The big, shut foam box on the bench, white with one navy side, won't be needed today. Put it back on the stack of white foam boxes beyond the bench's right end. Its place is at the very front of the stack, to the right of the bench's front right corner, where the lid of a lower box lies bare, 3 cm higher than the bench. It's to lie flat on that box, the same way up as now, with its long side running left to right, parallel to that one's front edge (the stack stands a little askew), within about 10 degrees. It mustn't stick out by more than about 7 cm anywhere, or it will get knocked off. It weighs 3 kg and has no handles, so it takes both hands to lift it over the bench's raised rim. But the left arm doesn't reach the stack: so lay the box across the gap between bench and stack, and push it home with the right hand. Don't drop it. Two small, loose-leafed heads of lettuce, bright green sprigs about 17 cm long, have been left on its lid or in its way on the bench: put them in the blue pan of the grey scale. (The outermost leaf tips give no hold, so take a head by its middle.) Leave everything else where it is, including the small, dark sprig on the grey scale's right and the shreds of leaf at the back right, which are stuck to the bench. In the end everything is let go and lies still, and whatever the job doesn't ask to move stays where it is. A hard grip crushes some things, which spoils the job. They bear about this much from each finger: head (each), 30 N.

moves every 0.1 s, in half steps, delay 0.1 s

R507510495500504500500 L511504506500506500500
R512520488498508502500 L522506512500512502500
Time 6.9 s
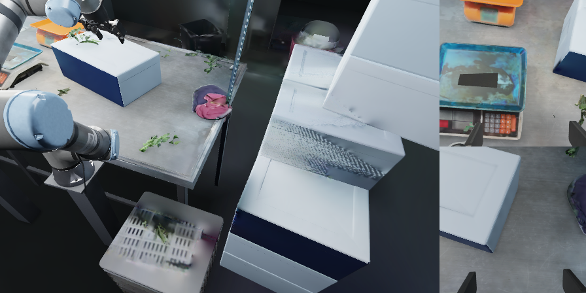C547 R403614488510589545598499480088 L229612527512588547598498478087

R531548470496522503500 L554516531499528504500
R547574455495534505500 L584524548497544507500
R568606435493548507500 L622536568495562509500
R583632420494560509500 L649542583494576511500
R596650410492568510500 L671546593494586513500
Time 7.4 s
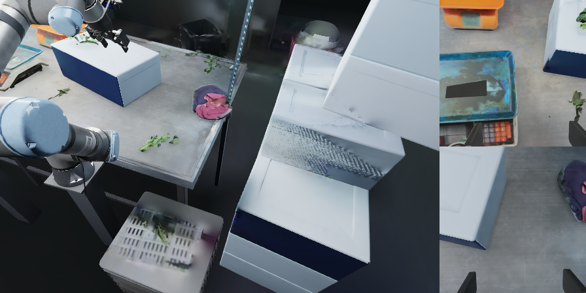C547 R408622484514590542595500468088 L238614532518588543593500463087

R601660403492574510500 L682550600494592513500
R604666400490576512500 L689552602495596515500
R606668398490576512500 L693554604495598515500
R605668396490576512500 L693556604495598515500
R605670394490576512500 L695556605495600515500
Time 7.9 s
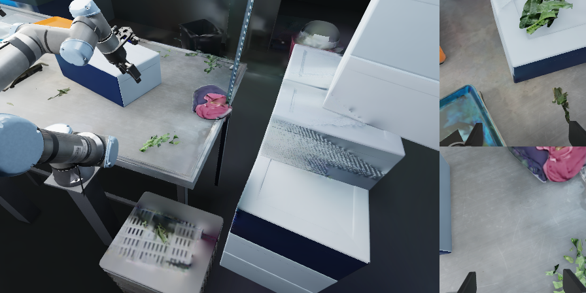C547 R425649468523593529574503432088 L267622549529592527561504421087

R605670394490576512500 L694556606494598513500
R603670394490578512500 L693558604494600513500
R603670394490578512500 L693558604494598513500
R601672395490578512500 L693558604494598513500
R588666413492564510500 L693558602494598513500
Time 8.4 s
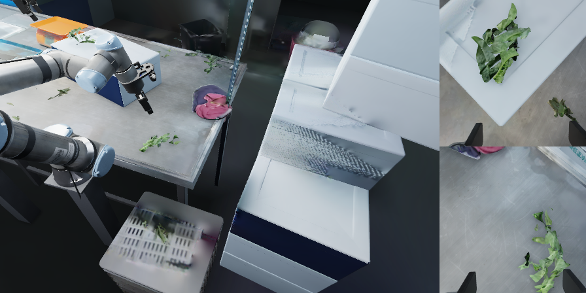C547 R439671455526595515545502411088 L293630563532594510519504402087

R575662430493550507500 L691560602495600515500
R553632454495532505500 L667576584494584513500
R536606471496518503500 L642594566496570511500
R520570484498510500500 L601592541497546507500
R511542492 L565584523499528504500
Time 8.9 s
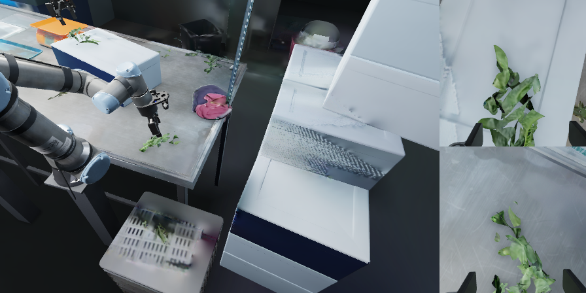C547 R450694445525597505522500402088 L320641578525596493470501404087

R505524495 L539560511498514502500
R504512497 L521538506500508500500
R502506498 L511522502
L506512501
L504508499
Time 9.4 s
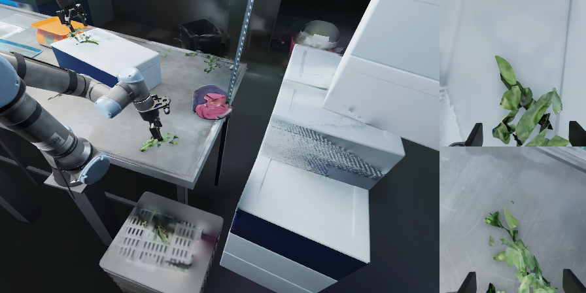C547 R451697444526597505521500402088 L325648580524597491464500407087

L502504500
hold
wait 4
R502514502 L502514498
R506528501 L505528495
R513556502 L511556492
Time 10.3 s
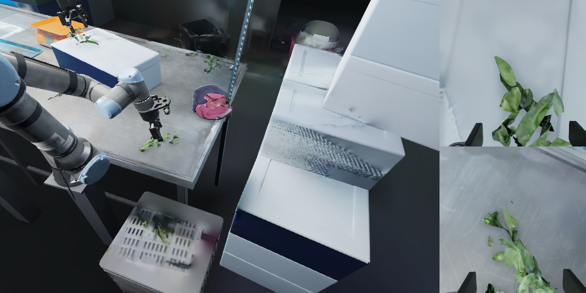C547 R451698444526597505520500402088 L325649580524597491464500407087

R517580503 L514578489
R517584503 L514582489
R515580503 L513580492
R510558500500500502466 L509558494500498500466
R506538501500500502466 L506538497500498500466
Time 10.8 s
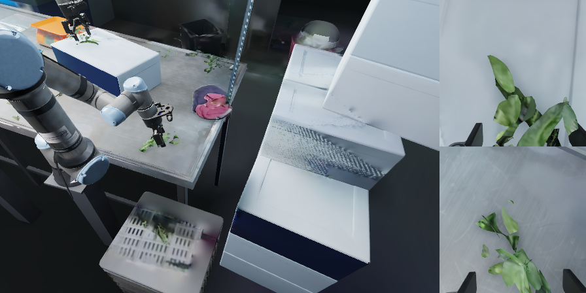C547 R453709445526597505520500402088 L327660578524597491464500407087

R504522499500500500466 L504520497500500500466
R502510500 L502510500
R500506500500498500474 L500504500500500500475
R500502500500498500489 L500502500500500500490
hold
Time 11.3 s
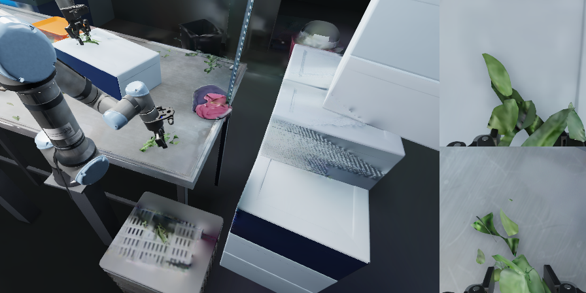C547 R454711445526597505520500402054 L328663578524597491464500407053

hold
hold
hold
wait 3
R498486498 L498486500
R496474499 L496472503
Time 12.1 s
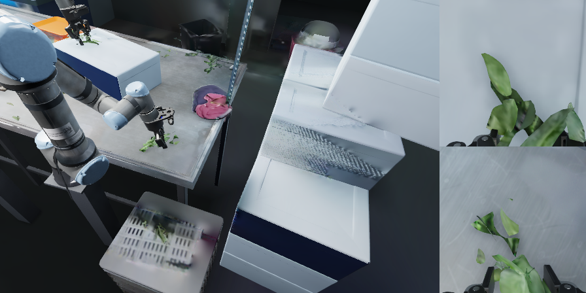C547 R454711445525597505521500402054 L328663578524597491464500407053

R489442498 L491440506
R486412500 L485410507
R486408500 L483406507
R488414500 L483408507
R492438499 L487434504
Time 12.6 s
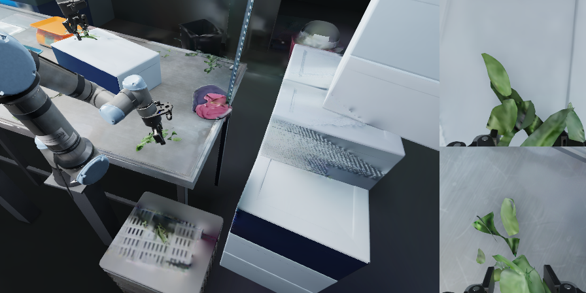C547 R452702444525597505521500402054 L326654578524597490464499407053

R494460501 L491456504
R498478502 L494472503
R500488502 L496484503
R501492504 L498488502
R501496504 L498492502
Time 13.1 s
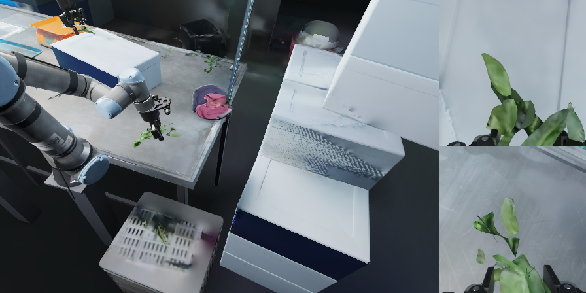C547 R451697444525597505521500402054 L325649579524597490464500407053

R501496504 L498494500
hold
hold
hold
L500504500
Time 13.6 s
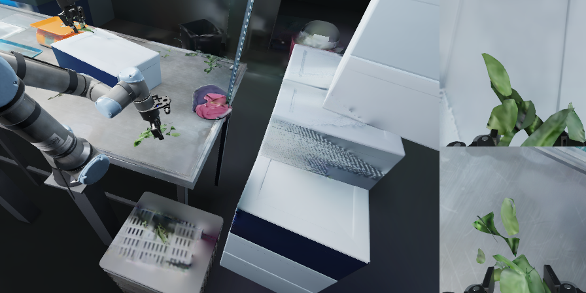C547 R451697444525597505521500402054 L325647579525597491464500407053

L500504500
L500504500
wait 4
R498490498 L498488502
R496480499 L496474503
R486450502 L464452502500490500500
R475422508 L432436504500482500500
R449398531500492500500 L378446501500464500500
R424382552500484500500 L336458501500450500500
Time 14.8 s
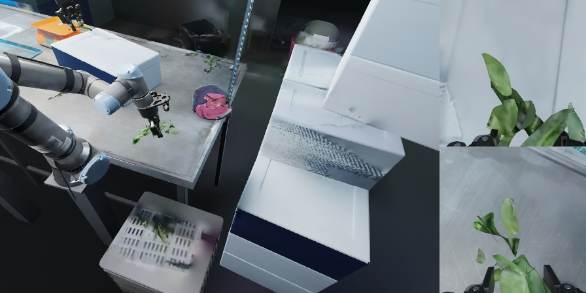C547 R450692445525597505521500402054 L321644579525597491467500406053

R403374570500478500500 L302478497500440500500
R389372583500474500500 L282488496500432500500
R382370588500474500500 L272494496500430500500
R376370591500472500500 L267496495500428500500
R374368591500472500500 L265502495500426500500
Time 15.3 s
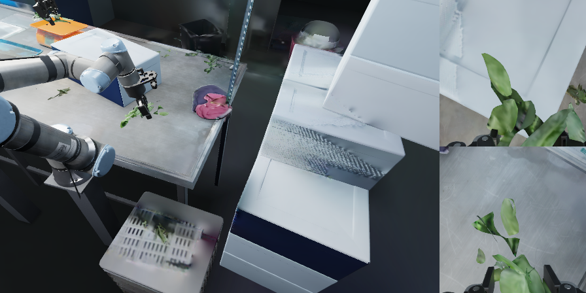C547 R436674455524597508531500405054 L293640580526597499497500400053

R372370594500472500500 L265508493500426500500
R369374594500472500500 L265518493500426500500
R365380597502472500500 L267526493500426500500
R359392600502470500500 L269540494500426500500
R354402603502470500500 L271550494500426500500
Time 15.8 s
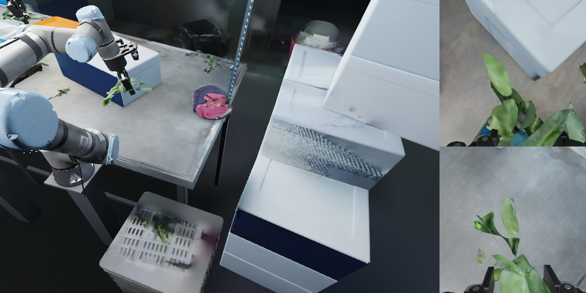C547 R417655470523597511545500411054 L257642579525597509535499406053

R346420605500470500500 L273558494500426500500
R340432608500470500500 L273564494500426500500
R334450609500470500500 L273566494500426500500
R331464609500470500500 L273568494500426502500
R328476608500470500500 L284586498500428502500
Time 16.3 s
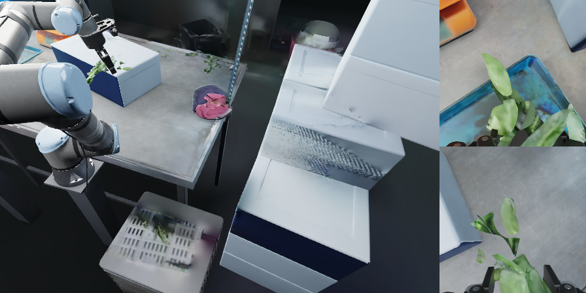C547 R392643488521597515560500420054 L220652579519597518570499429053

R326486608500472500500 L297602500500428502500
R326492608500472500500 L347638507500446500500
R324494608500472500500 L395668513500464500500
R324496608500472500500 L440666515500480500500
R324498608500472500500 L472656515500490500500
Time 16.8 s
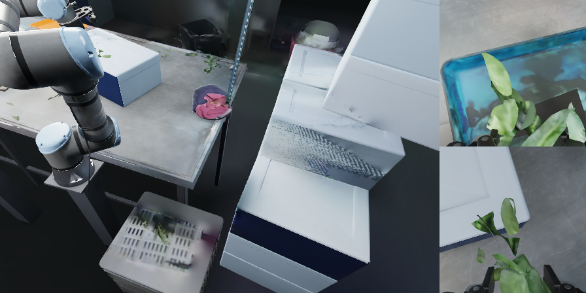C547 R366641504518597518571500429054 L195671580512597522588500452053

R325498610500472500500 L488626510
R325498610500470500500 L497598507
R325498610500470500500 L499564504
R324498608500470500500 L500540502
R324498608500470500500 L500522502500500500524
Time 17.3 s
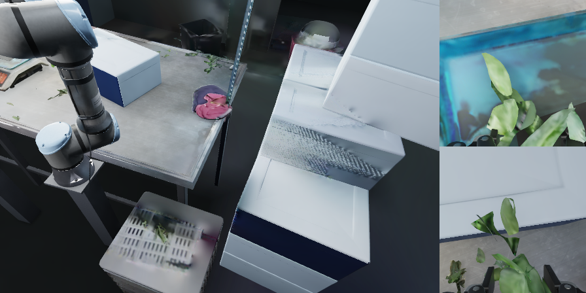C547 R343641519516597520580500440054 L194686581512597523589500454053

R324500608500472500500 L502512500500500500524
R322500609500472500500 L502506500500500500524
R322500609500472500500 L502504500500500500524
R322502607500470500500 L500490498500500500516
R322504605500470500500 L500478498
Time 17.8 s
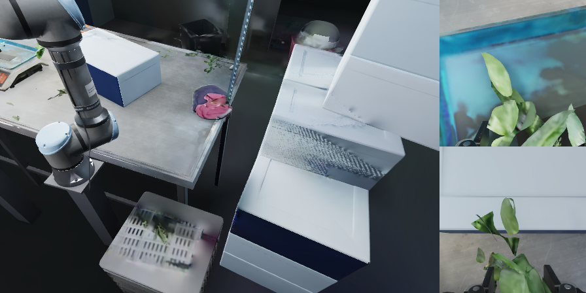C547 R314640537512597522588500453054 L194688581512597523589500454077

R319510599500470500500 L497442494
R318514595500470500500 L494406491
R315522588500470500500 L481366485
R313528582500470500500 L469336477
R312536574500470500500 L440324470504494499500
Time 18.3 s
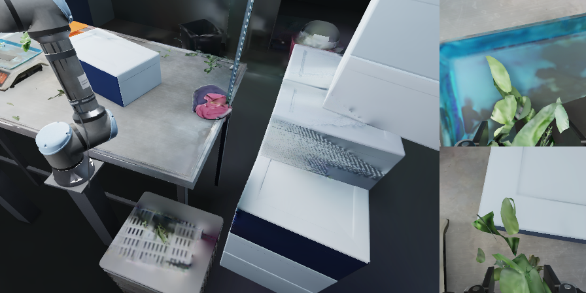C547 R289642551509597524594500466054 L193679580512597522589500454078

R311542568500470500500 L416322464506488499500
R310548560500470500500 L387332457506482497505
R309554554500472500500 L366344453508478497505
R310558550500472500500 L349354452508476497507
R309562546500472500500 L341362449508476497507
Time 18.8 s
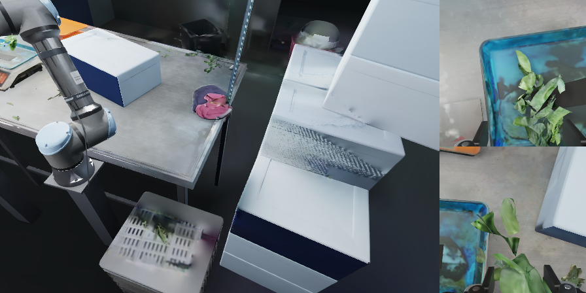C547 R261648561505597525598500481054 L180655575511596525591500459079

R311566544500470500500 L337366450510476498505
R312570542500470500500 L334368448510476498500
R334596540500474500500 L347378452508478499500
R357622540500478500500 L360386456508480499500
R400644534500486500500 L390410465506484499500
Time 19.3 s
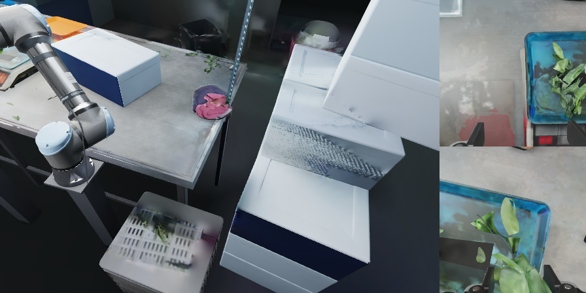C547 R234659569501597526600500495054 L156635568509595531596500471085

R437660532500490500500 L414432473504488499500
R464646525 L444456482502492500500
R481630520 L467472488
R492604512 L482484493
R497580507 L491490497
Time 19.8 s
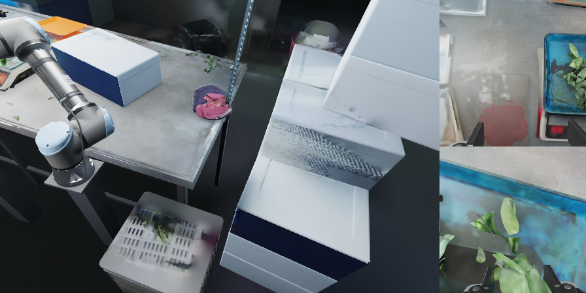C547 R223680573500597526600500501054 L144626564508594533597500477085

R501554504 L496494499
R502534502 L498496498
R502520502
R502510502
R502506500
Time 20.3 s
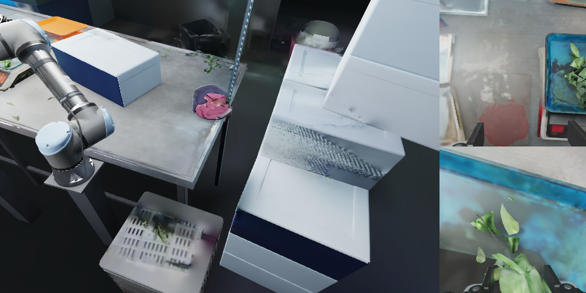C547 R223688574500597526600500501054 L143625564508594533597500477085

R502504500
hold
hold
hold
hold
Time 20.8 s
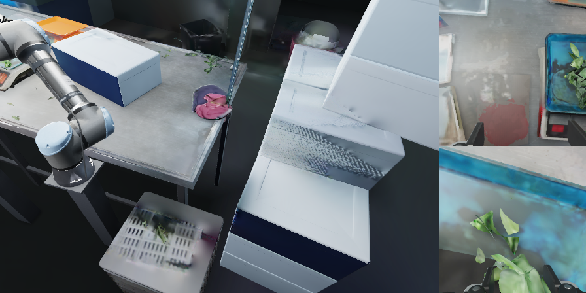C547 R223688574500597526600500501054 L143625564508594533597500477085

hold
R500500500500500500525
R500498500500500500525
R500498500500500500525
R500500500500500500525
R500498500500500500517
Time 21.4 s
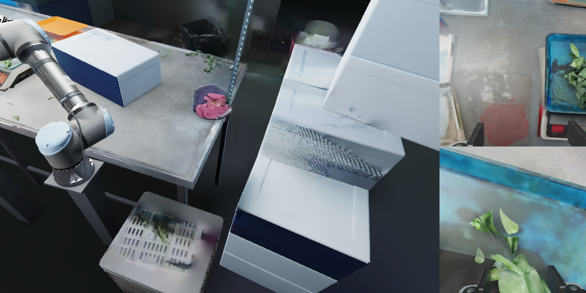C547 R223688574500597526600500501069 L143625564508594533597500477085

hold
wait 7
R500486498
R499474496
R501434492
R500396486
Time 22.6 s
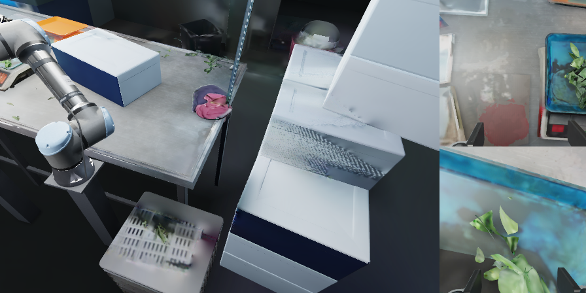C547 R224687574500597526600500501079 L143625564508594533597500477085

R520356474500508500500 L513502506502504500500
R538330465500514502500 L526504512502510502500
R583336453501540506500 L566510527507526503500
R622348444499566508500 L598514539509542505500
R657376437498586511500 L642522554514560508500
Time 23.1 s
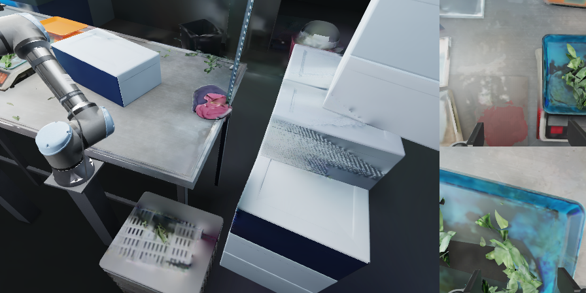C547 R229664569501597526600501491079 L147626566509594534596501471085

R683396435498598513500 L672526567516574509500
R699414430498604513500 L694530575518582511500
R707426429499608514500 L707532579518588511500
R712440426499610514500 L713534580518590511500
R716450425499610514500 L716534581518592511500
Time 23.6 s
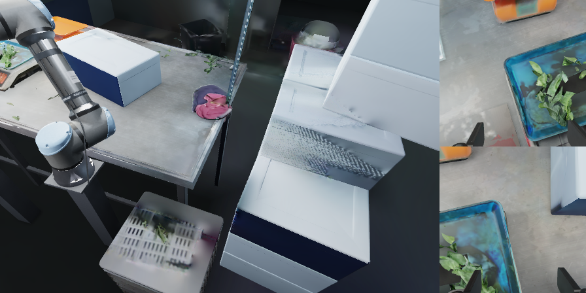C547 R257650559507597522582507443079 L174630576519591536577509437085

R718464423499610514500 L718534581518592511500
R718472423499610514500 L718538583518592511500
R720486422499610514505 L718538583520592511500
R717496421499610514505 L718538583520592511500
R717506421499610514506 L718536583520592511500
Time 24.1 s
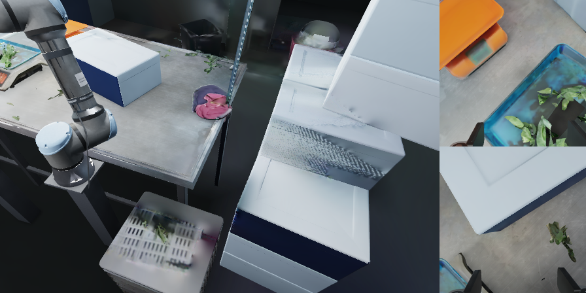C547 R290645548511598516536511408079 L207635589530589533538520410085

R717512421498608513506 L718536581520592511500
R717516421498608513500 L718536581518592511500
R717518421498608513500 L718536581518592511500
R717518419499608514500 L718536583518592511500
R717520419499608514500 L718538583518592511500
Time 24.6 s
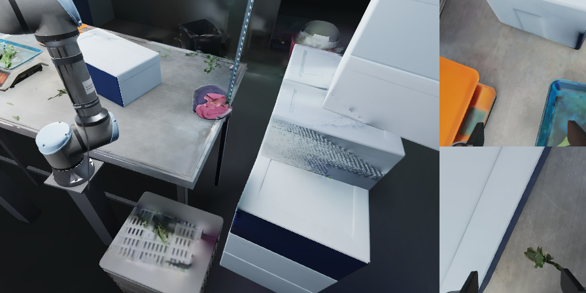C547 R323646537511599509480511403084 L239640601539589525491531405085

R715520419499608514500 L718538581518592511500
R715520419499608514500 L718538581520592511500
R715520419497608515500 L718538581520592511500
R715520419497608515500 L718538581520592511500
R715520419497608515500 L705538577518588511500
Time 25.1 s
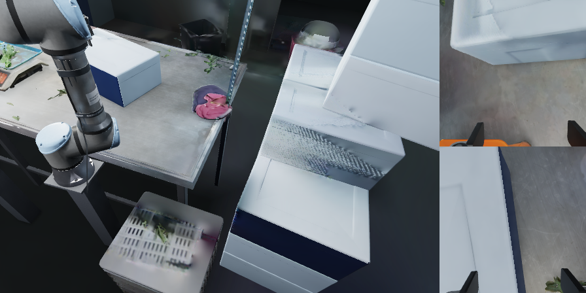C547 R352649526507600503435507424084 L268645613543589515451537421085

R713522419499610514500 L696536573516582511500
R681546431498592513500 L683536567516578509500
R648572443500576510500 L674534565514574510500
R599580460499550506500 L663538562514572510500
R561578475499530504500 L657542559514570510500
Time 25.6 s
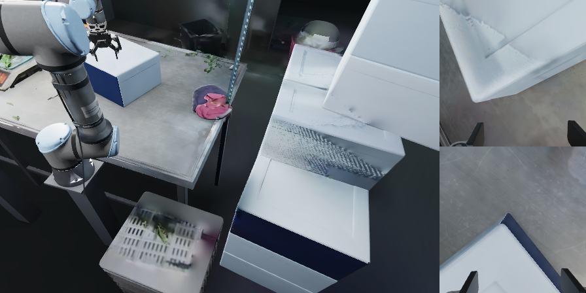C547 R381654516501600500406501466084 L297650624542590505421539452085

R532558486500516502500 L636556557511554506500
R515538493500508500500 L619568554507536505500
R508524497 L591570545504520501500
R504514497 L567566537502510502500
R502508498 L543550525
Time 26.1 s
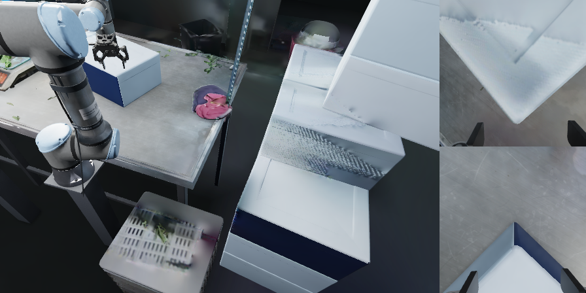C547 R387662514500600500403500475084 L318659633540592499411538476085

R502506498 L525534514
R502504498 L514520508
L507512503
L502508502
L500506502
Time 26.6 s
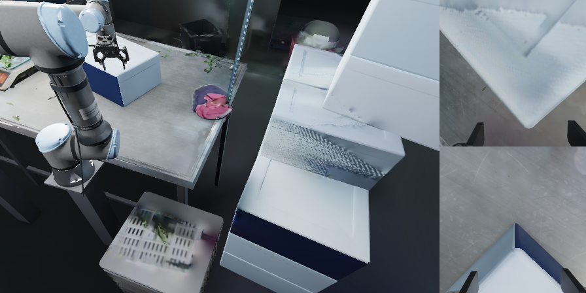C547 R387663513500600500403500476084 L321662635540592499410538477085

L500504502
hold
hold
hold
hold
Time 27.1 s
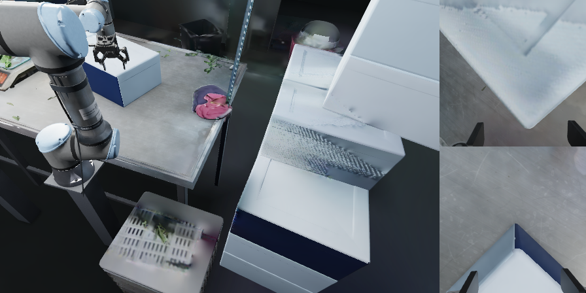C547 R387663513500600500403500476084 L321663635539592499410538477085

hold
R500510498 L501514496
R500522498 L505528495
R500538498 L507546495
R499552496 L509552494
R500554498500500500494 L509552496500500500492
R500554498500500500494 L508550497500500500492
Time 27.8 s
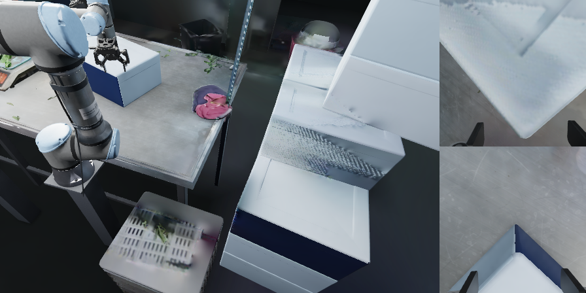C547 R387667513500600500403500476084 L322670634539592498410538477085

R500542498500500500478 L506536499500500500483
R500532498500500500478 L504524499500500500483
R502520500500498500481 L500512498500500500487
R507512503500498500484 L497504496498498500491
R513508506500494500491 L491500494496496501500
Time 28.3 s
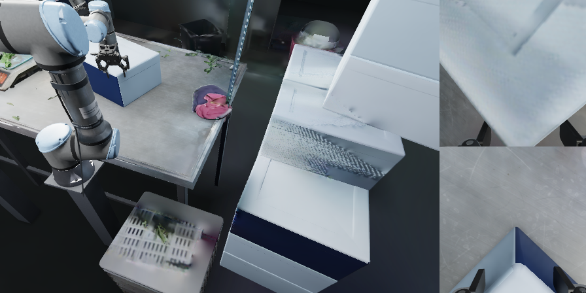C547 R387672513501600500403501476062 L323675634539592498410538477068

R516504507500492500500 L486496490494496499500
R524502512500490500500 L479494487492494499500
R531500517500488500500 L475492484488492500500
R534500518500486500500 L473492483488490500500
R536500520500486500500 L470492479486490500500
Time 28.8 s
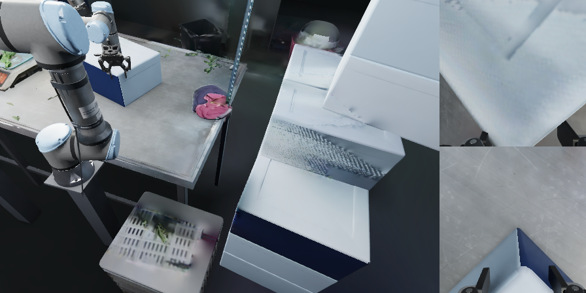C547 R390673514500600500404500471063 L321675633539592495411537473069

R536500520500486500500 L470492479486490500500
R536500522500486500500 L469492477484490501500
R536500522500484500500 L469492477484490501493
R537498524502484500500 L469494477484490501493
R537498524502484500500 L469492475484490501493
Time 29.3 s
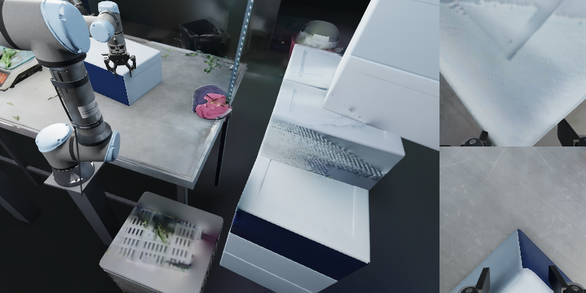C547 R395673517500600499407500463063 L317675629539591489412534465069

R537498524502484500500 L471492475484488501490
R532498523502486500500 L471494477486490500500
R500500500500500500500 L500500500500500500500
R500500500500500500500 L500500500
R495500497
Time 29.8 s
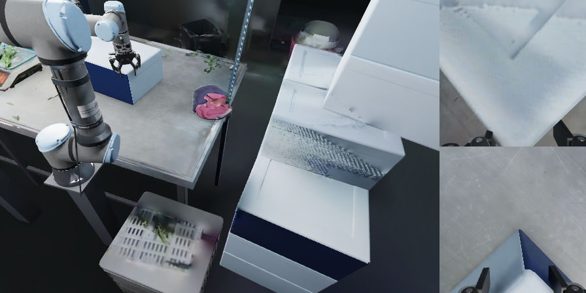C547 R399673519500600500409500458063 L314674628540591487414532461060

R495500497 L510498510
L510498510
L510498508
L509498505
L506500501
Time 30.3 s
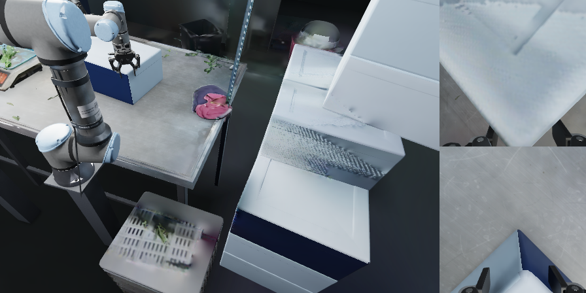C547 R399673519500600500409500459063 L315674629539591487413532462059

L506500499
L506500499
L504500499
R502500502 L503500495498500500500
R505500503 L501500494
R507500507500496500500 L496498489496498499500
R510500510 L493498485494496499500
R514500512500494500500 L490498479491494497500
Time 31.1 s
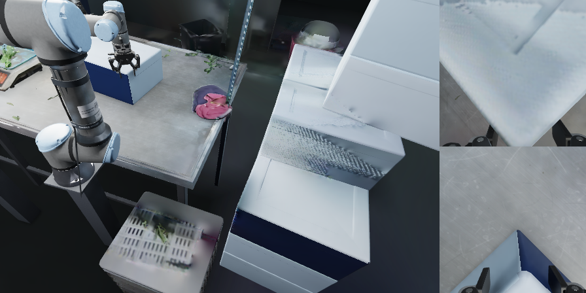C547 R399673519500600500409500458063 L315675629539591487413532462059

R515500514500494500500 L486494478491494497500
R517500513502494500500 L486492478491494497500
R517498515502494500500 L484492478492494499500
R515498514 L487492482492494499500
R513498514 L489492484494496499500
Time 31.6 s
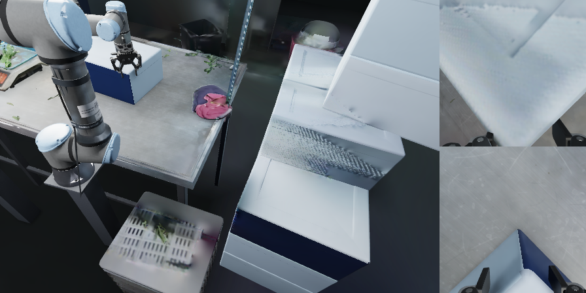C547 R401673520500600499411499455063 L313675626540590484415531458059

R510498510502496500495 L492494489496496499500
R508498509502498500495 L494494491
R505498507500498500490 L497494494498498500493
R503500506500500500490 L499494496498500500493
R503500506500500500487 L499496496500500500488
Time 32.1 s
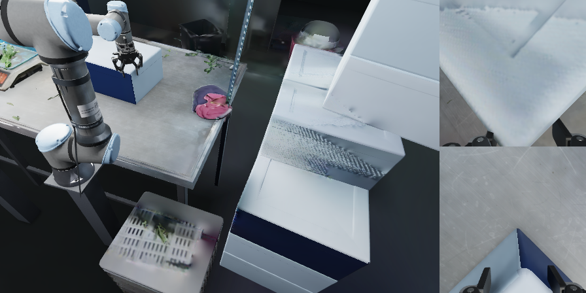C547 R401673521500600500411499454059 L312675625541590483415530456059

R503500504500500500490 L500496498500500500488
R502498500502500500487 L502498498500500498486
R500498502502500500488 L500498500500500498487
R500498502502500500483 L498496502500500498484
R500498502502500500483 L500498500500500498485
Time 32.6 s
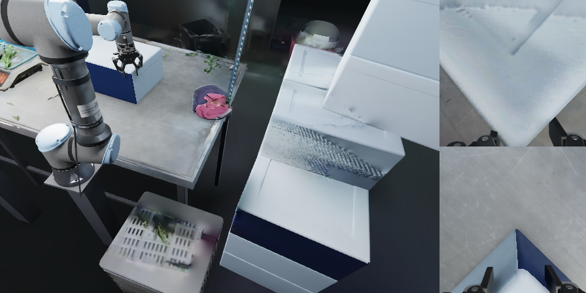C547 R402673521500600500411500454055 L311674625541590483415530456052

R500500502500500500460 L502498500500500498460
R500500502500500500460 L502500500498500500460
R500500502500500500460 L502500500498500500460
L502500500498500500460
L504500497498500500460
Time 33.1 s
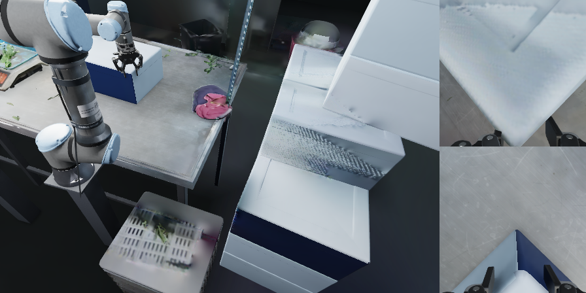C547 R402673521500600500411500454054 L311674626541590483415530456046

L504500497500500498460
L504500497500500498460
R499500504 L504500497
R499500504 L503500495500500498460
R499500504 L503498493498502498460
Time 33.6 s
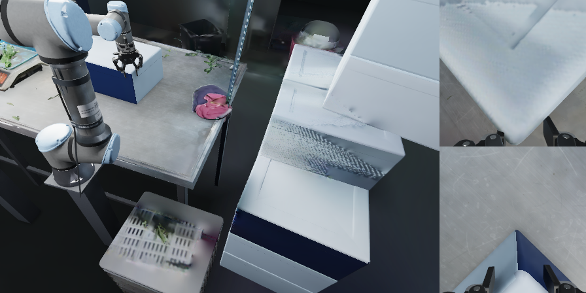C547 R402673521500600499411500454053 L311674626541590483416530456041

R499500504 L499494496498502500460
R499500504 L499494496498502500460
R499500504 L499494496
R499500504 L502494498
R499498504 L504496497500500498461
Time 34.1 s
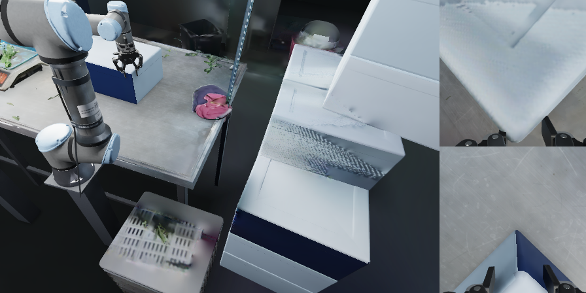C547 R402673521500600499411500454053 L310674626540590483415529456038

R499498504 L504496497500500498461
R499498504 L504496497500500498462
R497498507 L505496495
R497498507 L507496493500500498463
R495498509 L507494493500500498464
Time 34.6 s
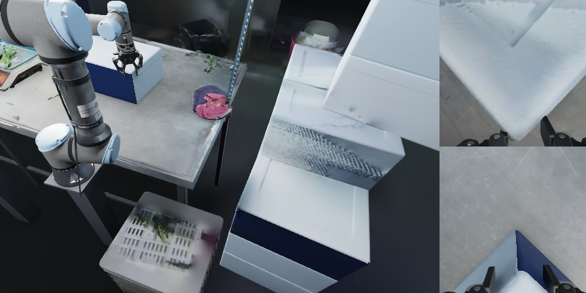C547 R402673521500600499411500454053 L310674626541590483415530456036

R495496509 L508492490500500498464
R495490507 L508486490
R497482507 L508480488
R498464502 L512462486
R500446498 L513442483
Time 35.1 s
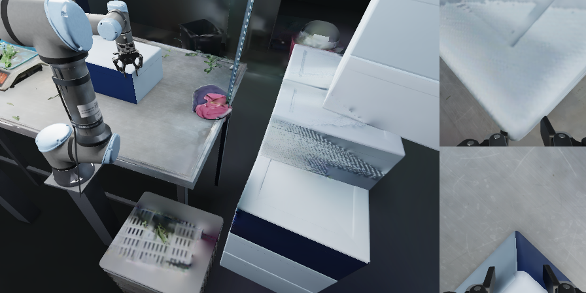C547 R402673520500600498411499454052 L310674626541590483415530456036

R504432489 L520428474
R511428480 L524420463
R524438455 L537430436500500498466
R535448433504498501460 L552440414500500498469
R500500500500500500460 L500500500500500500471
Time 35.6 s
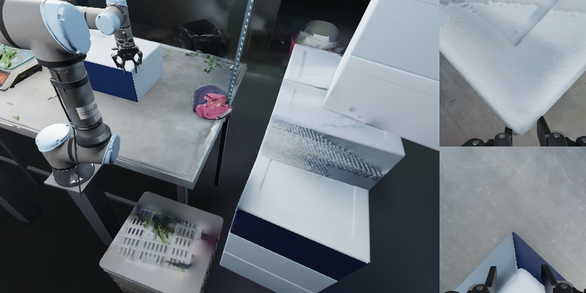C547 R403667518501600498411500455049 L310668624540590483415529455027

R500500500500500500460 L500500500500500500474
R494502509500500500460 L499494504500500500480
R489502516500500500460 L504490497500500500486
R484504525500500500460 L501492504500500500490
R486504525500500502460 L495492519500500500493
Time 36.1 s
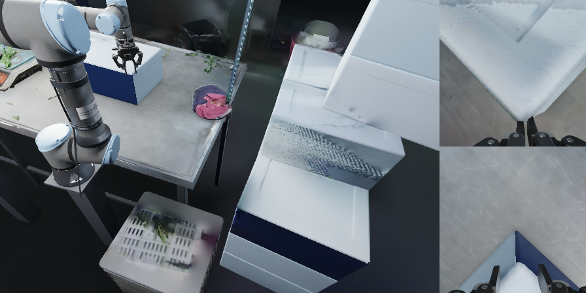C547 R404667518501600498411500455043 L308669626540590483415529455006

R482504534 L495492519500500498495
R483504529 L495494517
R478506538 L490498522
R483500529 L491500518
R480498534 L490502514
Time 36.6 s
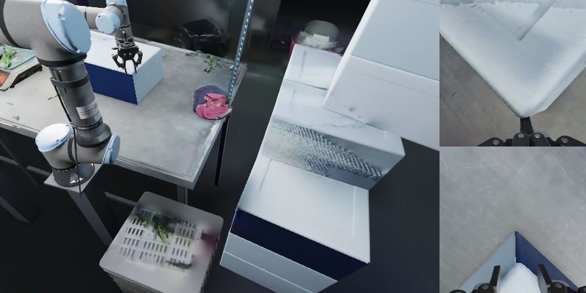C547 R403667519501600497411500455041 L308668628541590482415530456000

R480498536 L494500509
R483498529502498502461 L495500505
R488498522502498502463
R490496522502498502463
R489496520502498502463
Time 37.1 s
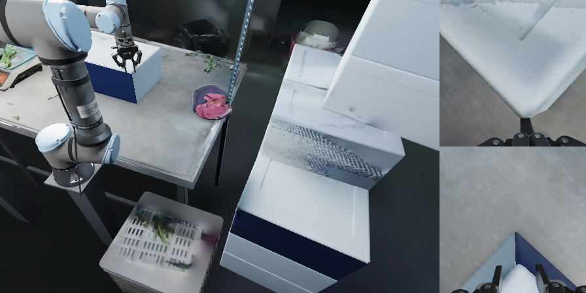C547 R402667520501600497411500455037 L307668630541590483416530456000

R490498522
R489498520
R491498516
R490498514 L504500497
R490498514 L504500497
R490502514 L504500497500500500540
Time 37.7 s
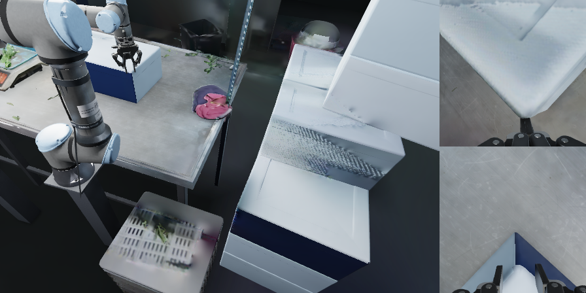C547 R402667521501600497411500455037 L306668630541590483416530455000

R490508514 L506500497500500500540
R500500500500500500490 L500500500500500500540
L500500500500500500540
R502498498 L500498498500500500540
R501488496 L500498500500500500540
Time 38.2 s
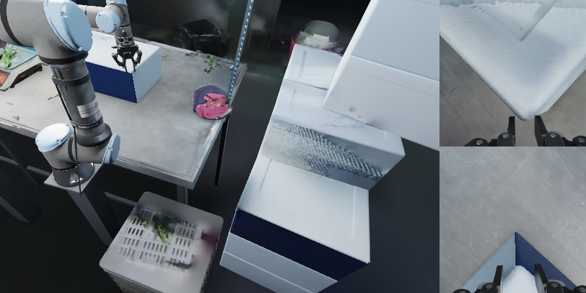C547 R402667521501600497411500455036 L306669630541590483416530455038

R502488498500500500514 L500498500500500500540
R500488498 L500498500500500500540
R500490502 L500498500500500500535
R500494502500500500506 L500500500500500500523
R500496502500500500507 L500500500500500500508
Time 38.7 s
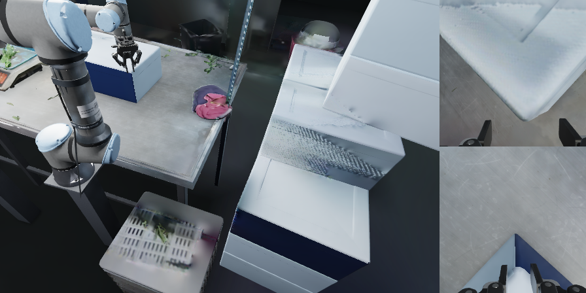C547 R402666521501600497411500455043 L306668630541590483416530455079

R500498502500500500491
R500498502500500500485
R500500502500500500492
hold
hold
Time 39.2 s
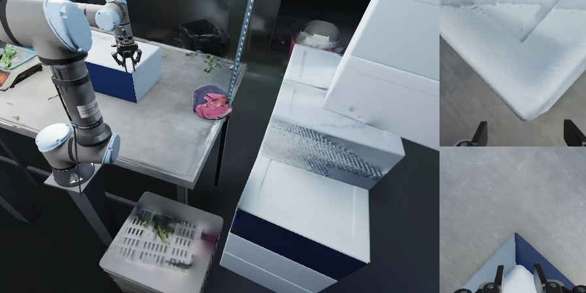C547 R402665521501600497411500455034 L306668630541590483416530455079

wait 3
R500500500500500500540 L500502500
R500500500500500500540 L502504498
R500500500500500500540 L503510493
R500500500500500500540 L505512491
R500500500500500500538 L508510486
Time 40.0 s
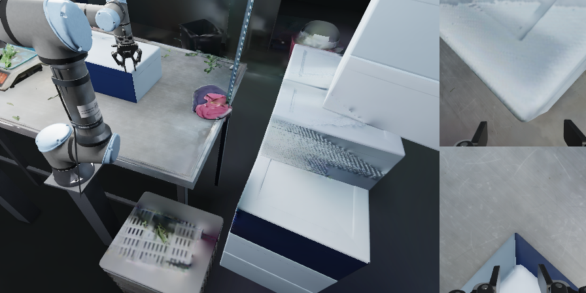C547 R402665521501600497411500455050 L306670630541590482416530455079

R500500500500500500523 L509512484
R498506500500500500509 L511514482
R496512503502498500507 L511514482
R493524507 L511514482
R491536508504498501500 L511514482
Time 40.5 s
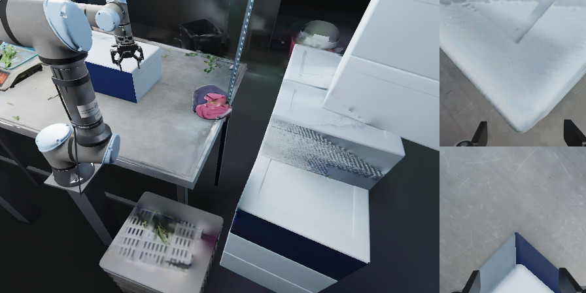C547 R402666521501600498411500455081 L307673628541590482416530455079

R490540510 L511512484
R488544510504496501500 L510510486
R490538510502496502486 L508504488500500500487
R489530508502496502486 L506500491500500500487
R493522505502498502482 L505496493500500500482
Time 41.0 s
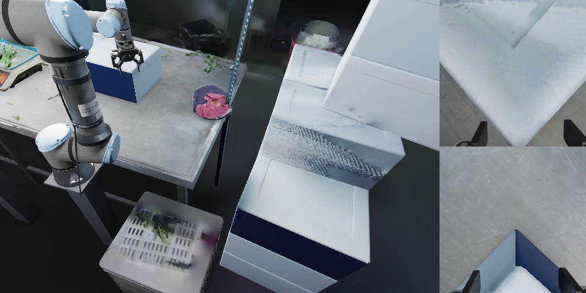C547 R401672523501600500411500453081 L308676626541589482416530455079

R494514503500498502482 L505494495500500500482
R496508501500500502484 L504494497500500500484
R498506500500500500491 L504494497500500500491
R498504498500500500488 L504494499500500500488
R498504498500500500490 L502494500500500500491
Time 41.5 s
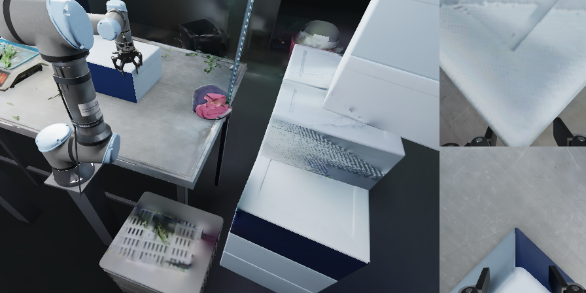C547 R401673524500600500412500453061 L309676625541589482416529455059

R496504499500500500487 L502496500502500500489
R501498496500500502490 L502498500502500500491
R501496496500500502487 L504500499500500498488
R502496498500500502488 L504500499500500498491
R500496498500500502489 L504500497500500498486
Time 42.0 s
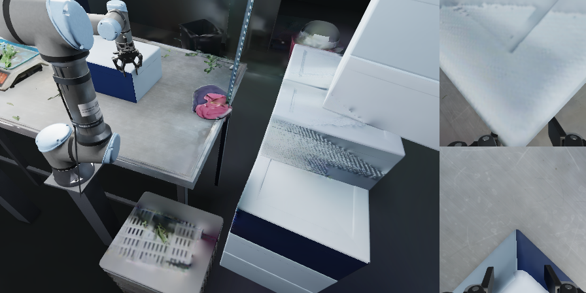C547 R401673523500600500412500453054 L308675625541590483416529455051

R500498498500500500490 L504502497500500498487
R500498500500500500491 L504502497500500498487
R498498500500500500492 L504502497
R498498502500500500493 L504502497
L504502497
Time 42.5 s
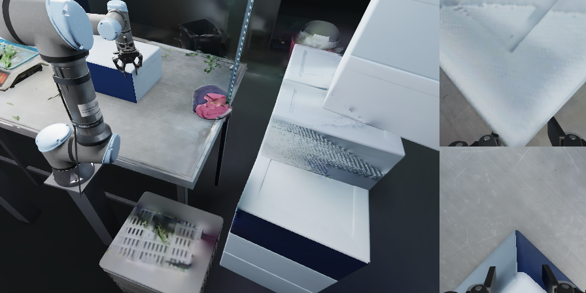C547 R401673523500600500412500453051 L308675625541590483416530455050

L504502497
R498498502 L504502497
R498498502 L504502497
R498498502 L504502497
R498498502 L504502497
R498498502 L504502497
R498498502 L504502497
R498498502 L504502497
R498498502 L504502497
R497498505 L505502495
R495498505 L507502495
R495498507 L509502492
R493498507 L510502490
R494496509 L510500490
R492494510 L512498488
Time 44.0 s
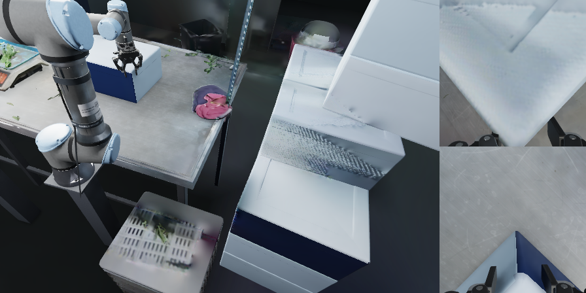C547 R401673522500600499412500453050 L308675625541590483416530455050

R492492510 L512496488
R492488510 L512492488
R492484510 L512488488
R492480510 L512484490
R492476510 L514478489
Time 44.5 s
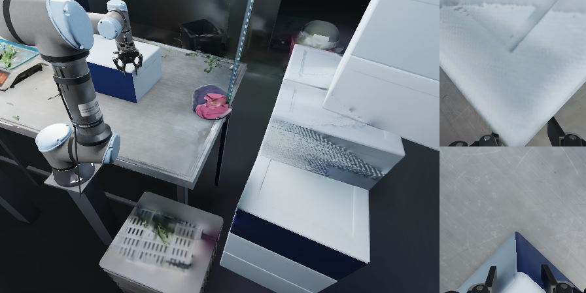C547 R402673522501600498411500454049 L308675625541590483416530455050

R492472510 L515474491
R494468509 L516472489
R495466507 L518472489
R495468507 L520474488
R497468507 L520476488
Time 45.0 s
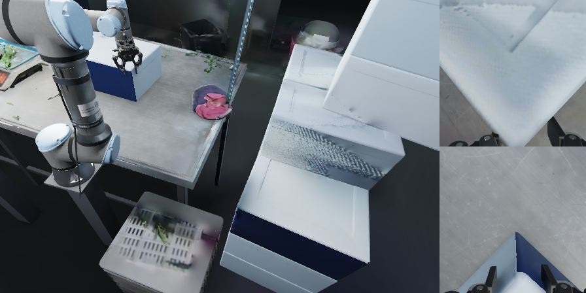C547 R402670522501600498411500454049 L308672625541590483416530455050

R495474507 L520480488
R495480509 L518484489
R494484509 L516488489
R494486509 L517490491
R494488509 L517492491
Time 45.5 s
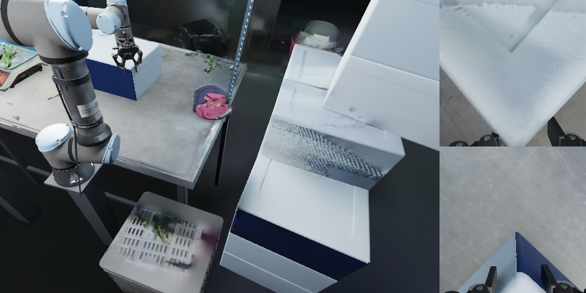C547 R402668522501600498411500454049 L309670624541590483416530454050

R492490510 L517494491
R492490510 L517494491
R492490510 L517496491
R492490510 L517496491
R492490510 L517496491
R492490510 L517496491
R492490510 L517496491
R492490510 L517496491
R492490510 L517496491
R495486505 L518492485
R498482498 L521488480
R505472483 L528476463
R512464467 L535468447
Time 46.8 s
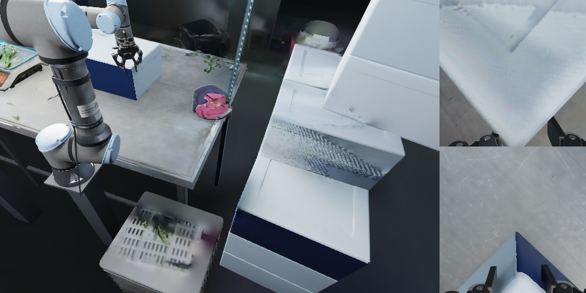C547 R402667521501600498411500453049 L309669624541590483416529454050

R523462445 L546464427
R529462426 L555462409
R540468404 L565470387
R549476386 L572476369
R555482372 L578484356
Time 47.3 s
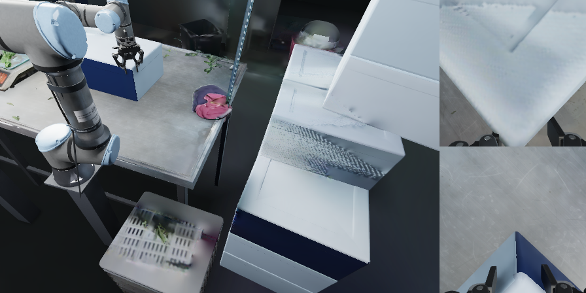C547 R408662510501600499411500454049 L314665613541590483416529455050

R559486364 L583488347
R560488359 L582490343
R560490359 L583492341
R562492357 L583492339
R562492357 L583492339
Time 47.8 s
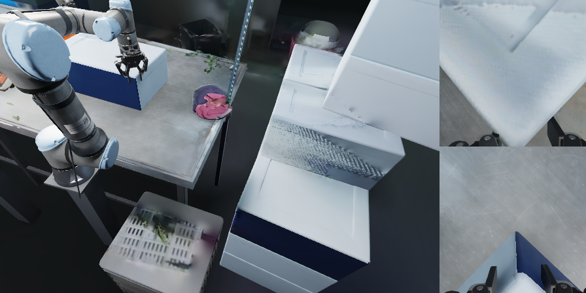C547 R418661489501600499411500454049 L324663592541590483416529455050

R562492357 L583492339
R562492357 L583492339
R562492357 L583492339
R562492357 L583492339
R566492358 L585492341
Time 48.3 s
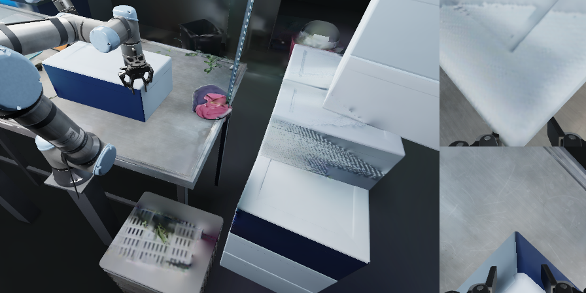C547 R427660469501600499411500454049 L334663572540590483416529455050

R569494360 L588492342
R573494361 L592494343
R577494362 L596494345
R582496366 L601494350
R584496369 L606494353
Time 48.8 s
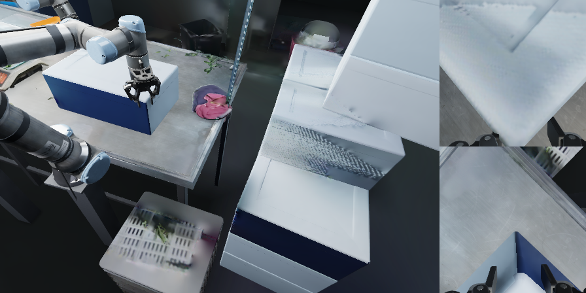C547 R440659445500600499411500453049 L347662548541590483416529455050

R589496370 L613496358500504498490
R591496372502502502490 L618496361
R596494377 L624498366
R598494379504504499490 L629498369500506498490
R601496384 L634498375499506496490
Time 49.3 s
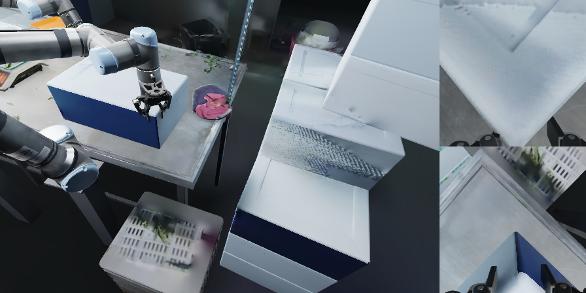C547 R452659427500600499411499454048 L360662532540590483415529455049

R604496386504504499490 L637500378499506496490
R609498391 L643502381499506496490
R611498393504504499490 L646502383499506496490
R614498396 L648504386500506498490
R616500396502504500490 L650504386500506498490
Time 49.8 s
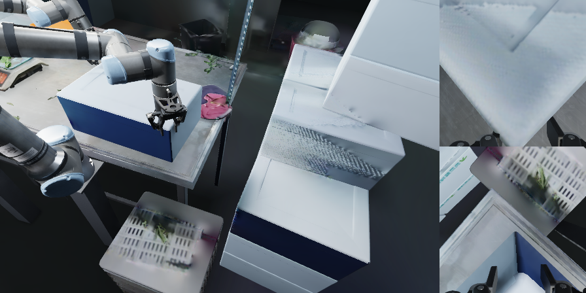C547 R470659408501600499410500456048 L381662514541590482415530458049

R616500398 L650504386498506498490
R616500398502504500490 L650504386497506496490
R616500398 L650502386499506496490
R616500398502504500490 L652502386499506496490
R618500398502504500490 L652502386499506496490
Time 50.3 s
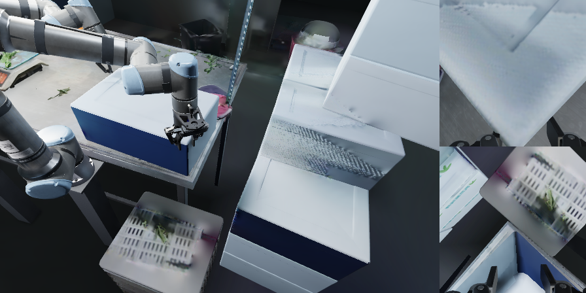C547 R486659393501600499409501458048 L399663502540590481414530459049

R618500398502504500490 L652502386499506496490
R616502398502504500490 L652502384499506496490
R616502398504504499490 L652502384499506496490
R616502400504504499490 L650502384499506496490
R619502402504504499490 L650502386500506498490
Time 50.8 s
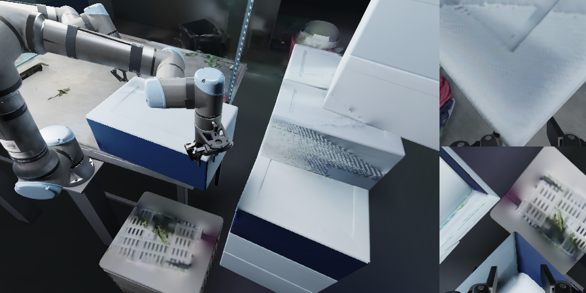C547 R506660376502600499408501460048 L422663487541589480413531462049

R622502409 L653502389
R627502414 L656502393
R633502424 L657502399
R638502431 L659502403
R632502440 L649502411
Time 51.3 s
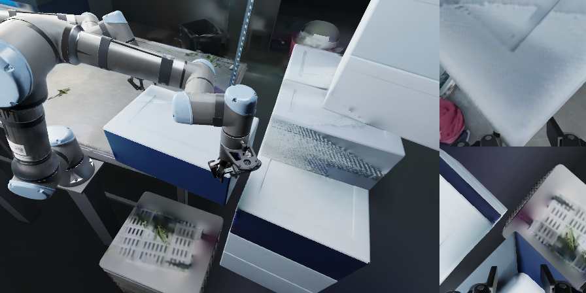C547 R525660362502600500408502462048 L443664474540589480413531463048

R623502450 L639502416
R601504462 L617506426
R582506471 L596508436
R556512484 L570514447
R537516493500500500490 L549520457
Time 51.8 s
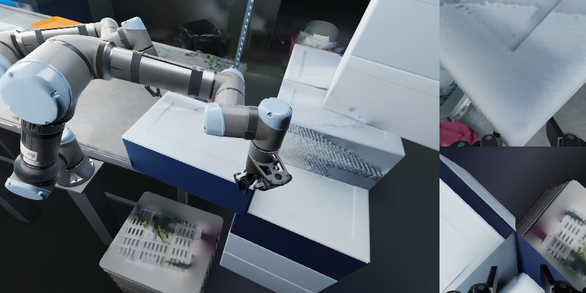C547 R542661354502600500408502462047 L460665467540589480413531463048

R520520500 L534524463
R511522506 L523526469497504496490
R505522507 L517526473
R502520510 L516524475
R498516511 L514518475
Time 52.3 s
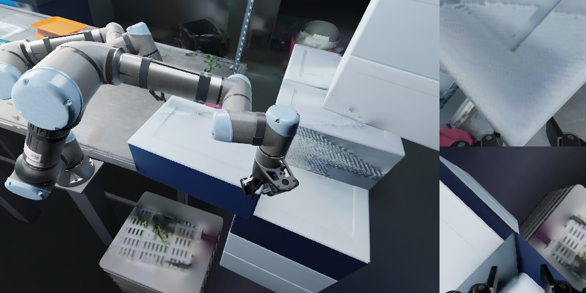C547 R545663353503600499408502462047 L463668465540589480413531463048

R496512511 L512512476
R496508513 L510506476
R496504513 L510502476
R496504513 L508498476
R494502513 L508496476
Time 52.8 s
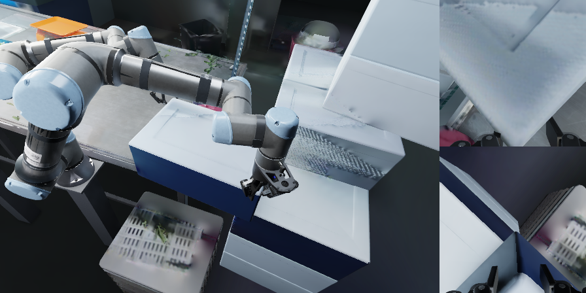C547 R545665352503600499407502462047 L463671465540589480413531463047

R494502513 L510494478
R494502513 L510494478
R494502513 L510494478
R494502513 L510496478
R494502513 L510496478
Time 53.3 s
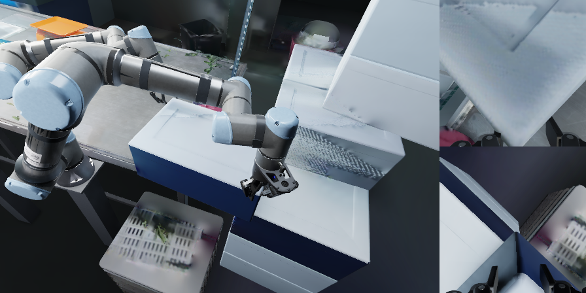C547 R545665352503600499407502462047 L463670465540589480413531463047

R492502514 L510496478
R492502514 L510494478
R492502514 L510496478
R492502514 L508496478
R492502514 L508498478
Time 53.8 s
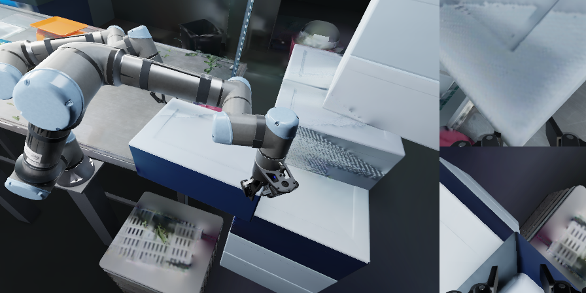C547 R545665352503600499407503462046 L463670465541589480413531463047

R492502514 L508496478
R492504514 L508494478
R492502514 L508494478
R492502514 L508494478
R492502514 L508494478
R492502514 L508494478
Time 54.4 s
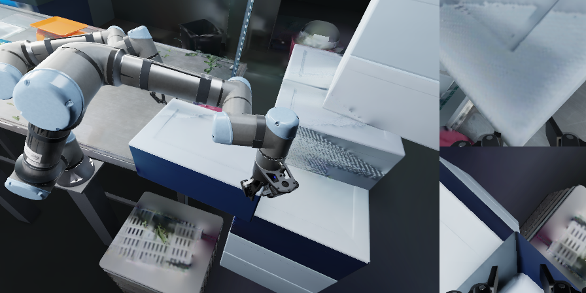C547 R545665352503600499407503462046 L463671465540589480413531463047

R492502514 L508494478
R492502514 L508494478
R492502514 L510494478
R492502514 L510494478
R492502514503500504540 L510494478498502498540
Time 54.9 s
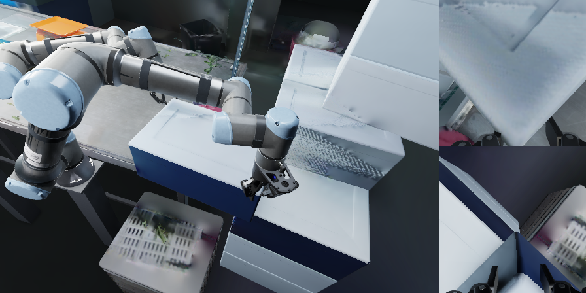C547 R545665352503600499407503462046 L463670465540589480413531463047

R492502514503500504540 L511496480498502498540
R493502516503500504540 L508496478498502498540
R493502516502500502540 L510496478498502498540
R494502511500500502538 L507498482498502498534
R497500507500500500521 L503504495500500500519
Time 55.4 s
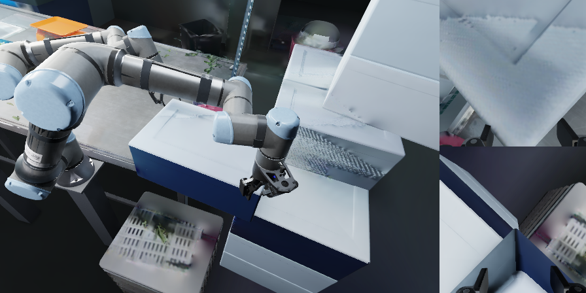C547 R545665353502600500407502462081 L464668462542588479413532464083

R499498504500500500507 L502512500
L502510500
L500512502
L500512502
L500508502
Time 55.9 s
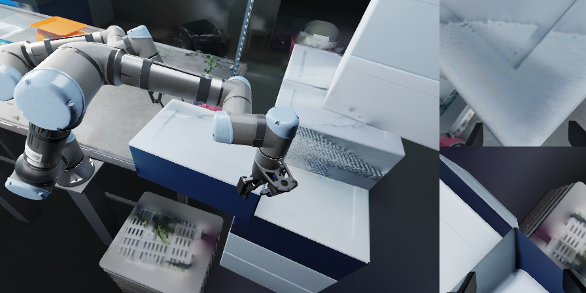C547 R545665354502600500407502462088 L465669462542588479413532464087

L500506502
hold
hold
hold
L500496500
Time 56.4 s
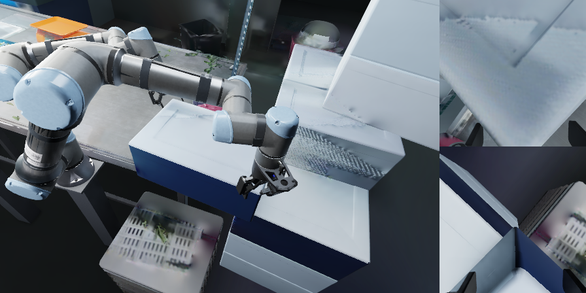C547 R545665354502600500407502462088 L465670462541589479412532464087

R500488500 L496486503
R500474500 L491474506
R496436503 L478442514
R495400505 L468410524
R457394532495492495500 L437386544
R421396561492482491500 L410376563
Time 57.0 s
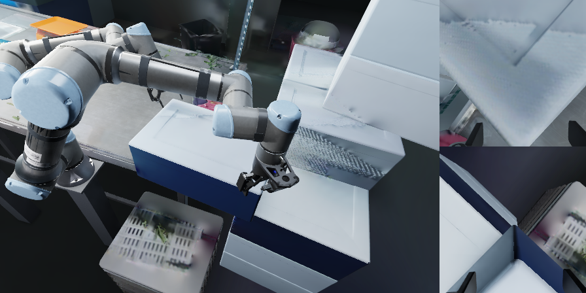C547 R544657355502600500408501462088 L462664464541589478412532464087

R382426590488474488500 L377386583
R353456609485468486500 L355402597
R339480622483466485500 L338416606
R330494628483464485500 L329428610
R324504631483464485500 L325434610
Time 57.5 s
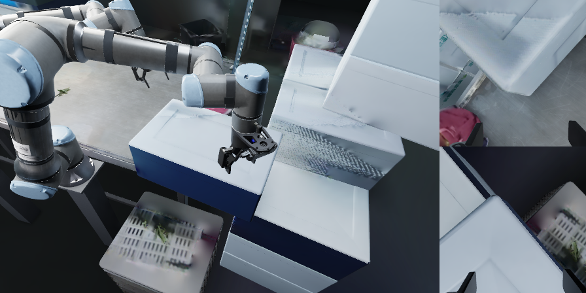C547 R524648370509599494414504449088 L443649478541589478412531464087

R322506631483464485500 L323436613
R322508631483464483500 L323438613
R322508631483464483500 L323438613
R322510631483464483500 L334444605
R322510631483464483500 L347448596
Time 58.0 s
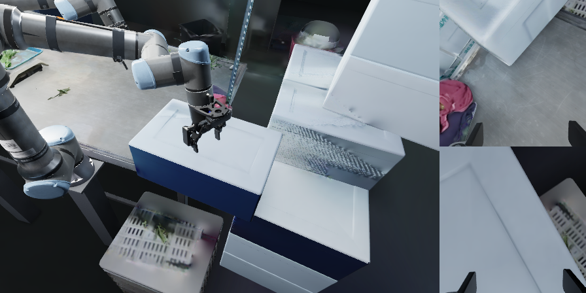C547 R500649388517598488425505435088 L419641493541589478412532464087

R324510629483464485500 L378458577
R324510629483464485500 L407466557
R324510629483464485500 L440476537
R324510629483464485500 L463484521
R324508631483462483500 L479490510
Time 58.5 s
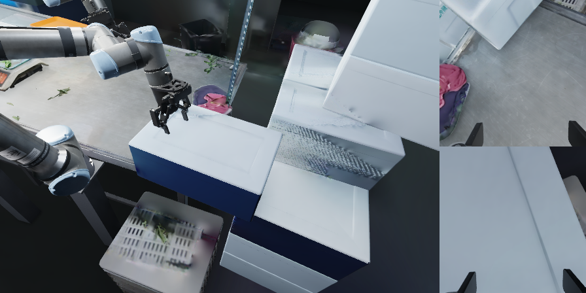C547 R471650411529594483440504420088 L402635505541589478412532464087

R326508630485462482500 L489494504
R331526625483462483500 L494494501
R339546622483462483500 L496496501
R378596593487470486500 L498496500
R416640566492480489500
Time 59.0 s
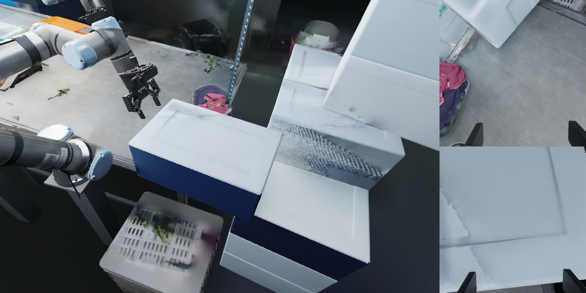C547 R445654430540590482457501410088 L400635505541589478412532464087

R458676536495488493500
R486700515497494496500
R503702504
R509698496
R515664491
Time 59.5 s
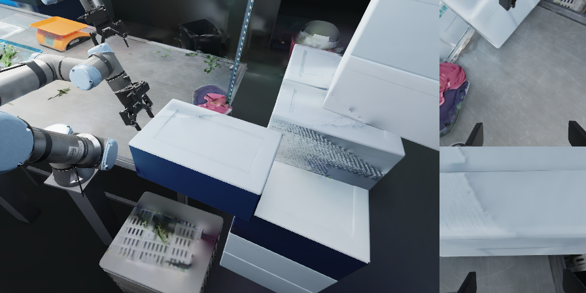C547 R441681435543588482462500408088 L400634505541589478413532464087

R518632487
R522592486
R526560485
R520536488
R515520491
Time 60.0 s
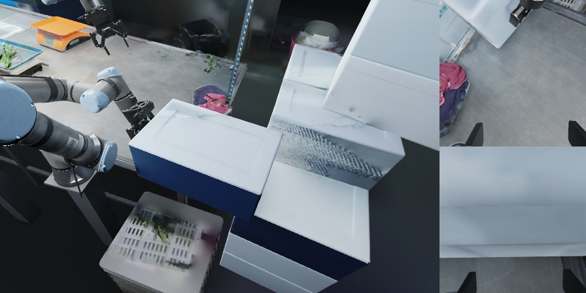C547 R443697434543588482462500408088 L400634505541588479413532464087

R509510494
R506504497
R504502499
hold
hold
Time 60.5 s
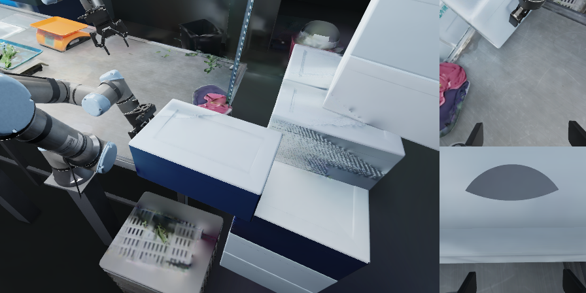C547 R445698433543588482462500408088 L400634505541588479413532464087

hold
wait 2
R504498497
R508496497
R515494493
R519494493
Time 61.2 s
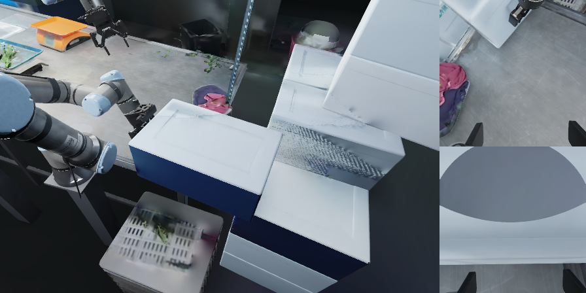C547 R445698432543588482462500408088 L400635505541589479413532463087

R525492492
R528492489
R532490488
R536488485
R538488485
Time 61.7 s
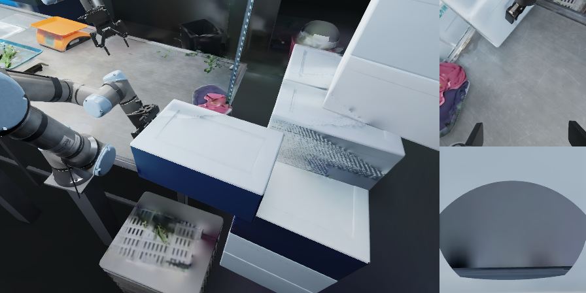C547 R448698431543588482462500408088 L400635505541589479413532464087

R542486484
R544486484
R546486484
R546486484
R547486481
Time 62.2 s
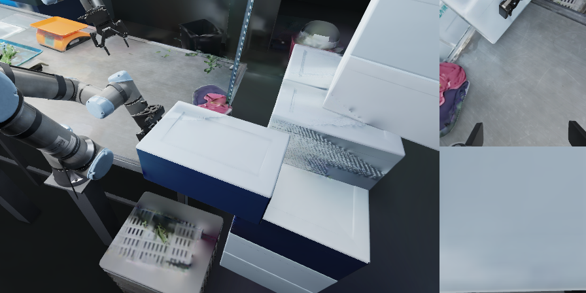C547 R455696428543588482462499408088 L400635505541589479413532463087

R547486481
R547486481
R547484481
R547484481
R547484481
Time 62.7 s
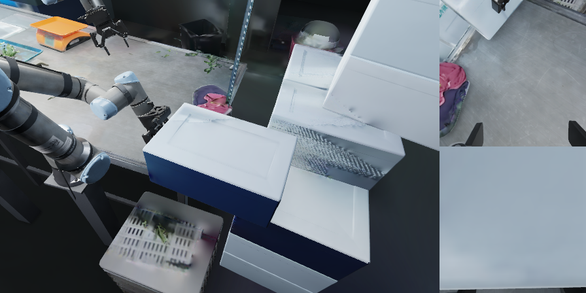C547 R462694425543588482462499408088 L400635505541589479413532463087

R548484483
R548484483
R548484483
R547484481
R547484481
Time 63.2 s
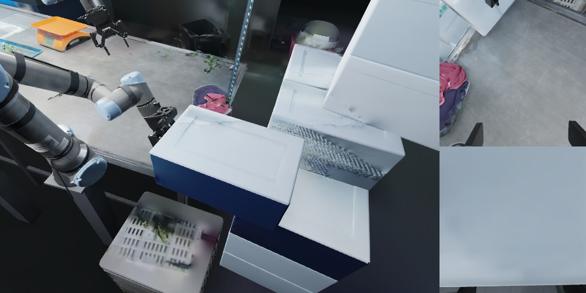C547 R468692423543588482462499408088 L400635505541589479413532463087

R547484481
R547484481
R547484481
R548484483
R548486483
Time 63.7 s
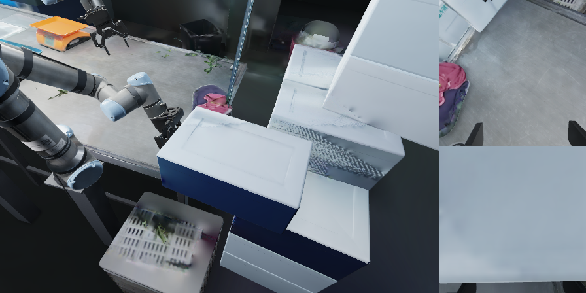C547 R475690420543588482462499408088 L400635505541589479413532463087

R546486484
R544486484
R540486485
R536488485
R534488488
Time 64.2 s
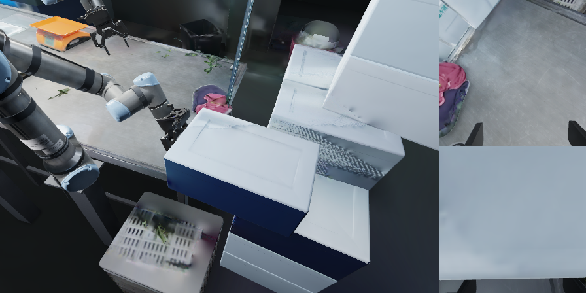C547 R481689417543588482462499408088 L400635505541589479413532463087

R530490488
R530490488
R528490489
R528490489
R528490489
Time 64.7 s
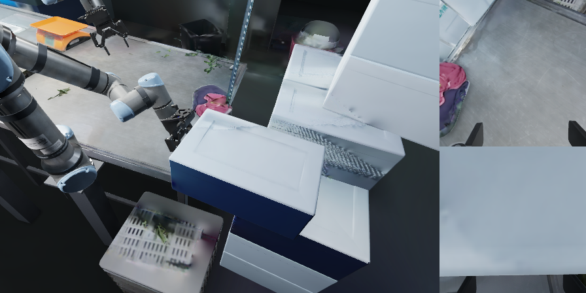C547 R485687416543588482462499408088 L400635505541589479413532463087

R528490489
R528492489
R527492489
R527490491
R527490491
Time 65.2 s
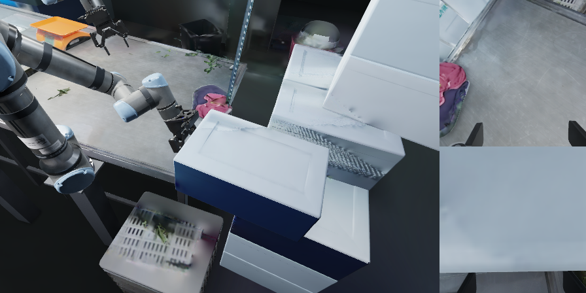C547 R489687414543588482462499408088 L400635505541589479413532463087

R528490489
R530490488
R534488488
R536488487
R540486485
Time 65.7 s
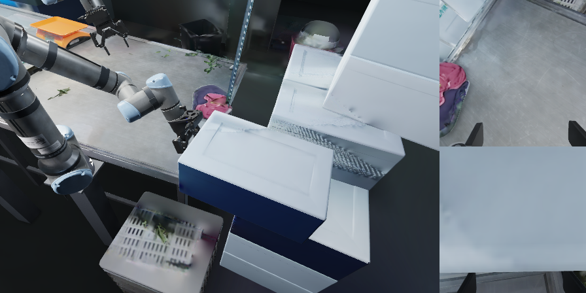C547 R493686412543588482462499408088 L400635505541589479413532463087

R542486484
R544484482
R546484482
R547484481
R547484481
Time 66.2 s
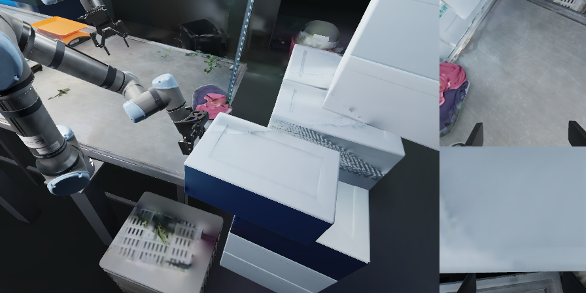C547 R499684410543589482462499408088 L400635505541589479413532463087

R547484481
R547484481
R549484481
R549484481
R549484481
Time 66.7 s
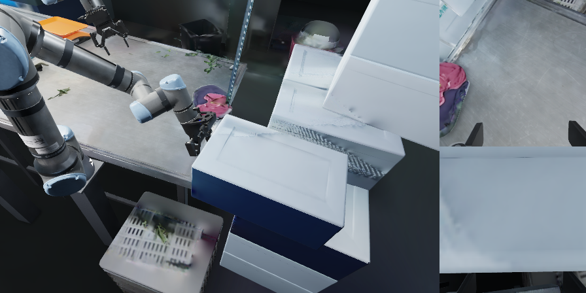C547 R505682407543588482462499408088 L400635505541589479413532463087

R547484481
R547484481
R547484481
R547484481
R547486481
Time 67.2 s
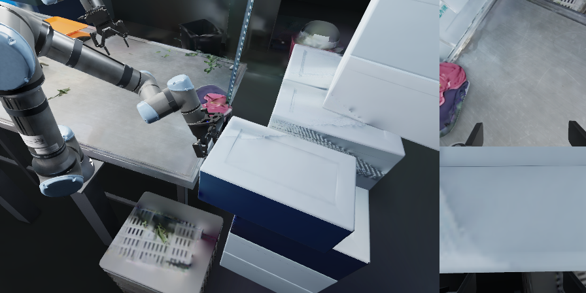C547 R512680405543588482462499408088 L400635505541589479413532463087

R547486481
R547486481
R547486479
R547484479
R547484479
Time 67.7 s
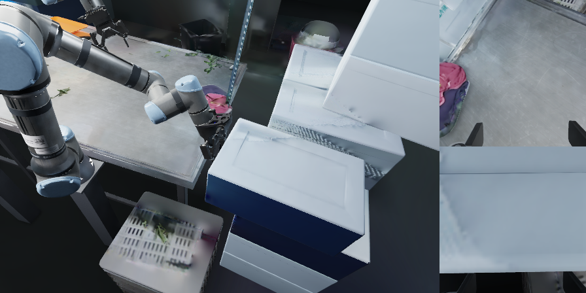C547 R519678402543588482462499408088 L400635505541589479413532463087

R547484479
R547484481
R547484481
R547486481
R547486481
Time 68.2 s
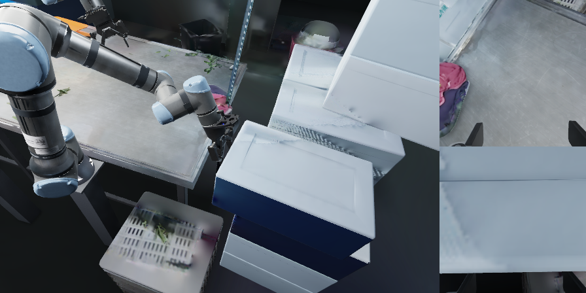C547 R525677399543588482462500408088 L400635505541589479413532463087

R547486479
R547486479
R547484479
R547484479
R547484479
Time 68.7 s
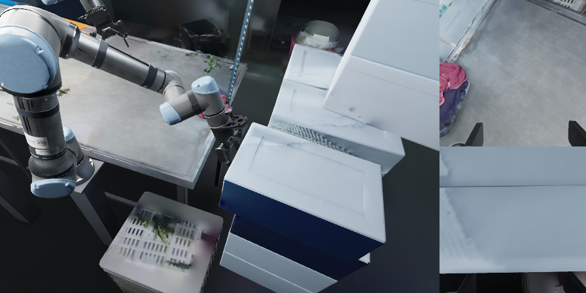C547 R532675396543588482462500408088 L400635505541589479413532463087

R547484479
R536488485
R527492489
R515494493
R509496496
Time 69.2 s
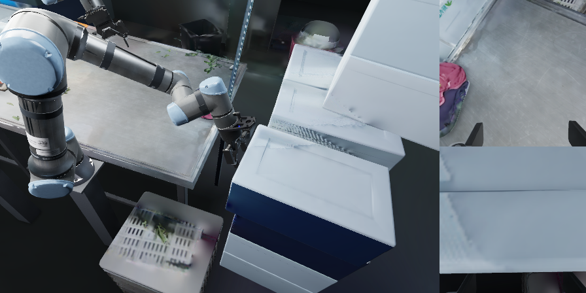C547 R538673394543588482462500408088 L400635505541589479413532463087

R506496497
R504496499
R504498499
R502498500
R502496500
R502496500
R502496500
R502496500
R502496500
R502496500
R502496500
R492494503
R481492507
R453482519
R424474532
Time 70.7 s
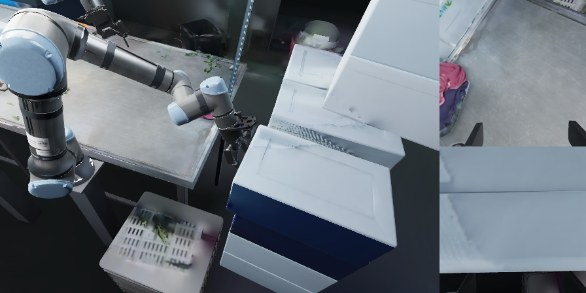C547 R537672394543588482462500408088 L400635505541589479413532463087

R396448545
R375422553
R366396556
R362378557
R371378553
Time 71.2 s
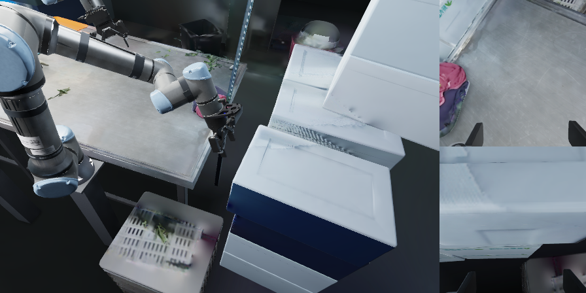C547 R522664400543588482462500408088 L400635505541589479413532463087

R381382548
R407406537
R428428527
R453454519
R472472511
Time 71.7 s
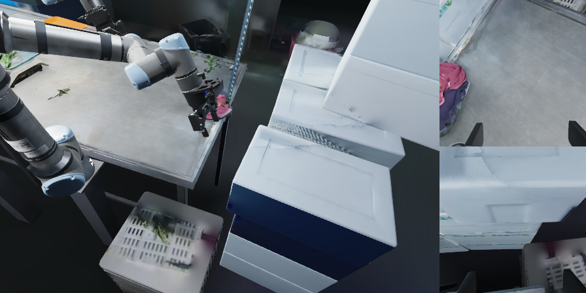C547 R506647407543588482462500408088 L400635505541589479413532463087

R485484507
R492490503
R496494503
R498496502
hold
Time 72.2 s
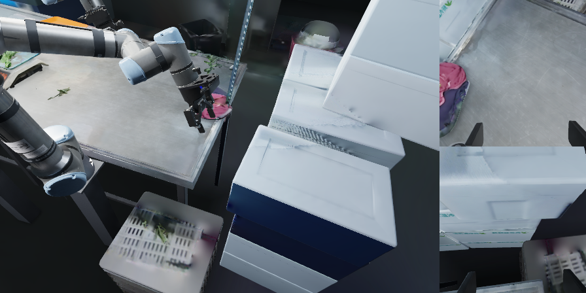C547 R504645408543588482462499408088 L400635505541589479413532463087

hold
hold
hold
hold
hold
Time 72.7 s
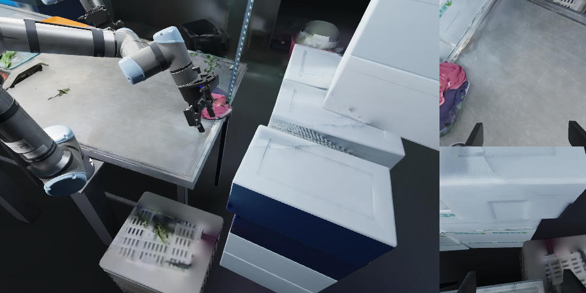C547 R504645408543588482462500408088 L400635505541589479413532463087

hold
hold
hold
hold
hold
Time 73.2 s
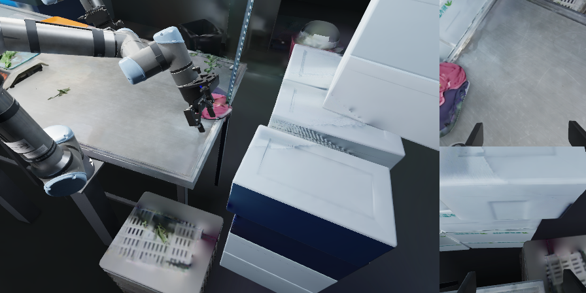C547 R504645408543588482462500408088 L400635505541589479413532463087

hold
hold
hold
hold
hold
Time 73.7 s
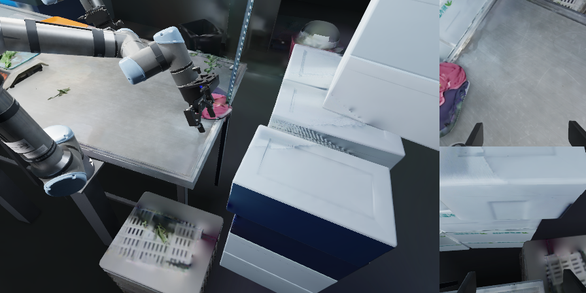C547 R504645408543588482462500408088 L400635505541589479413532463087

done
